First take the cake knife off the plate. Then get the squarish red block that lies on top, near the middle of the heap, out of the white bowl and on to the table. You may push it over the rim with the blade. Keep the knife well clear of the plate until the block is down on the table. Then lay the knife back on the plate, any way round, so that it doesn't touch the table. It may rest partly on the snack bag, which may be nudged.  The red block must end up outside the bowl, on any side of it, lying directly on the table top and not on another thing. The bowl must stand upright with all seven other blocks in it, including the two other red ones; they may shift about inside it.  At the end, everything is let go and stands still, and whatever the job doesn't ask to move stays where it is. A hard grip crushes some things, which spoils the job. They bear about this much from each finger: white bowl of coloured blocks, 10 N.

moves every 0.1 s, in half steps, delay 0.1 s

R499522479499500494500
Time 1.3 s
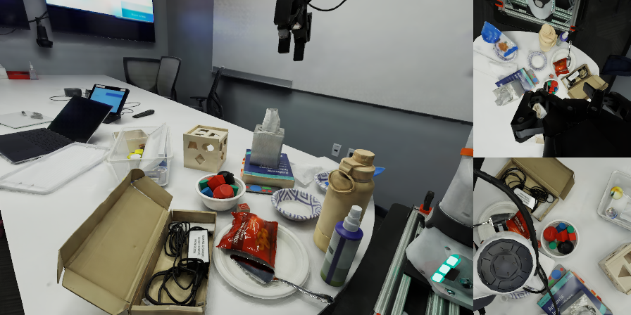C524 R529504382503598482444487418088e629436330

R500544459499500489500
R499574429501500480489
R497594409500500474489
R496606401502500473485
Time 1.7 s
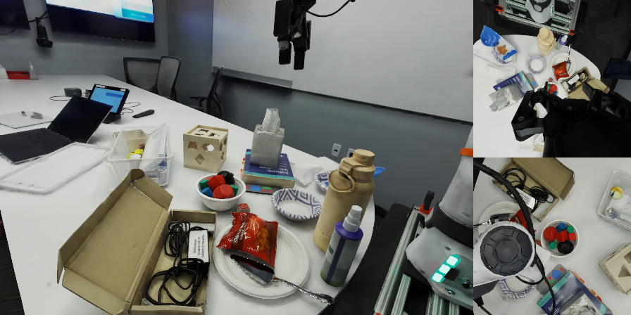C524 R530512374511598481445490417076e628435330

R496610401503502471493
R497610404503502471488
R495610405502502473493
R495608405502502473488
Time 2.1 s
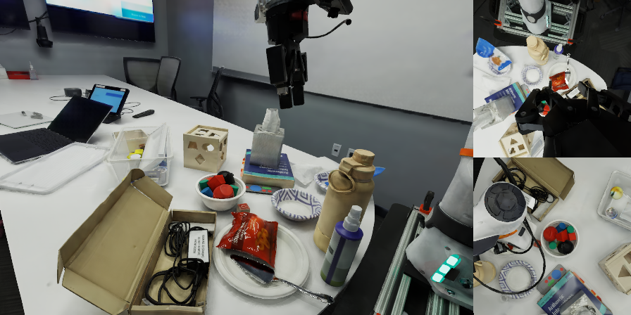C524 R530528358526595481445499417063e622435331

R495608405502502473493
R495610405500504472488
R495612405501504470493
R500616409500504469487
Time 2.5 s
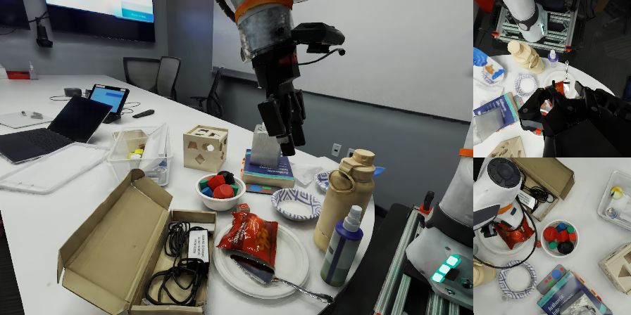C524 R530544343540590482446507416048e612435335

R502620413501502467492
R509626424501502477494
R511630434502502486500
R522634451502502494500
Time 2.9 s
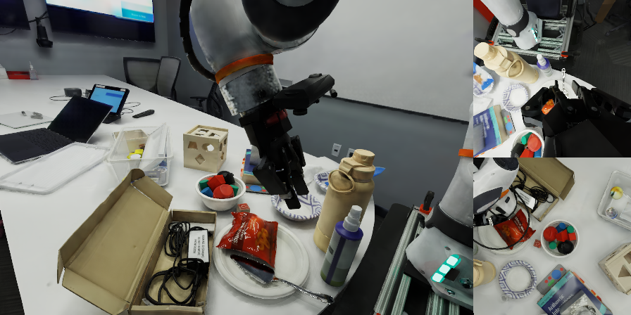C524 R532563330551584480447513416040e598438340

R535634464
R543628476
R545622483
R539600488
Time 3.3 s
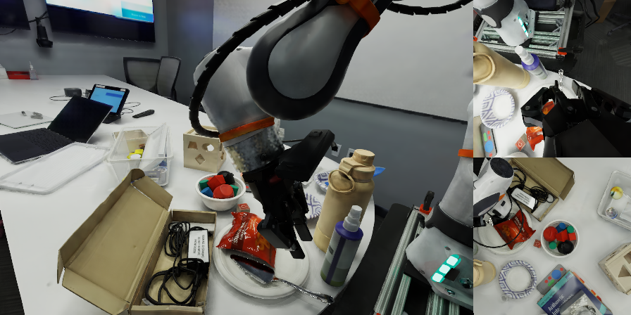C524 R537583325552583480447513417040e588442344

R532580490
R518548494
R507524498
R500508503
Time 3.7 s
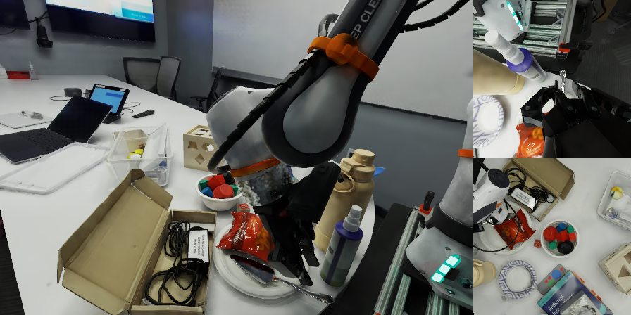C524 R542593324553583479447513417040e583444346

R497500503
R497498503
R497498503
hold
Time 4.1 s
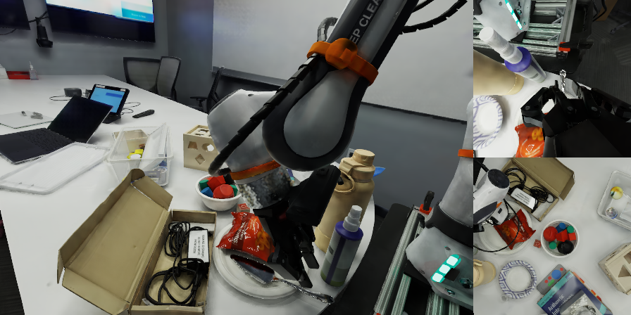C524 R541593324552583480446514417040e582444346

hold
R500498503
R502496504
R502496504
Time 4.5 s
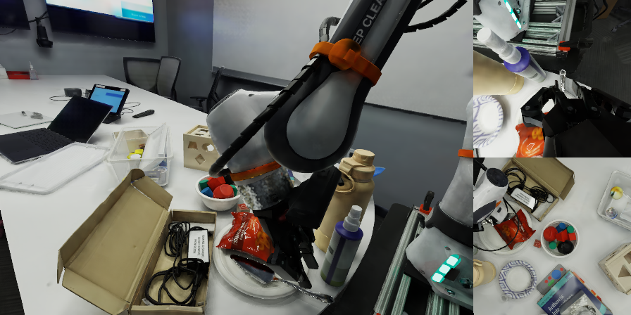C524 R541593324552583481446515417040e582444345

R502498504
R503498503
R504500501
R504500501
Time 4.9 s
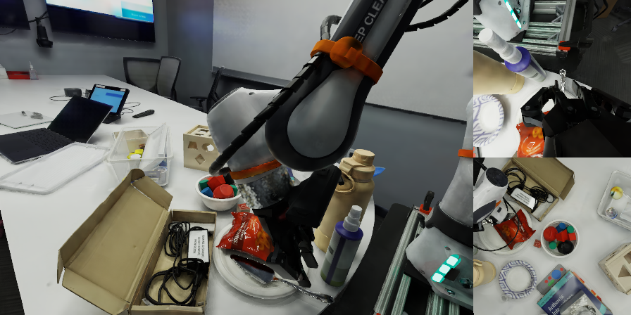C524 R541593324552584481446515417040e583444345

hold
hold
hold
hold
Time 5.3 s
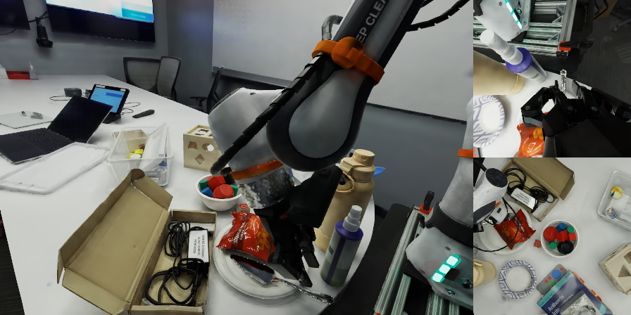C524 R542593324552584481446515417040e583444345

hold
R504518498
R508532496
R511542496
R509538495
R506538492
R504536493
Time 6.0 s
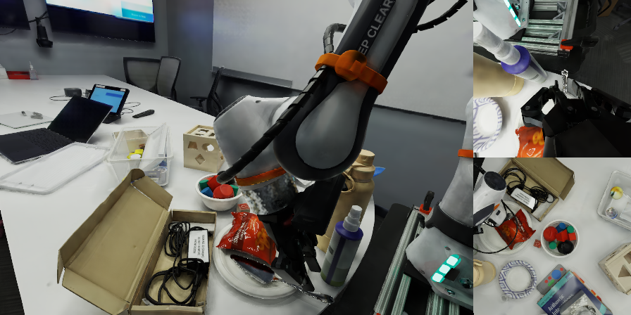C524 R543597324551584482446515417040e581445346

R502536494
R502534494
R501528496
R502528494
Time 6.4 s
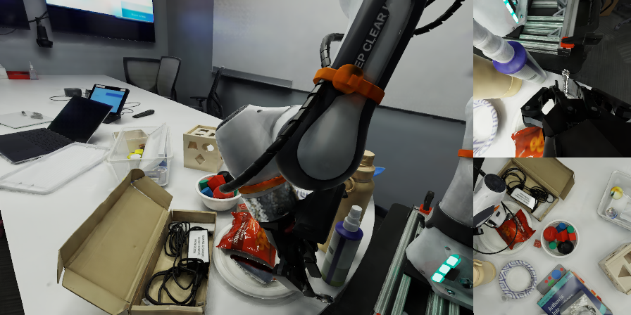C524 R544600324551584482446515417040e579446346

R502528494
R502530494
R501524493
R499520494
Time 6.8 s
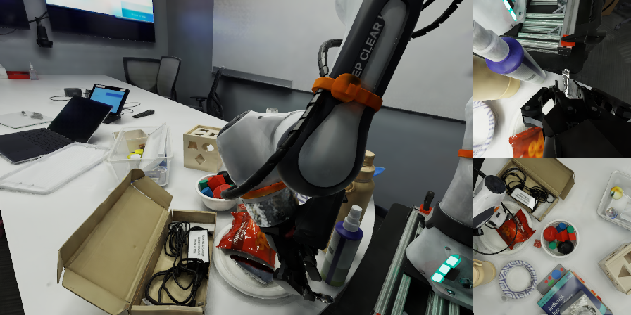C524 R545602323551584482446514417040e578447347

R498516496
R498514496
R495512496
R497510495
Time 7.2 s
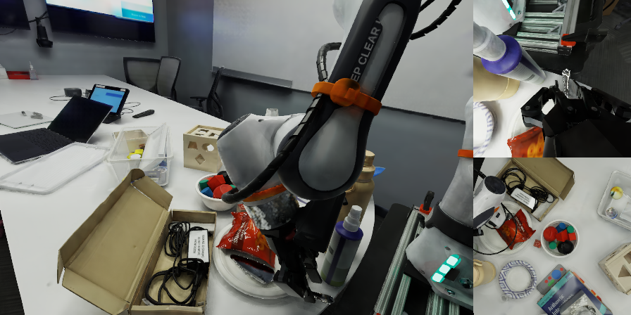C524 R545603323551584482446515417040e577448347

R495508496
R494504498
R493502499
R496500499
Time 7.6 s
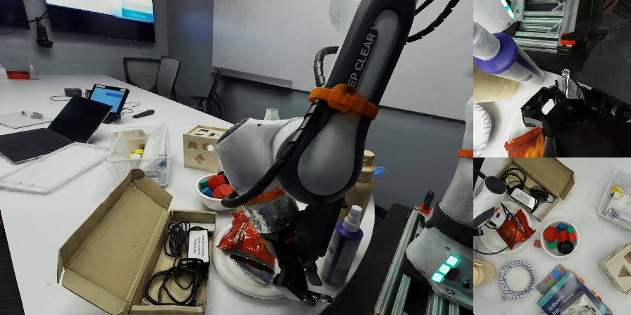C524 R545604323552584481446515417040e575449348

hold
hold
hold
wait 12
R502496501501500498460
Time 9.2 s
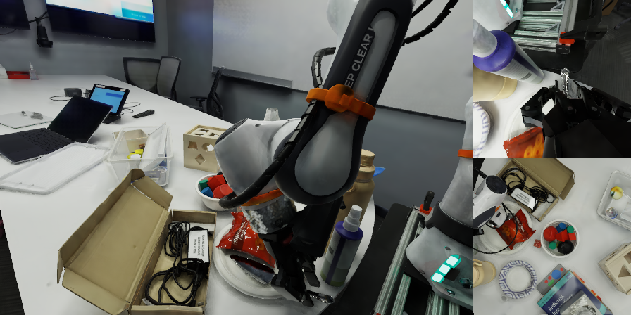C524 R544604323552584481446515417040e575449348

R502496501501500498460
R502498501501500498464
R499498502500500500473
R499498502500500500483
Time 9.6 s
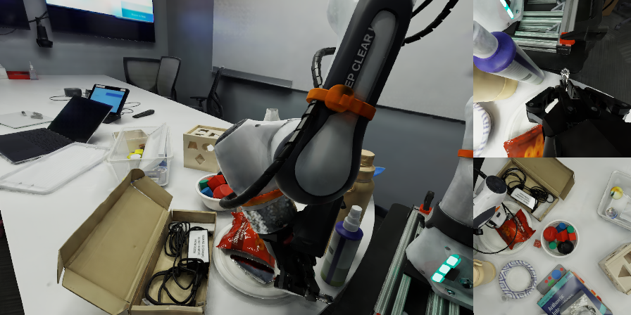C524 R545604323552583481446515417015e575449348

R499498502500500500486
R499498502500500500486
R499498502500500500486
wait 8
R501494498
R500488500
R495484491
R490484484
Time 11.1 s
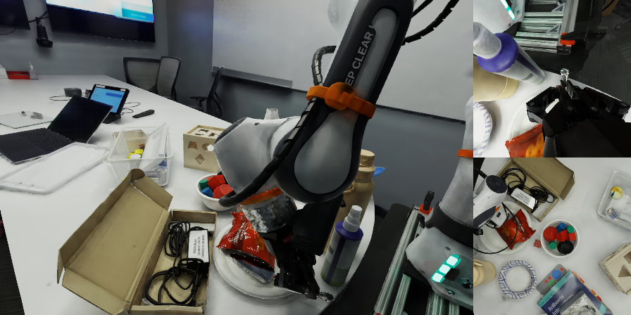C524 R545603323552583482446516417015e576449348

R488480474
R487476469
R490462468
R493448474
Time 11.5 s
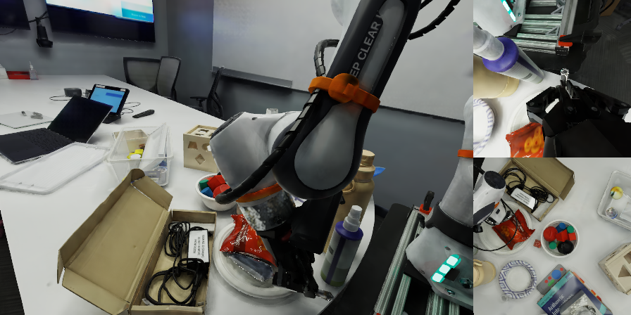C524 R543600321553583483448516416015e578447346

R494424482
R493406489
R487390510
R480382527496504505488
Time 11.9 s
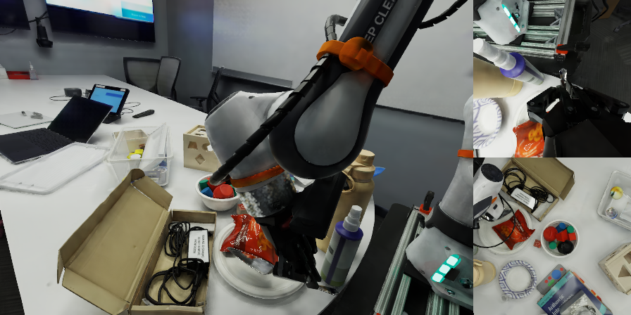C524 R542589321553583483447518417005e585443343

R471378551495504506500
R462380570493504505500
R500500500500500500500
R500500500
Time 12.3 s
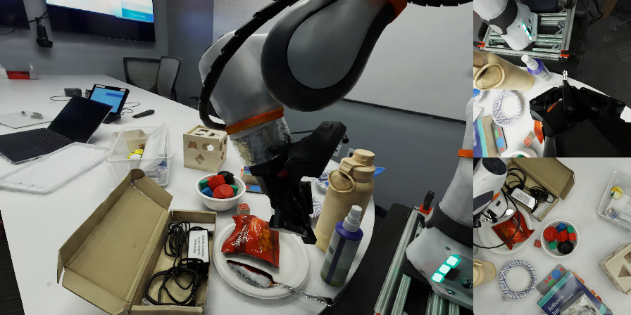C524 R537572328551585484445518418001e595439340

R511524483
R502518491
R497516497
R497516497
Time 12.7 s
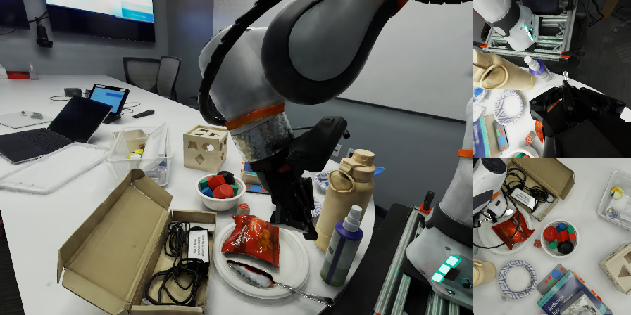C524 R539573327553584485447518418001e595439340

R499544489489500501538
R499572479479498503538
R505604473475496502537
R511624468470496501527
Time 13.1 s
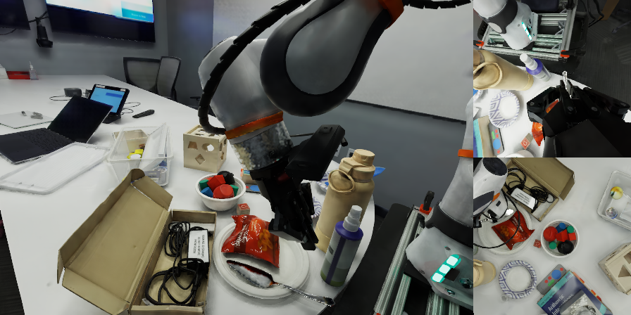C524 R539579325553583482448515416022e590441342

R513614472476498501518
R512598476483500502509
R504562485487500503500
R498532493492500504500
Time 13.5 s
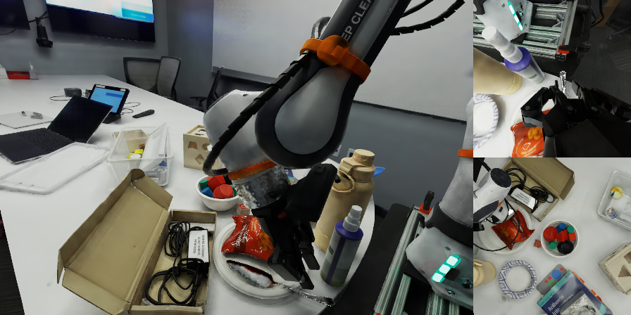C524 R542595321554581476449510415041e581445346

R494510501493500505500
R492502504495500506500
R492500504495500506500
R492500504495500506500
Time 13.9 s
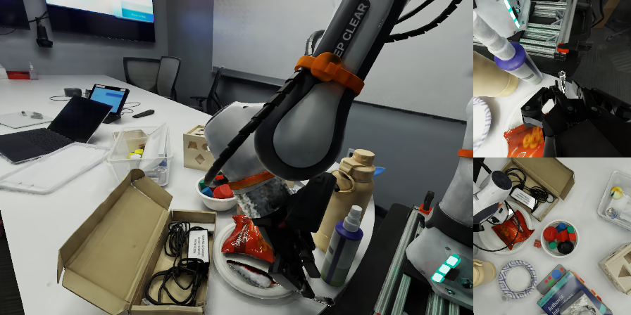C524 R542596321554581476449509415041e578447347

R495498503496500505500
hold
hold
hold
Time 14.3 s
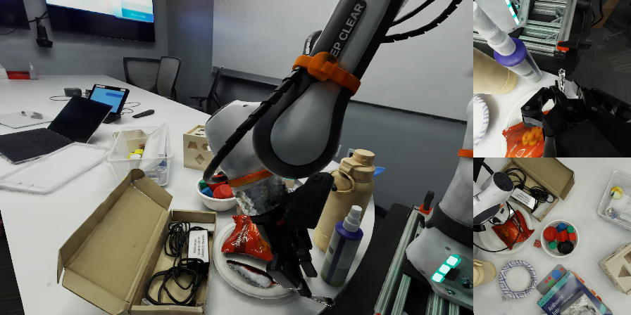C524 R541596321553581474449506414041e578447348

R503498500
R503498500
R504498501
hold
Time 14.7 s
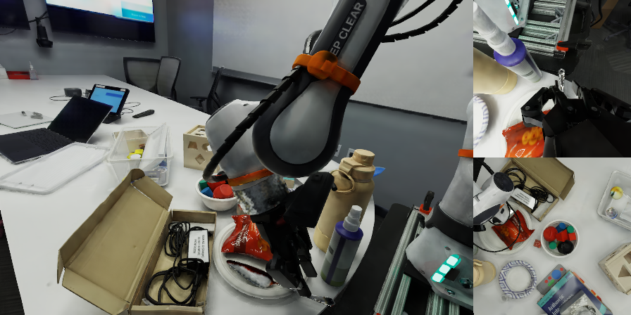C524 R541596321553581474449506414041e579447348

hold
hold
hold
hold
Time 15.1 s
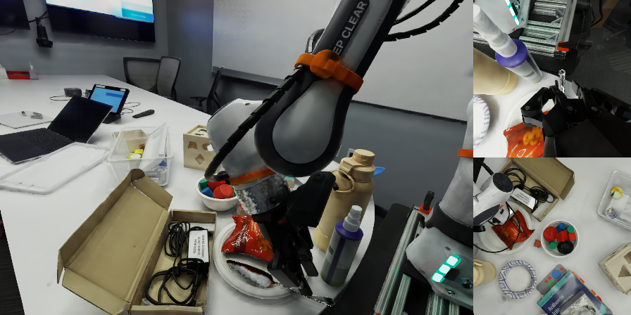C524 R541596322552581474449506414041e579446347

hold
R507516498
R513526497500498500500
R517534496501496498500
R515536494
R512536495
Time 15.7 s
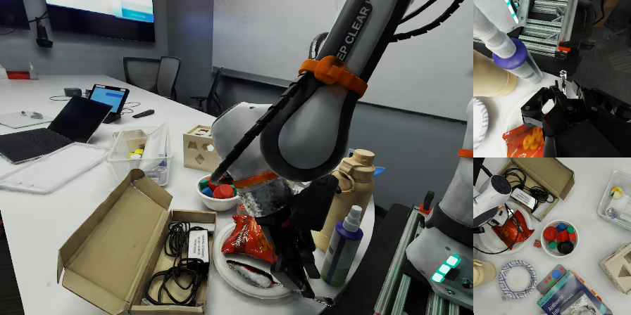C524 R543598321552582475449506414041e579447348

R508536496
R506532499
R506532502
R506532502
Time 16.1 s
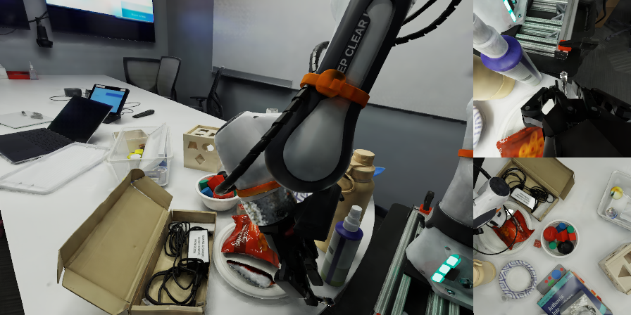C524 R545601320552581474449506414041e577448348

R506530502
R503524503
R500520503
R500516503
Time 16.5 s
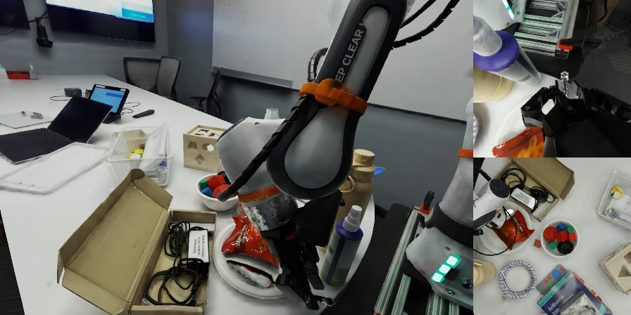C524 R545603320552581474449506414041e576449349

R499514504
R499514504
R499514504
R499512502
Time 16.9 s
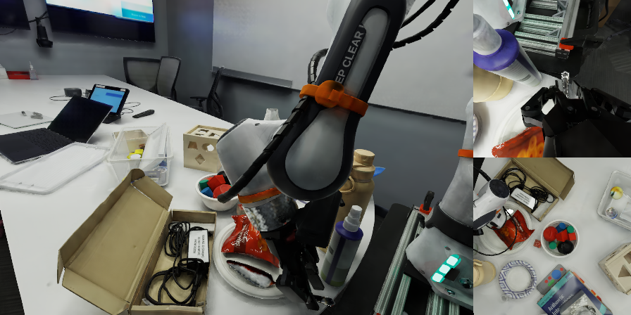C524 R546604321552581475450506414041e575449349

R496508499
R493504499
R493502499
R496500499
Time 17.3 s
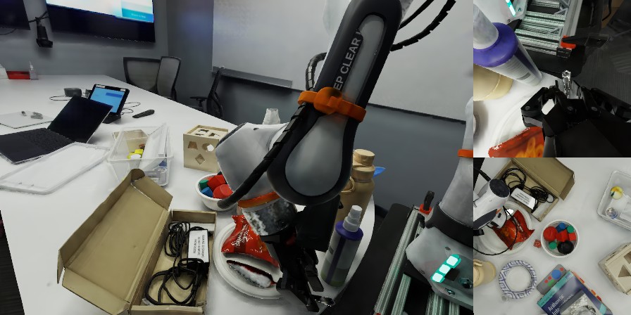C524 R545605321553581476451506413041e574450349

hold
hold
R503496500
R502496501
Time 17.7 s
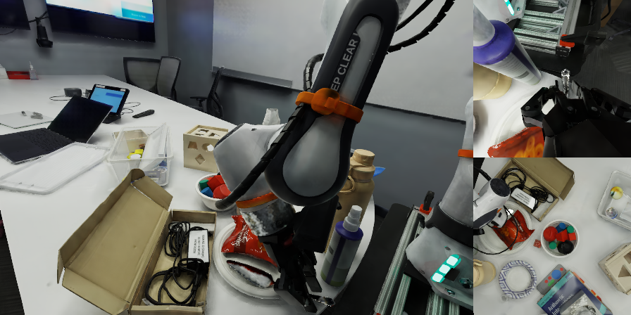C524 R545605320553581476450507414041e573451349

R502496501
R502496501
R502496501
R502496501
R502496501
R502496501
R502496501
R502496501
R502496501
hold
R502496501500500500460
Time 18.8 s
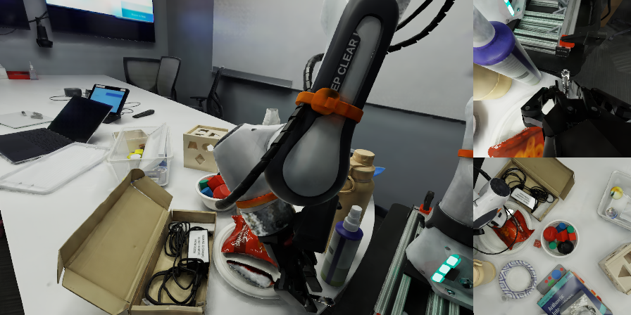C524 R545605320553581476450507414041e573450349

R502498501500500500460
R502498501499500502464
R500498500499500502473
R502500501499500502483
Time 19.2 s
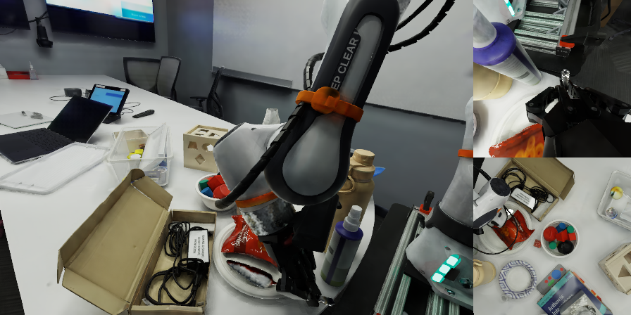C524 R545605321553581476450507414015e573450349

R503500500500500500485
R503500500500500500485
R503500500500500500485
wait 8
R498492499
R497484497
R497476497
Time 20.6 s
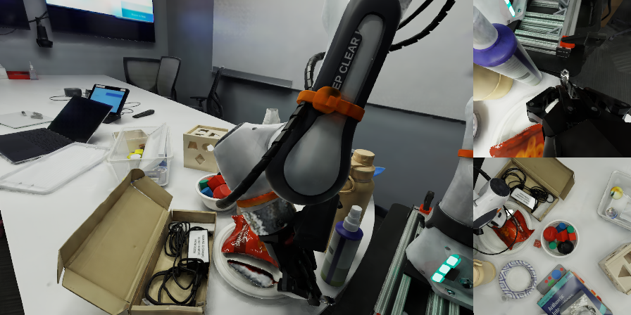C524 R545605321553581476450507414015e574450349

R498470496
R497448495
R496428492
R492406494
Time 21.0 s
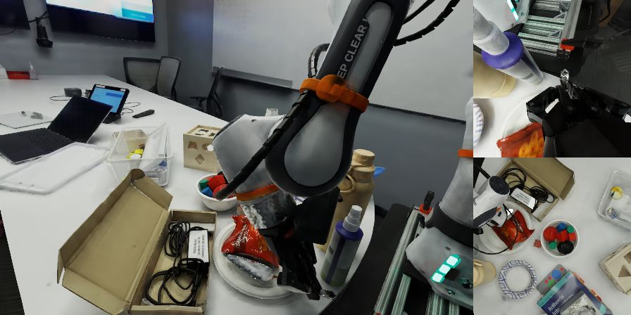C524 R545599321554581477451508413015e579447347

R488390498
R476378519
R465370539496502505490
R453366560495504503490
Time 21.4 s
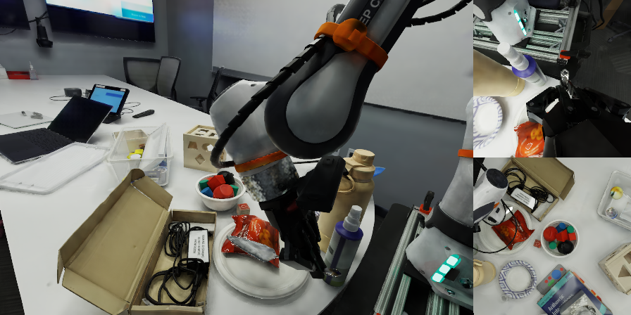C524 R543584324554581478450510414015e589441343

R446366572493504505490
R447370583493504505490
R449374590495504503490
R473388605
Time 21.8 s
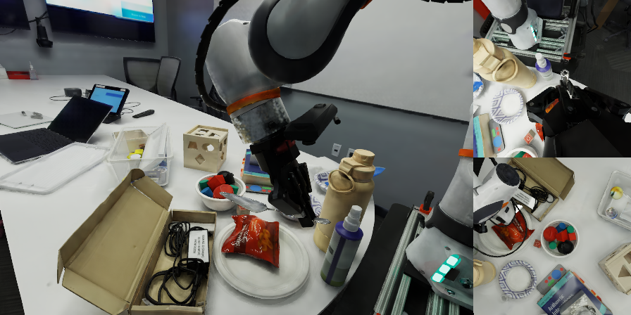C524 R537564335551582476447508416015e599438341

R493398619496502502490
R520418629
R542432634497500503490
R561446634
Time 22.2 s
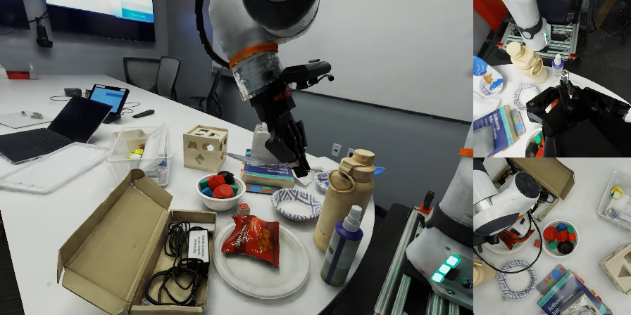C524 R539550354551582474445508417015e606436340

R572456630497500503490
R583466626
R590474624499500504490
R596482622
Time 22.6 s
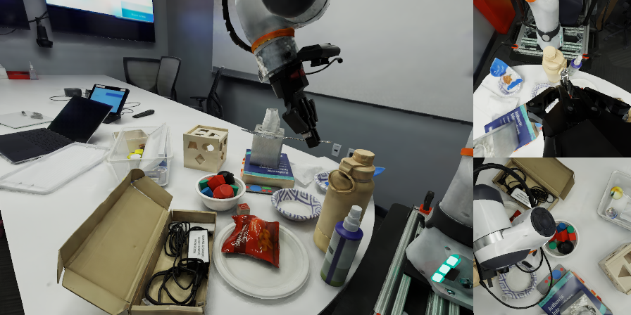C524 R551543374550583474443508418015e612435340

R599486621499500504490
R602490618
R603492617
R603496617497498503490
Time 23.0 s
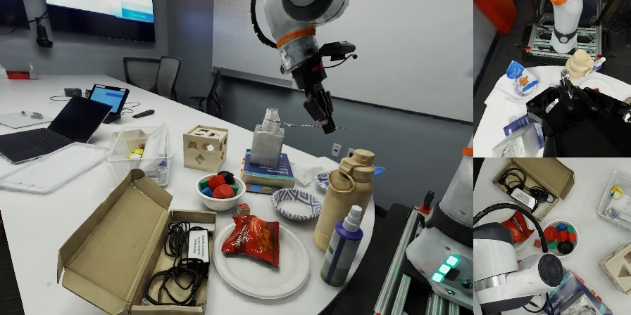C524 R567541392548583473442508419015e617435339

R602500618
R598506623499498504490
R593510629
R582518639502498504490
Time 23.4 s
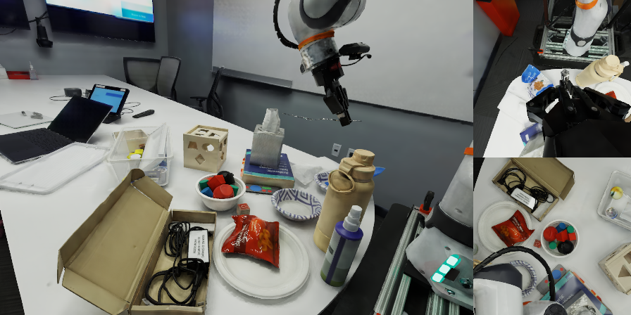C524 R584540408548583472440507420015e619435341

R578524648502498504490
R567534657
R564542665500498503490
R554552670
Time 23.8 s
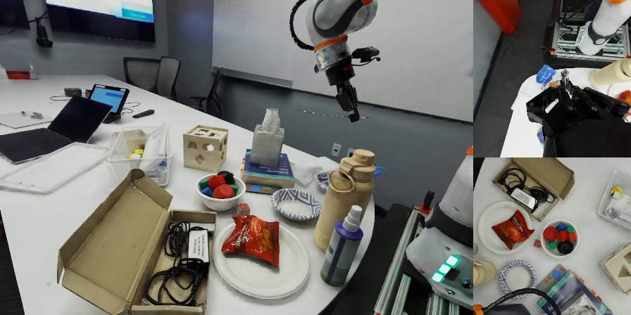C524 R598542426545585472439507421015e617435348

R547562675
R535574677
R524584678
R506598677
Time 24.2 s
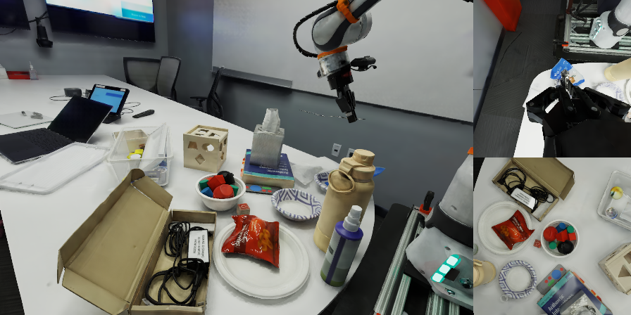C524 R606549446544585472438506422015e611439362

R493610674
R473622667
R458630660
R448636654
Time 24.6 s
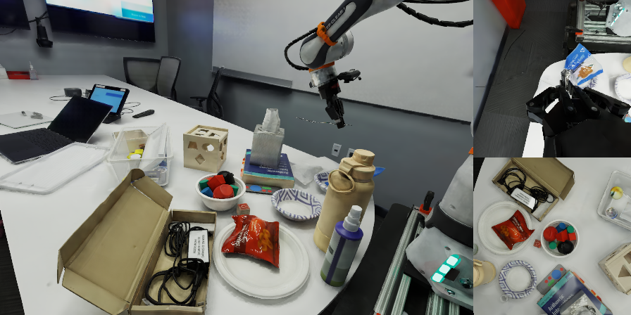C524 R605562466546585473439508421015e602450380

R440640650
R437642648
R437644645
R438644638
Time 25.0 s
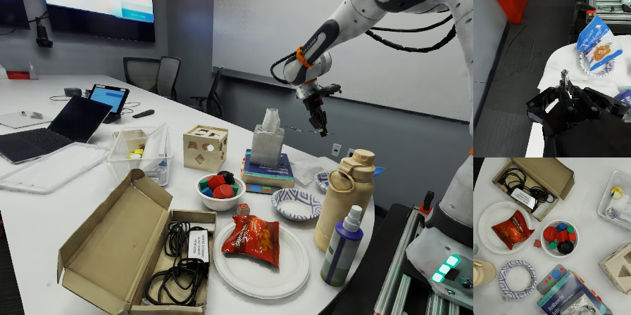C524 R598577484546585474439509421015e594467397

R440642632495498503490
R448634610495498503490
R454628589495498503490
R466614563495498503490
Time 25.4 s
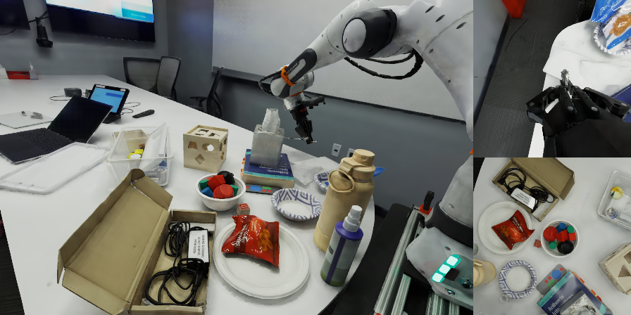C524 R592592498546584473439509421015e591488408

R474600541495498503490
R481584526496498505490
R483572517496496505490
R484556510496496505490
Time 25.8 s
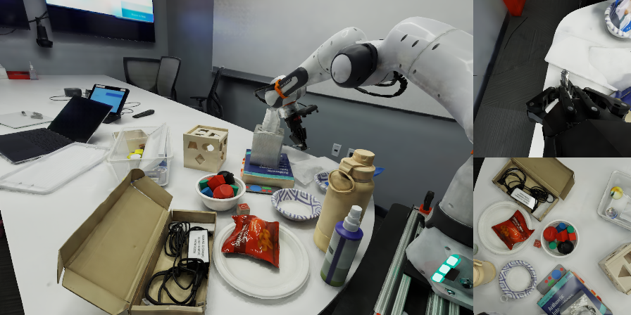C524 R590601503547584473439509422015e590502413

R486544504495498506490
R487538503495498506490
R490534500495498506490
R490536500495496506521
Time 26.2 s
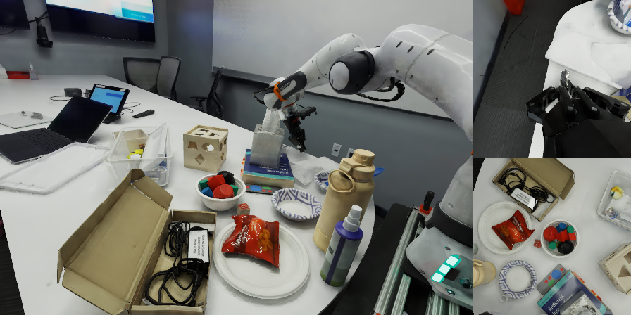C524 R590602504547584473438509422015e591506413

R490536497495496506521
R491534498496498505521
R494526501499498502512
R496514502
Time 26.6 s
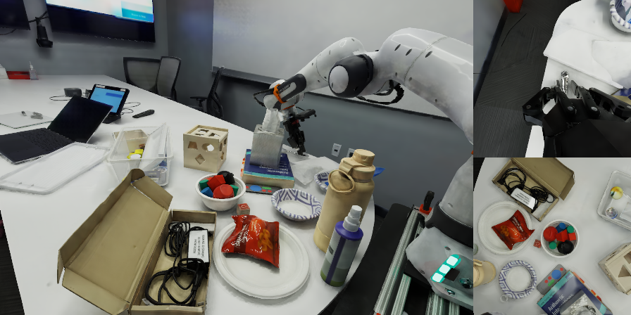C524 R589606503545585472439506421036e591508414

R497502503
R497494503
R499492502
R501494498
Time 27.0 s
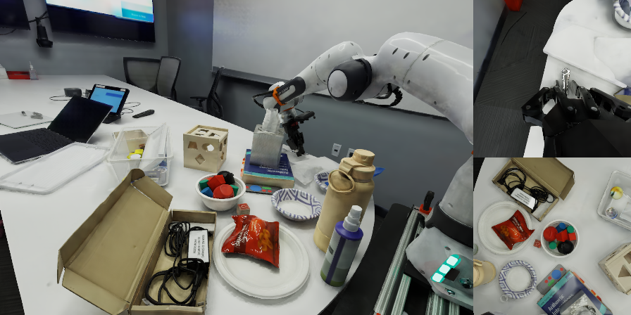C524 R588607504545585473440507421036e591510414

R503498497
R502498494
R502498494
R502498494
R502498494
R502498494
R503498497
R501496498
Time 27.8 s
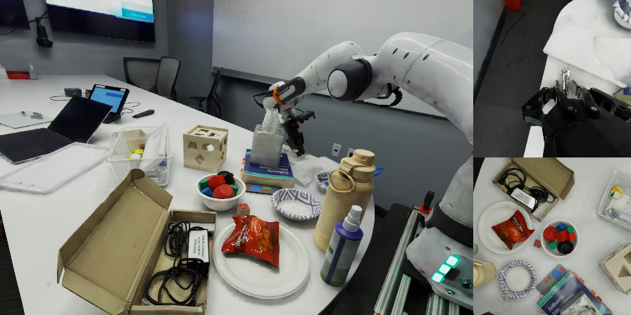C524 R588607504545585472440506421036e591510414

R500496500
R500496500
hold
hold
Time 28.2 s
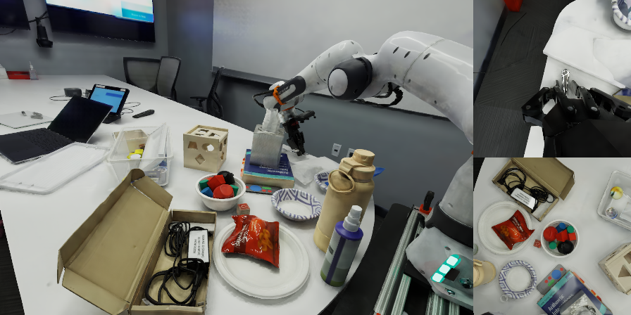C524 R589607503545585472439506421036e591510414

hold
R497502503
R497502503
R497502503
R499502504
R500502503
R502502504
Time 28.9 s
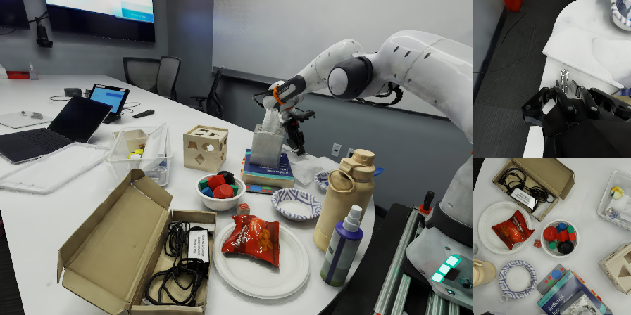C524 R588607503545585472440506421036e591509414

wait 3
R501466498
R502432494
R502396463501510506505
R502370432501520511505
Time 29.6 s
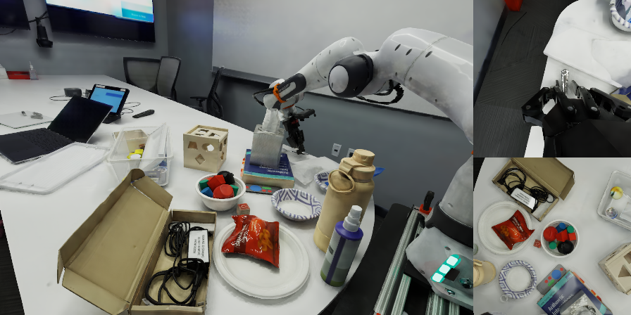C524 R588602504545585473439507421038e591502412

R503360399502528517507
R501360373501534521500
R499368351499536523507
R499382335496538523505
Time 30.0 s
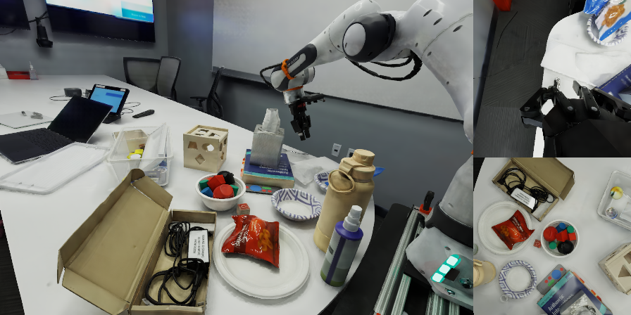C524 R588580495533589470429503430046e594480405

R487400328499538523508
R473408332501538524505
R452416335504538524505
R435420340504536524500
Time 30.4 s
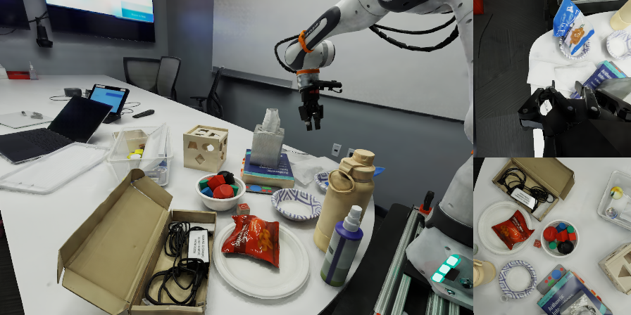C524 R586566474517592464417494444055e600457390

R422434344505536522500
R412444349508536522500
R401458356506536521500
R398468360507534519500
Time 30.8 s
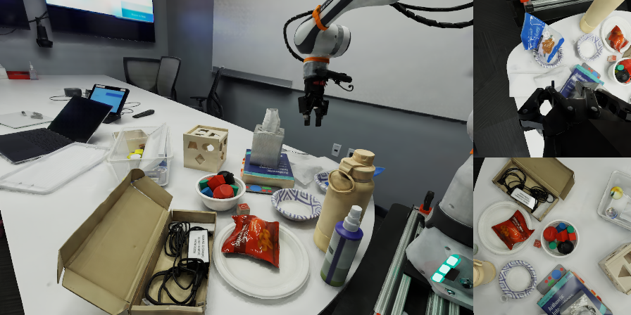C524 R574558453501593464410485459056e606444373

R393478369507532519500
R390482375507532519500
R385488381506534521500
R383490387506536521500
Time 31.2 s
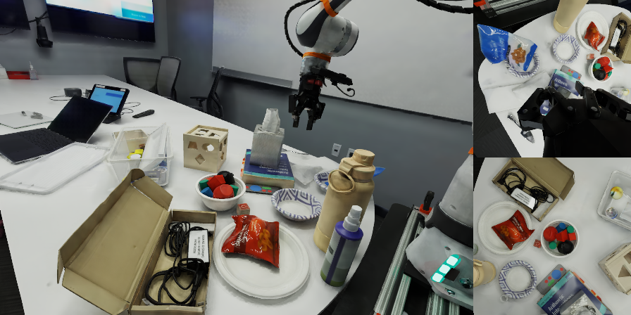C524 R557557433487593467407477472056e610438359

R378494396506532518500
R376496402506530515500
R368504414505524512500
R362510425502518510500
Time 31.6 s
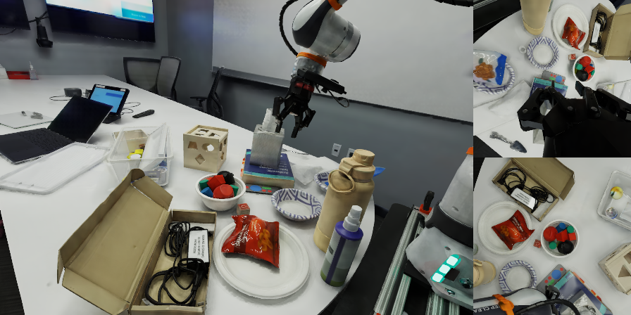C524 R539558417475593472406470485056e611436351

R355522442502514507500
R350530456502512507500
R344544469499512507500
R337554474498512506500
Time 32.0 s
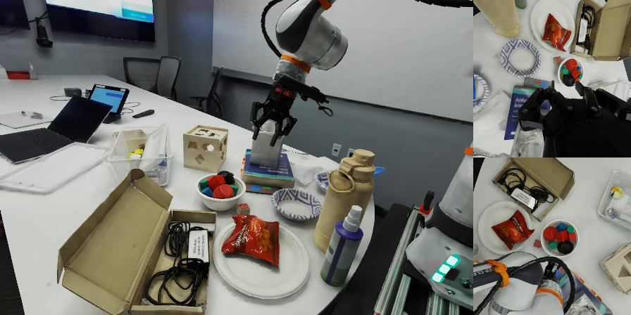C524 R520563406471593476406468489056e606437350

R355566484496510505500
R372576488496506505500
R403574495496504505500
R425566500495504503500
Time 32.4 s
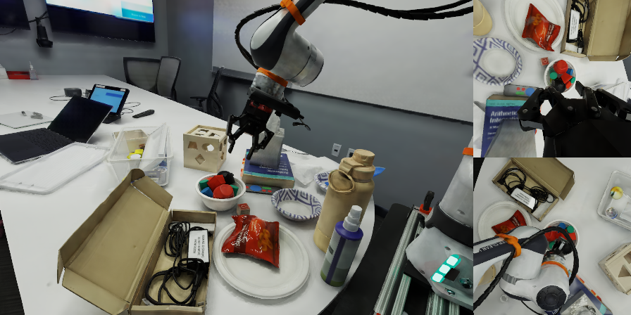C524 R505573401470592477406467491056e597440356

R444540508496504505500
R454516511496502505500
R460500511498500506500
R463492511498500506500
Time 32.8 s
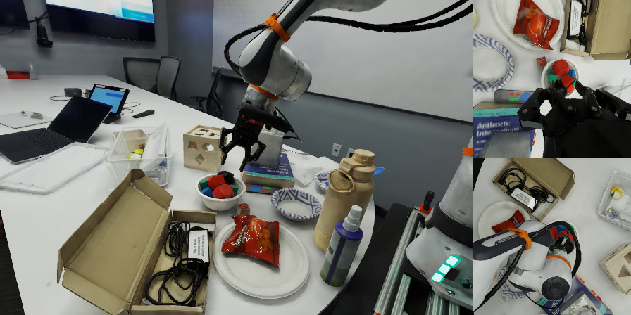C524 R502579401470592476406468493056e591443360

R464490509498500506500
R467492509
R472494505
R480500502
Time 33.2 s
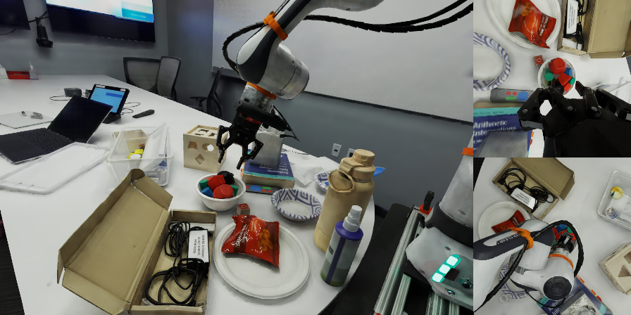C524 R499578402468592477406466494056e591444361

R490502500
hold
hold
R505498497
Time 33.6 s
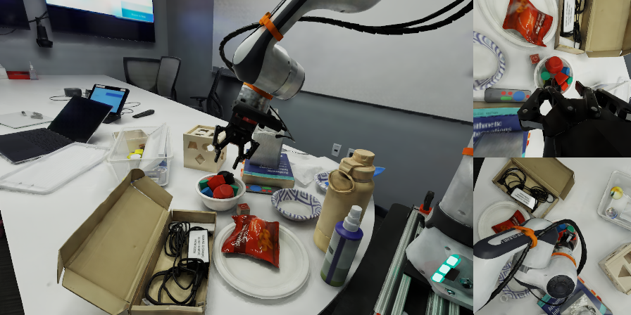C524 R497579403467591476407465493056e589445362

R505496497
R504496498
R506496499
R504496501
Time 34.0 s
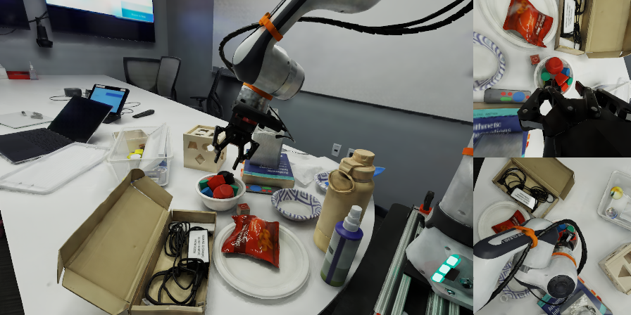C524 R497579402468591475407465493056e589445362

R504496501
R504496501
R504496501
R504496501
R504496501
R504498501
R503498500
R504500498
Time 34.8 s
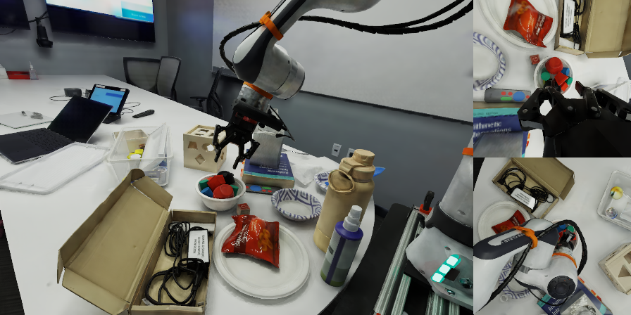C524 R497578402467591475407465493056e590445362

R504502498
R504502498
R497522495
R491538492
R487540494
R480548493
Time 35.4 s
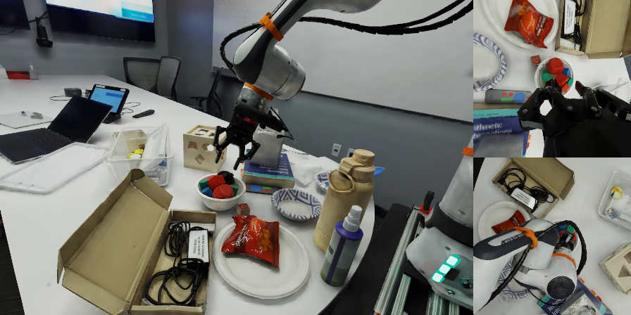C524 R498580401468591474406465493056e589445363

R474550494
R470550496
R469540500
R467536502
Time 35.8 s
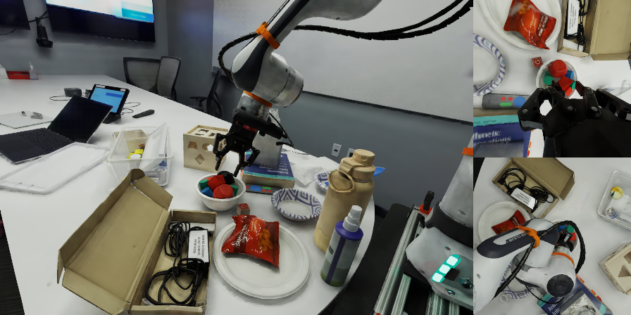C524 R498585400469591473406466493056e587447364

R468532504
R466532503
R469530503
R469530503
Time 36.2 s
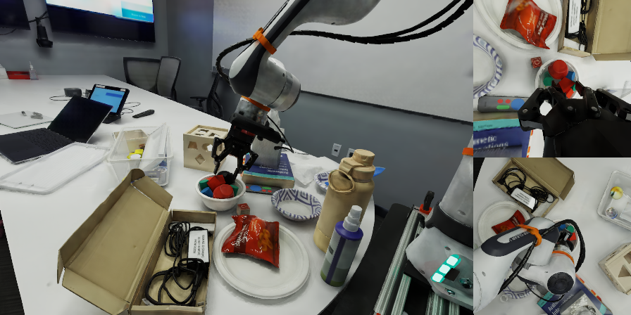C524 R497587399469591473406466493056e585448365

R469532503
R469528503
R472524503
R473520504
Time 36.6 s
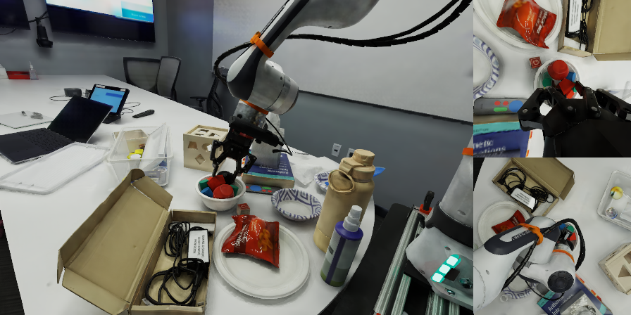C524 R496589399469591473406466493056e584449366

R475518505
R478518505
R478516505
R479516503
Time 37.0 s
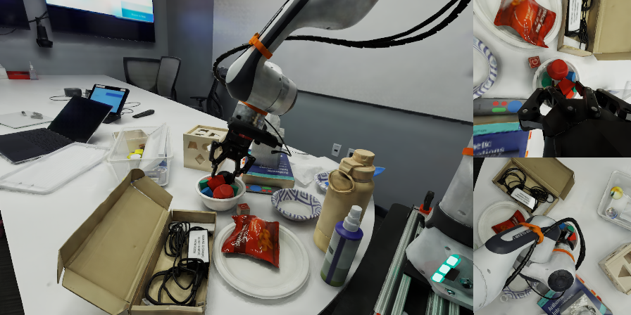C524 R495590399468591475406465493056e583450367

R485512503502502501481
R492506504502502501481
R497500503500500500485
R503498503500500500492
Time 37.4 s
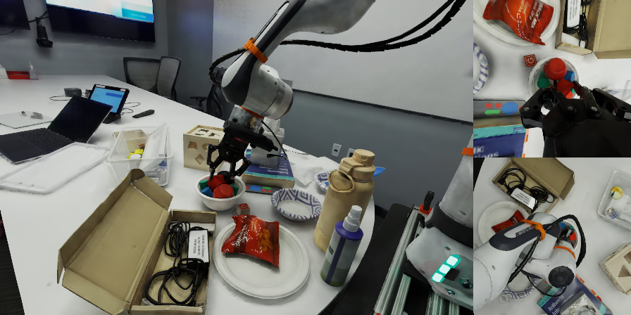C524 R493591399467591476407465493046e581451367

R504498501500500500492
R504498501500500500492
R504498501
R504498501
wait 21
R498480499
R498458499
R499418502499498494490
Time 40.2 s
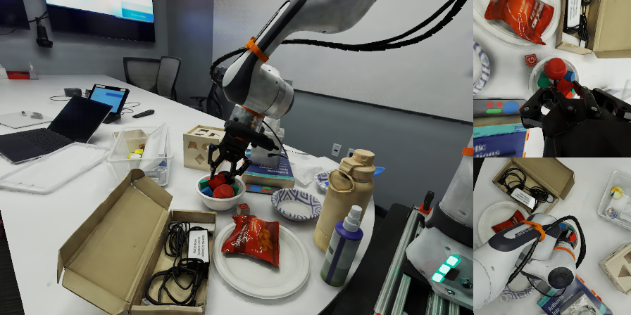C524 R493590400467591476407464493046e583449366

R499384502499498489490
R492384525500498474490
R482398547503500466490
R466438576504500454490
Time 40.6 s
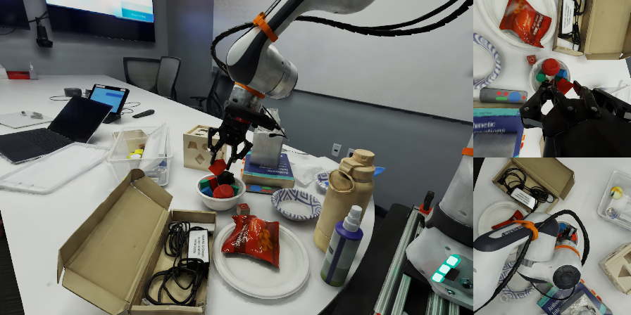C524 R493574402475594476405472489046e586446363

R455474598505500447490
R446510611506498443490
R440536619506498440490
R438574612506498445490
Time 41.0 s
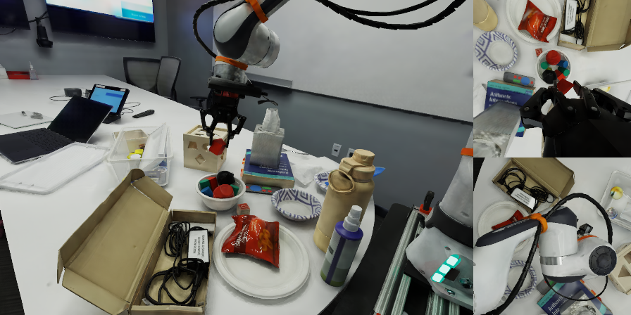C524 R491567414499597477401495486046e581452367

R439602605506500453490
R449636577507502464490
R461658553506502474490
R473650532507502482490
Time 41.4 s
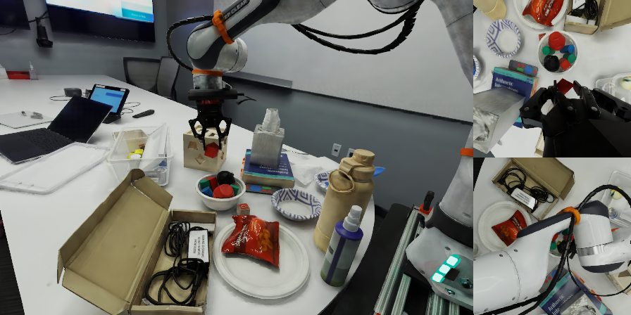C524 R486581425515596477402512484046e567467375

R482632522507502485490
R482600519510502491490
R481578520511502493490
R482558519511502496490
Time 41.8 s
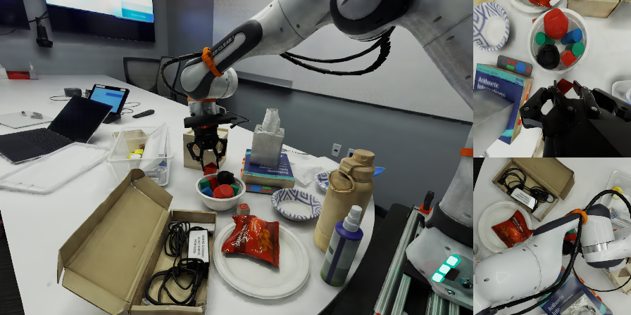C524 R485597425519595476403516483046e561478379

R482550519511504496490
R483538517511504496490
R484530516509502495490
R486524514509502495490
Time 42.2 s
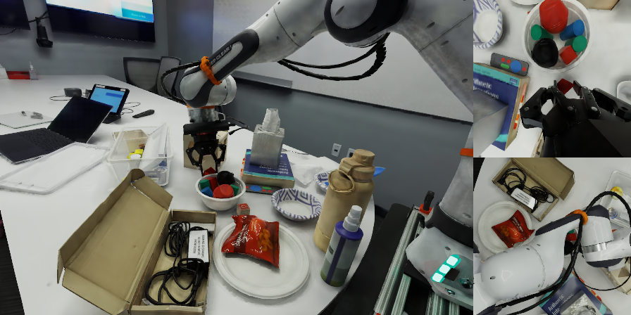C524 R485600426519595476403515484046e560481380

R487522513509502495490
R490522512509502495514
R490522512509502495513
R491520511508502496513
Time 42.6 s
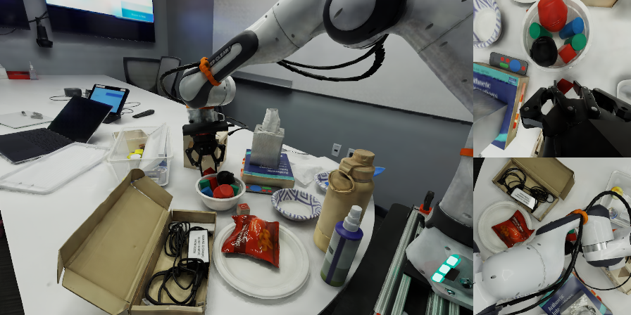C524 R484601426520596478403517484055e559482380

R491516508505502497500
R495510506
R499504504
hold
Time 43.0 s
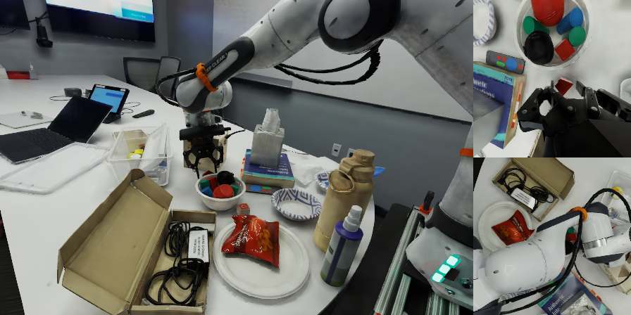C524 R483604427521596480403518486059e558484379

R503494500
R503494497
R503496497
R504496495
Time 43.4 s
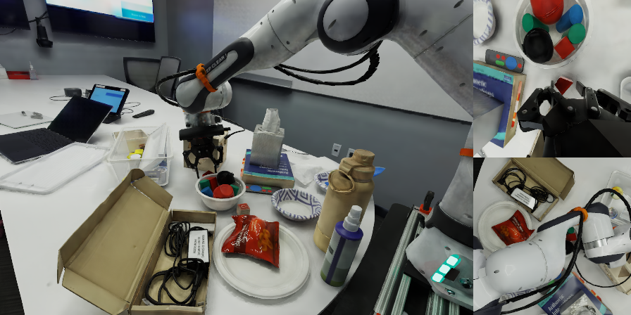C524 R483603428521596481403518486059e557485379

R504496495
R504496495
R504496495
R504496495
R504496495
R504496495
R504496495
R504496495
R504496495
R504498495
R503498497
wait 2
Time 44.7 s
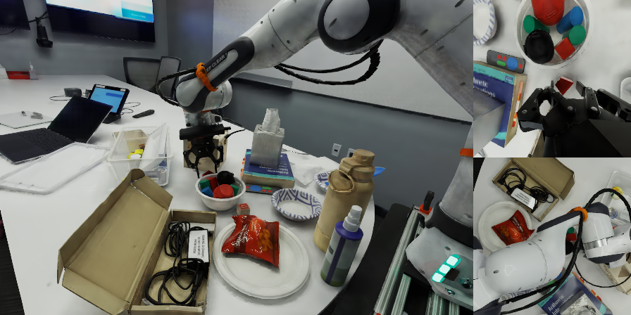C524 R483603428521596480403519486059e558484379

hold
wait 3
R495474503
R491448508
R493408505
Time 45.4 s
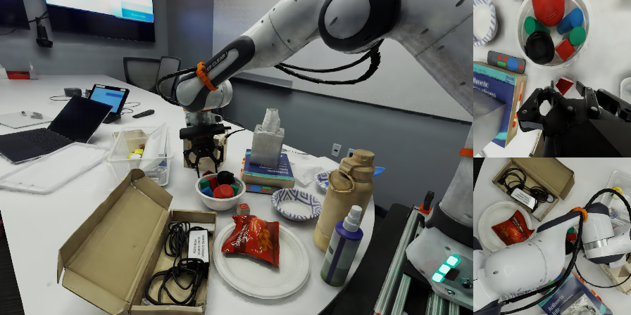C524 R483601427521596480403519486059e558482379

R496376505
R506358518500494503500
R516350531502486504500
R530360558504474508500
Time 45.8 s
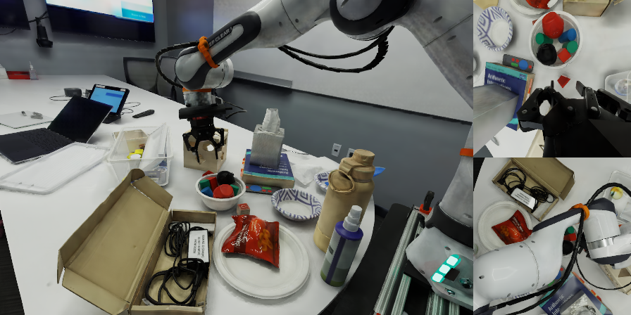C524 R483582429520596480403517484059e562475378

R540372580505466509500
R552390597505460509500
R560406607505458509500
R568426616505458509500
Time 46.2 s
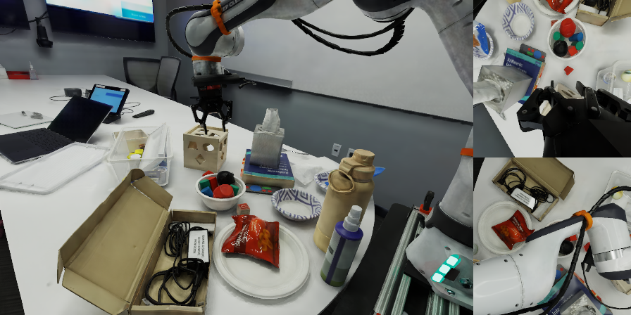C524 R490562441518597485406512469059e569467378

R575440622505460509500
R583458626505462509494
R587470627506462508494
R590484629506462508492
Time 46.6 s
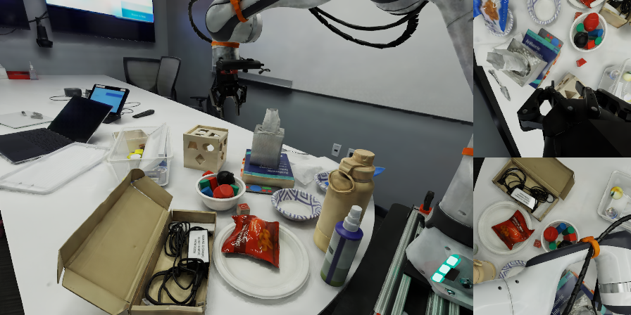C524 R503553459515598489412508453053e576463382

R589492631508464509500
R589502631508464509492
R592506631509466510500
R595516626509466510493
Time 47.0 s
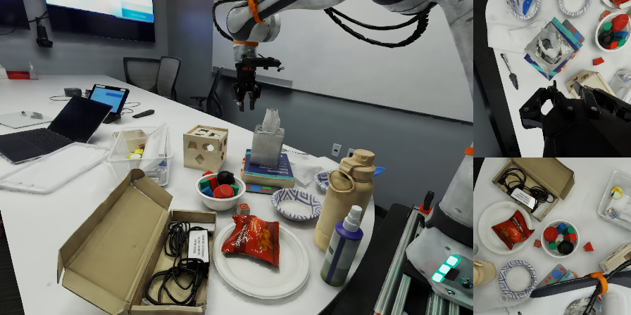C524 R519552476512599491421504439045e582463387

R599524621511464509500
R605540611509468508494
R610550602509470508500
R615564587508476506500
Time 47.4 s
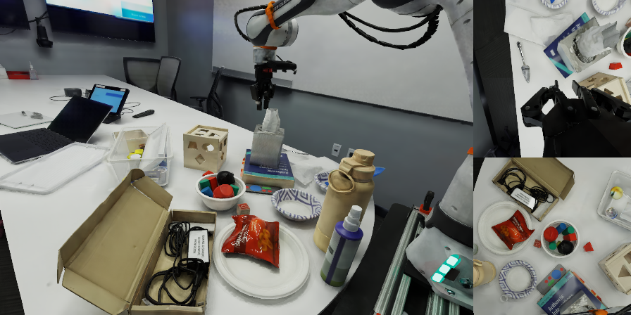C524 R537554491509599495430502429039e589463391

R616572576506482505500
R618582559506486505500
R617588547506488505500
R615594533506488505500
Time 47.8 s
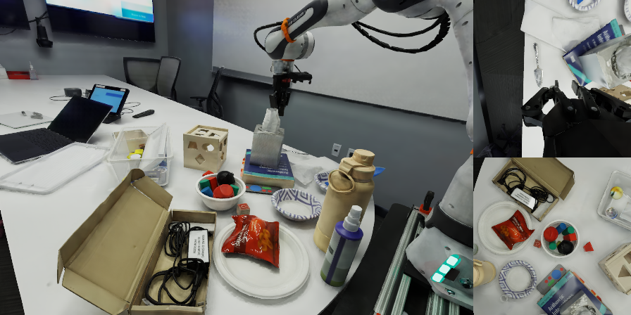C524 R557565499508600496435502424039e595463395

R616596526506490505500
R616596521506490505500
R617594519506490505500
R601604522506492505500
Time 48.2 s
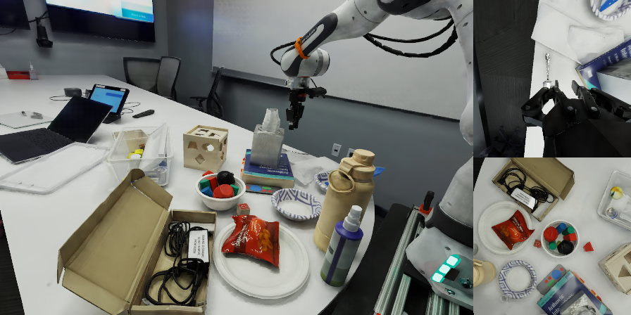C524 R576578500507600496438501422039e601464397

R586614528507492504500
R550610531507494504500
R522604534506494502500
R500570534507496501500
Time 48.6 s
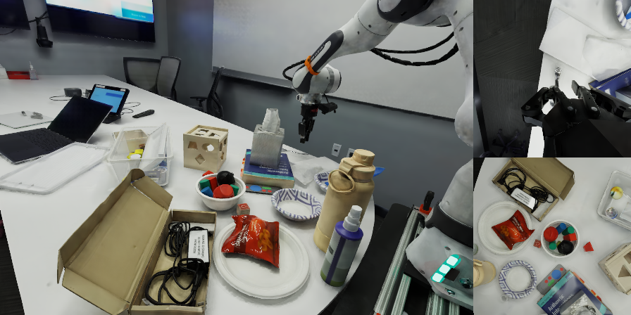C524 R588593500505600496439500421039e604467401

R490540534507496501500
R489516535509496502500
R489506535509496502500
R489504535507496501500
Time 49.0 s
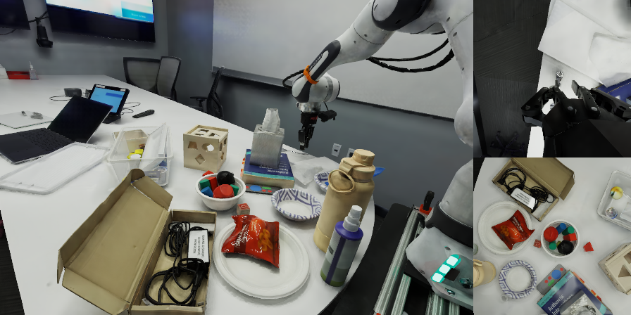C524 R588598500506600496439500421039e604470403

R489506532506496502500
R493508528504496501500
R498510522
R503510513
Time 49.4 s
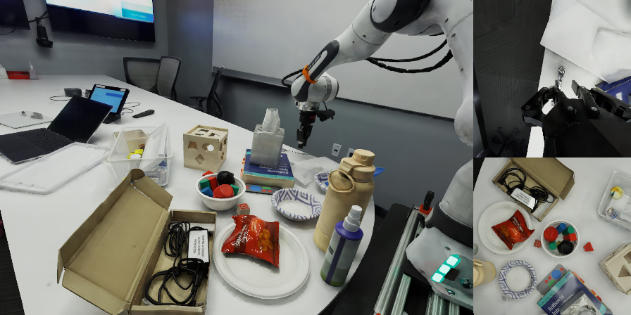C524 R587598503504600499440501420039e603471404

R505506507
hold
hold
R500494497
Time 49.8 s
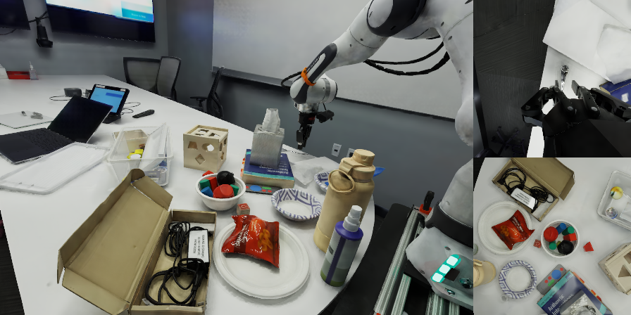C524 R587599505505600499441502420039e603472405

R501496496
R499496494
R501496496
R501496496
R501496496
R501496496
R501496496
R501496496
R501496496
R499498494
R499498494
R501498493
R501500493
R501516493500504500500
R499530494500506500500
R498538499500508500500
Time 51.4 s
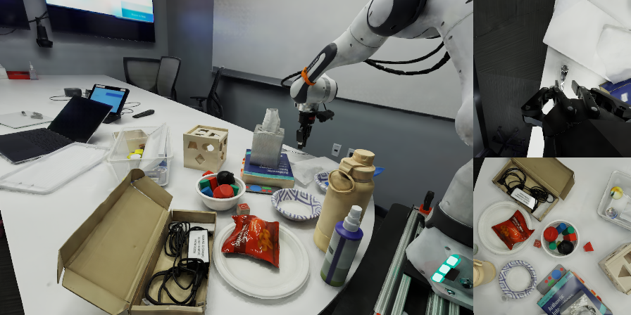C524 R587599504505600498440502420039e603472405

R499534504503508500500
R497536510503508500500
R497536513504506498500
R497538516506506499500
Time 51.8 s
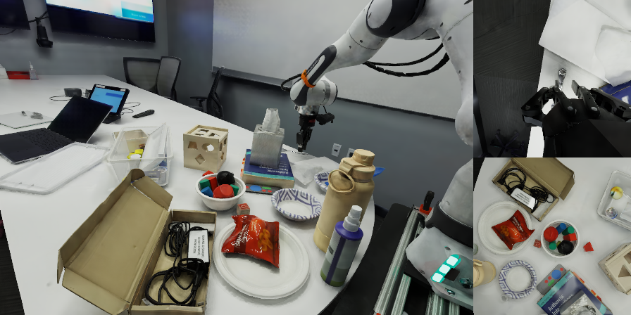C524 R587602502504600497439500421039e602473405

R497538519506504499500
R497538519506504499500
R497536519506504499500
R496534520506504499500
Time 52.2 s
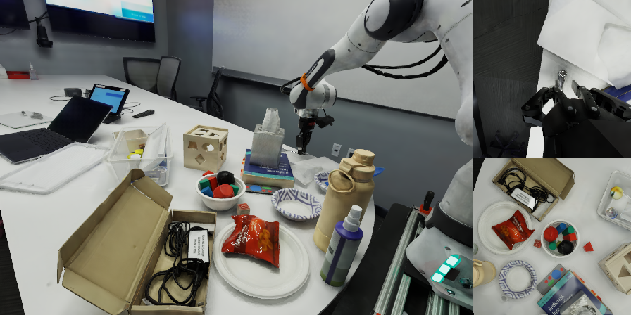C524 R588605502505600497439500421039e602475406

R496528520506504499500
R495522522506504499500
R495518522506504499500
R495516522506504499500
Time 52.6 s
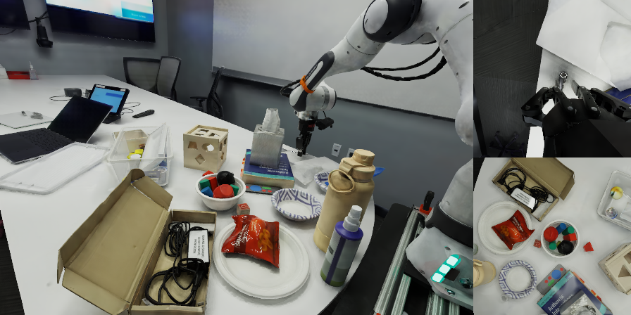C524 R588607501505600497439500421039e602475406

R495516522506504499461
R495516522506504499461
R495516519503504500465
R496512515503504500475
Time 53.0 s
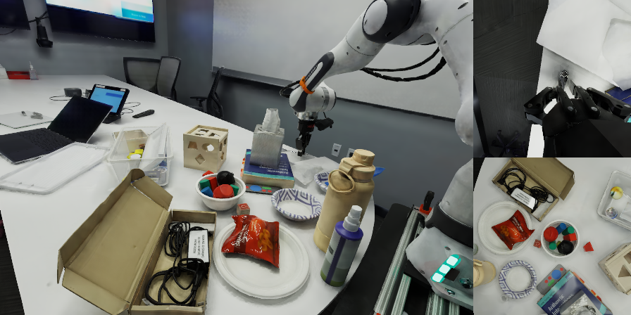C524 R587608503504600498438502421016e602476407

R497508510501502498484
R499504504501500498486
R502502501500500500486
R503500500500500500486
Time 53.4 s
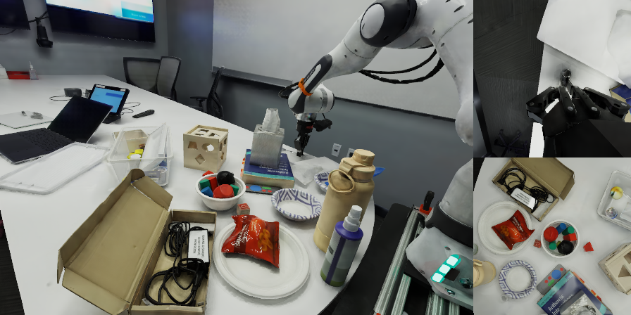C524 R587609504504600499437502422015e602477407

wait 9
R501464496
R501430496
R510392469498508499490
R520360439497516497490
R532350399495524496490
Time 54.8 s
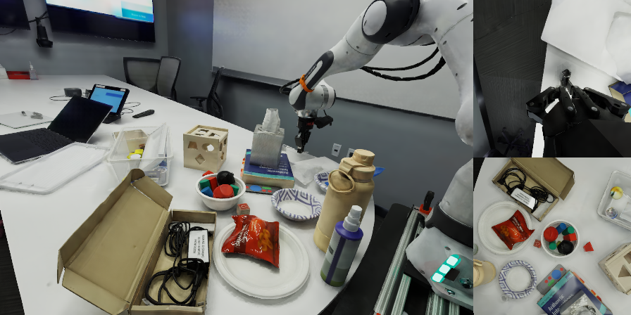C524 R588601505504600501435504424015e602472404

R539350369494528495490
R541358350494530495490
R542364340494532495490
R540370336494532495490
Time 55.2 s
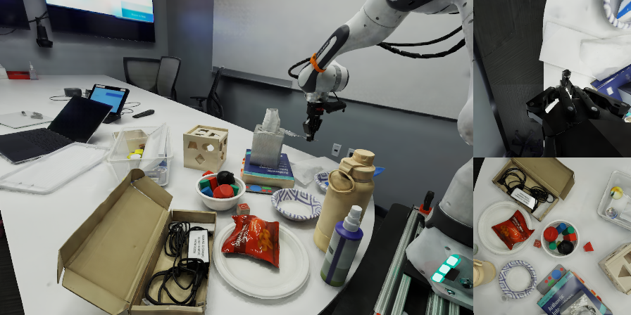C524 R594582493507600499424505435015e605457391

R537372336495532496490
R524380330495532496490
R509386326495532496490
R489398319497532497490
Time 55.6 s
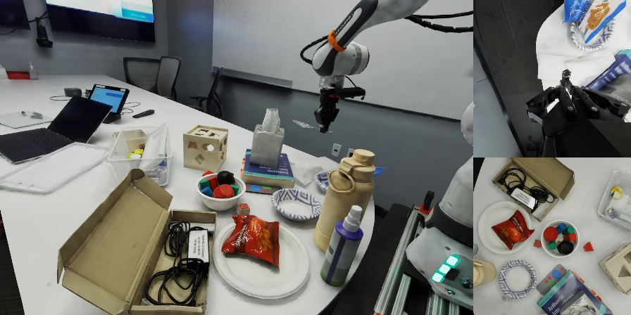C524 R599566474509600496414506449015e610444373

R475408318497532497490
R459422318497530497490
R448434319498528496490
R435446324500526497490
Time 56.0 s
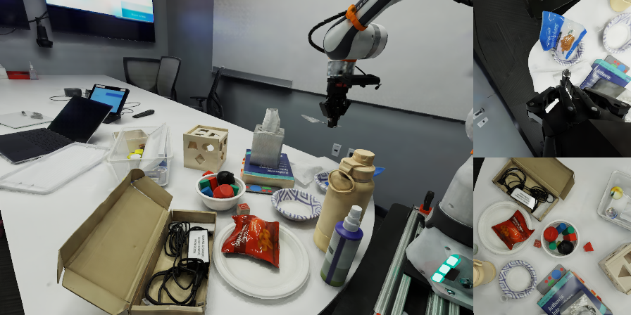C524 R593556452509599493407506464015e617437353

R430454328501526496490
R425464334501524496490
R424468338501524496490
R419476344500522497490
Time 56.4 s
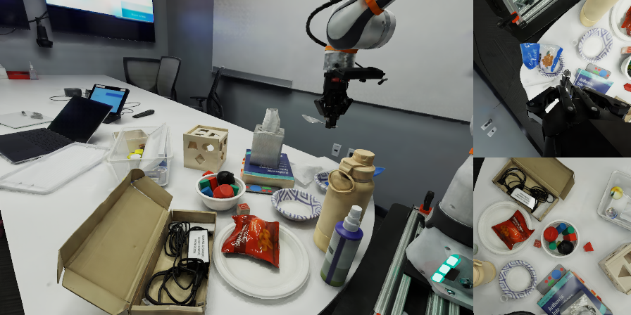C524 R580552430511599492403508477015e622435338

R415480346498522499490
R411486351498522499490
R408490354498520499490
R409494357500520497490
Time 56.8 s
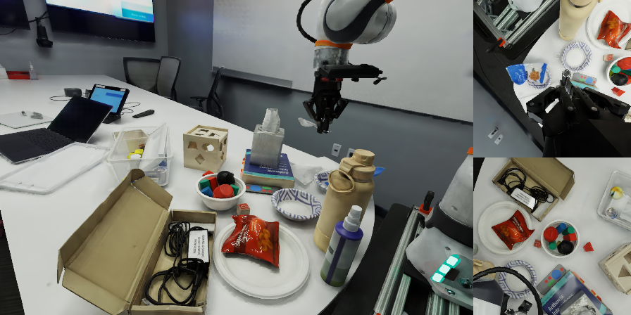C524 R565551410510599491401509488015e625435329

R409496359498520496490
R410500361498520496490
R412502362498522496490
R413506363498522496490
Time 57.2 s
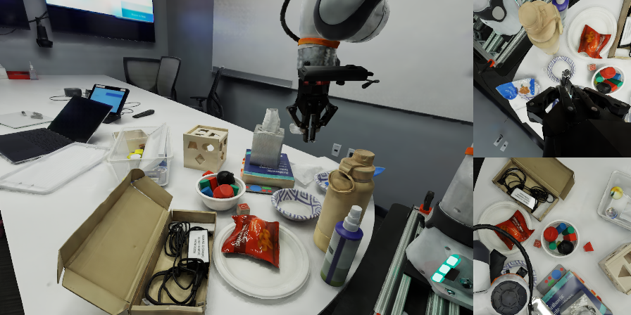C524 R550552391510599490401510498015e625436325

R415510362498524496490
R416516363498524496490
R413520363497526497490
R413526363497522497490
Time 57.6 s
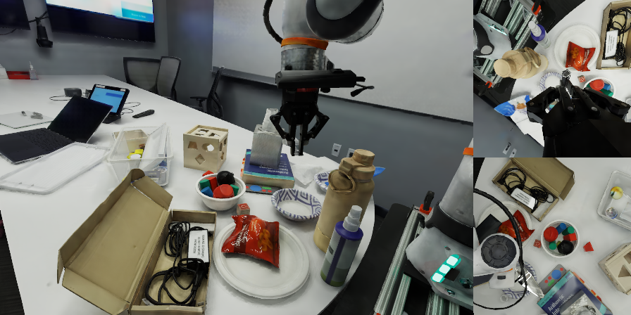C524 R537555370511599488401512510015e623436324

R413532363497520497490
R423542361497514497490
R431550357496508499490
R457564358
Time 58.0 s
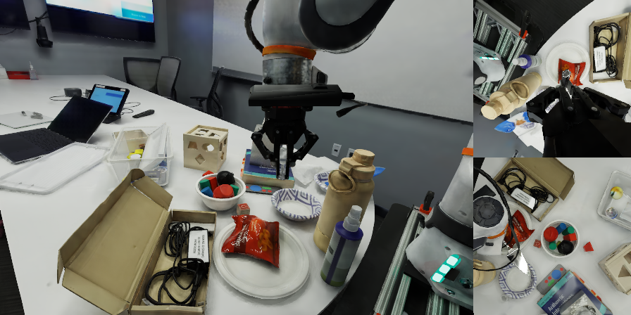C524 R526561351511599488402513518015e618436326

R479574360
R509588367
R533598376
R546598388
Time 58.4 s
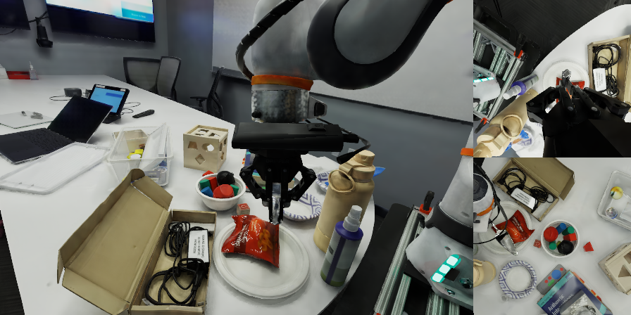C524 R524573331511598486402513518015e611436329

R550596399
R541588422
R533586439
R521578463
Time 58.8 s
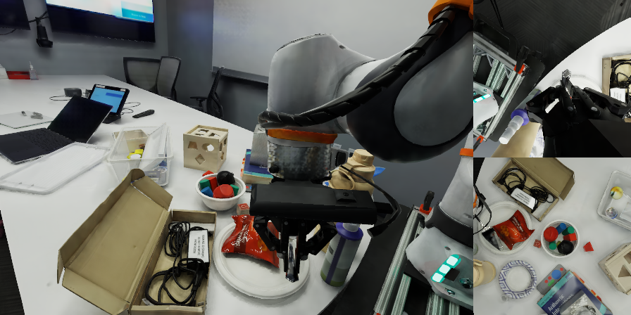C524 R531587318510599486402513518015e603437333

R514574477
R510564485
R505558491
R504548495
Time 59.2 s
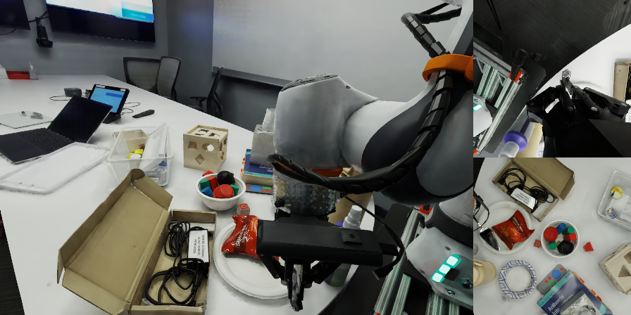C524 R533597316510598486403513518015e593440339

R503542497
R502532494
R501526493
R498514493
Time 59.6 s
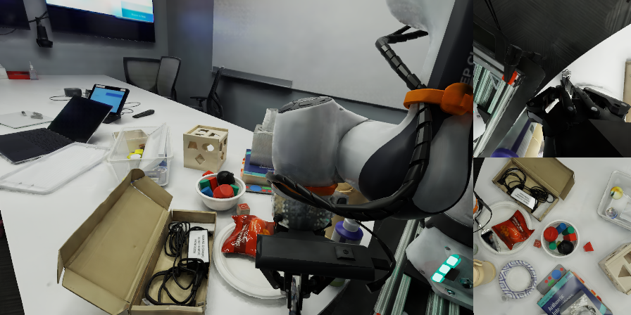C524 R534603316511598485403513519015e586442344

R495506493
R495502493
R497502495
R497502495
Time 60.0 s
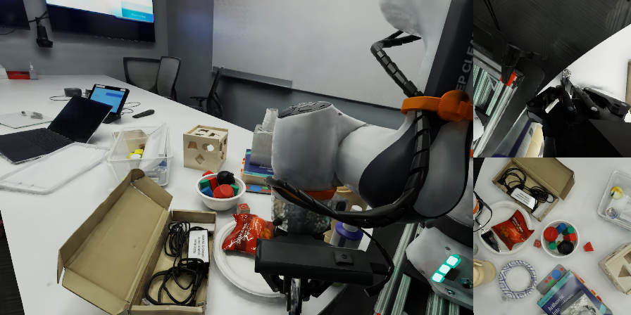C524 R533603316511598485403513519015e585443344

R498502496
R498500496
hold
hold
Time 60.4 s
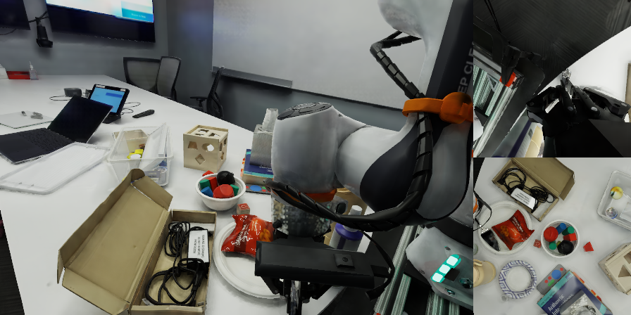C524 R533604315511598485403513518015e584443344

hold
hold
hold
R500500503500500500526
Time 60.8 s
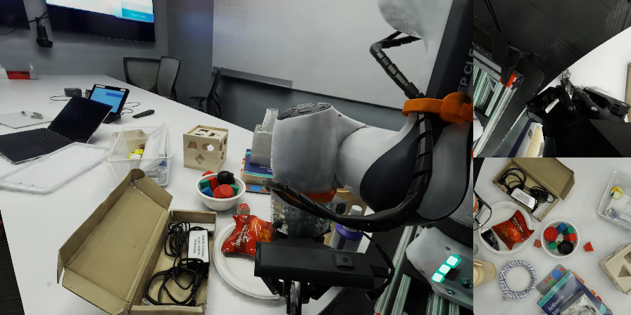C524 R533604315511598485403513518015e584443344

R500500503500500500526
R500500503500500500525
R500500503500500500515
R502500501500500500506
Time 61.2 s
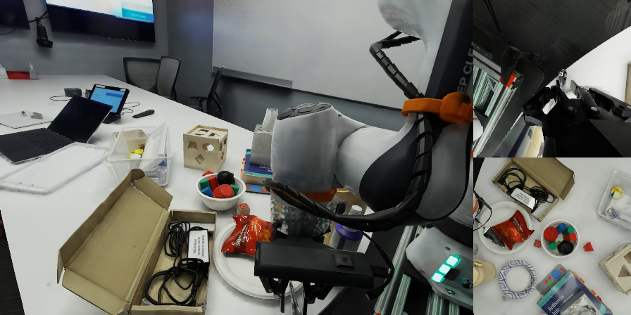C524 R533604315511598485403513518041e584443344

R500500500
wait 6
R500484500
R500468500
R497434500500500500517
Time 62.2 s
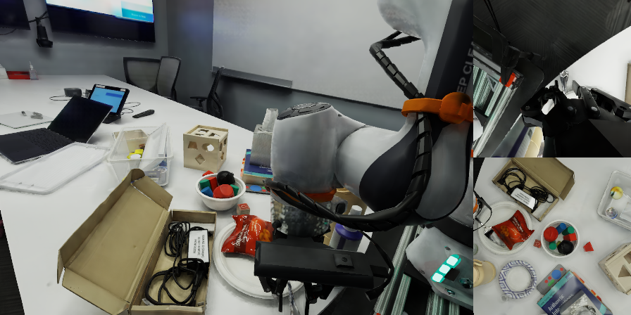C524 R533603315510598485403513519041e586442343

R497402503503498500517
R500378510504496498532
R500366513506494499522
R507396514507494501514
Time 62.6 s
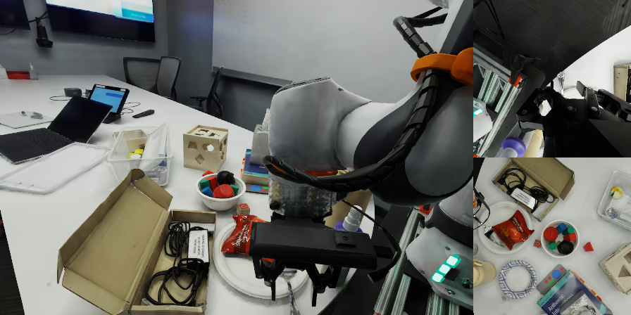C524 R531591313511598483403514520070e596439337

R511432512506496502505
R516466506
R520486501
R520494498
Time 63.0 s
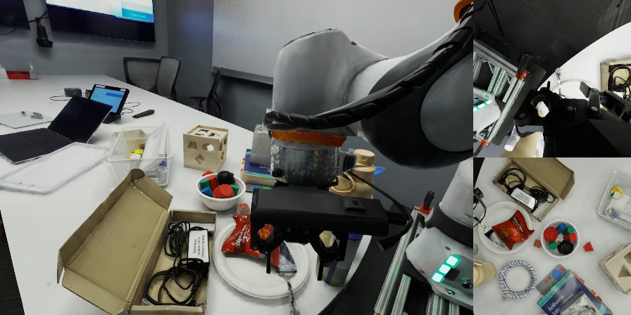C524 R529583315509599487403511520075e608436329

R518496497498496496500
R514494499
R508494499
R503496503
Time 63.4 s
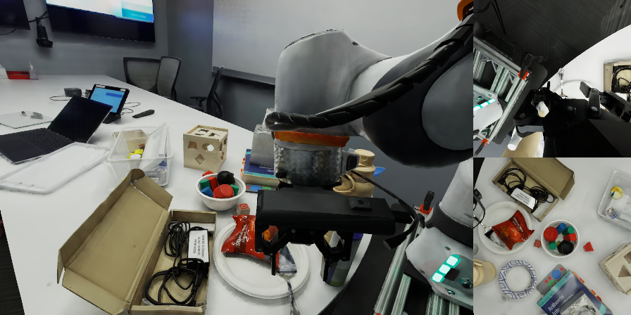C524 R532583314511598486403513518075e609436328

R502498504
hold
hold
hold
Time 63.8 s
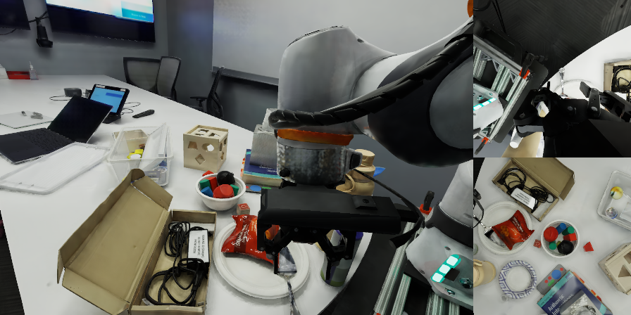C524 R532582315511599487403513518075e610436327

hold
hold
hold
hold
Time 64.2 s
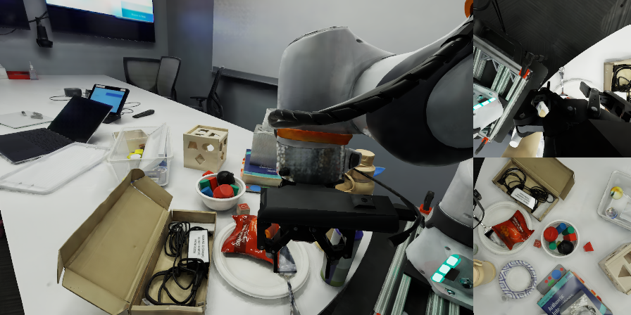C524 R532582315511599487403513519075e610436327

hold
hold
hold
hold
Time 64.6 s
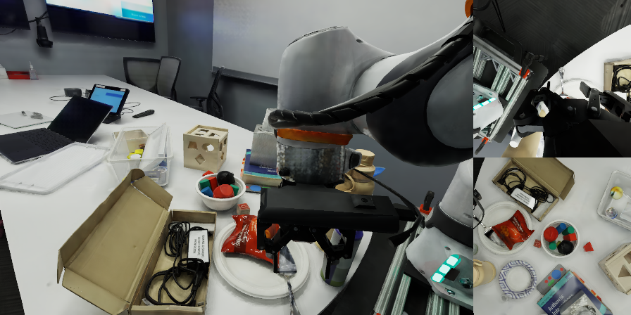C524 R532582315511599487403513518075e610436327

hold
hold
hold
hold
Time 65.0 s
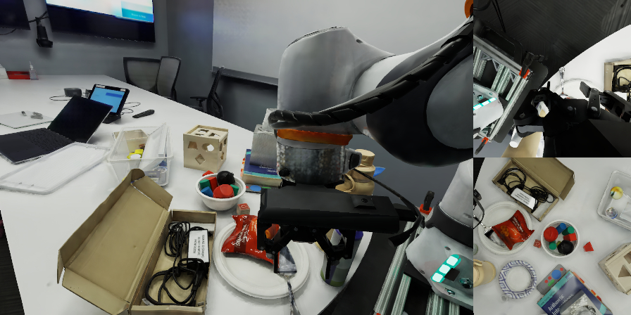C524 R532582315511598486403513518075e610436327

hold
R496498499
R496498499
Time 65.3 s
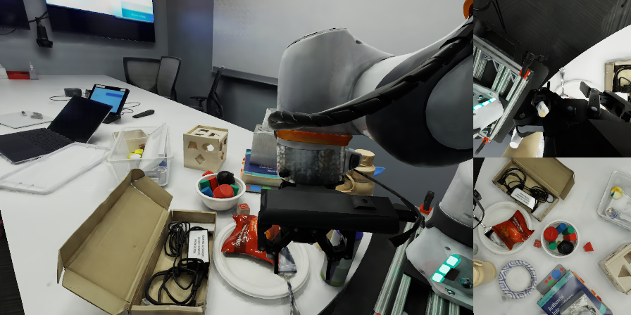C524 R532583315511598486403513518075e610436327

done
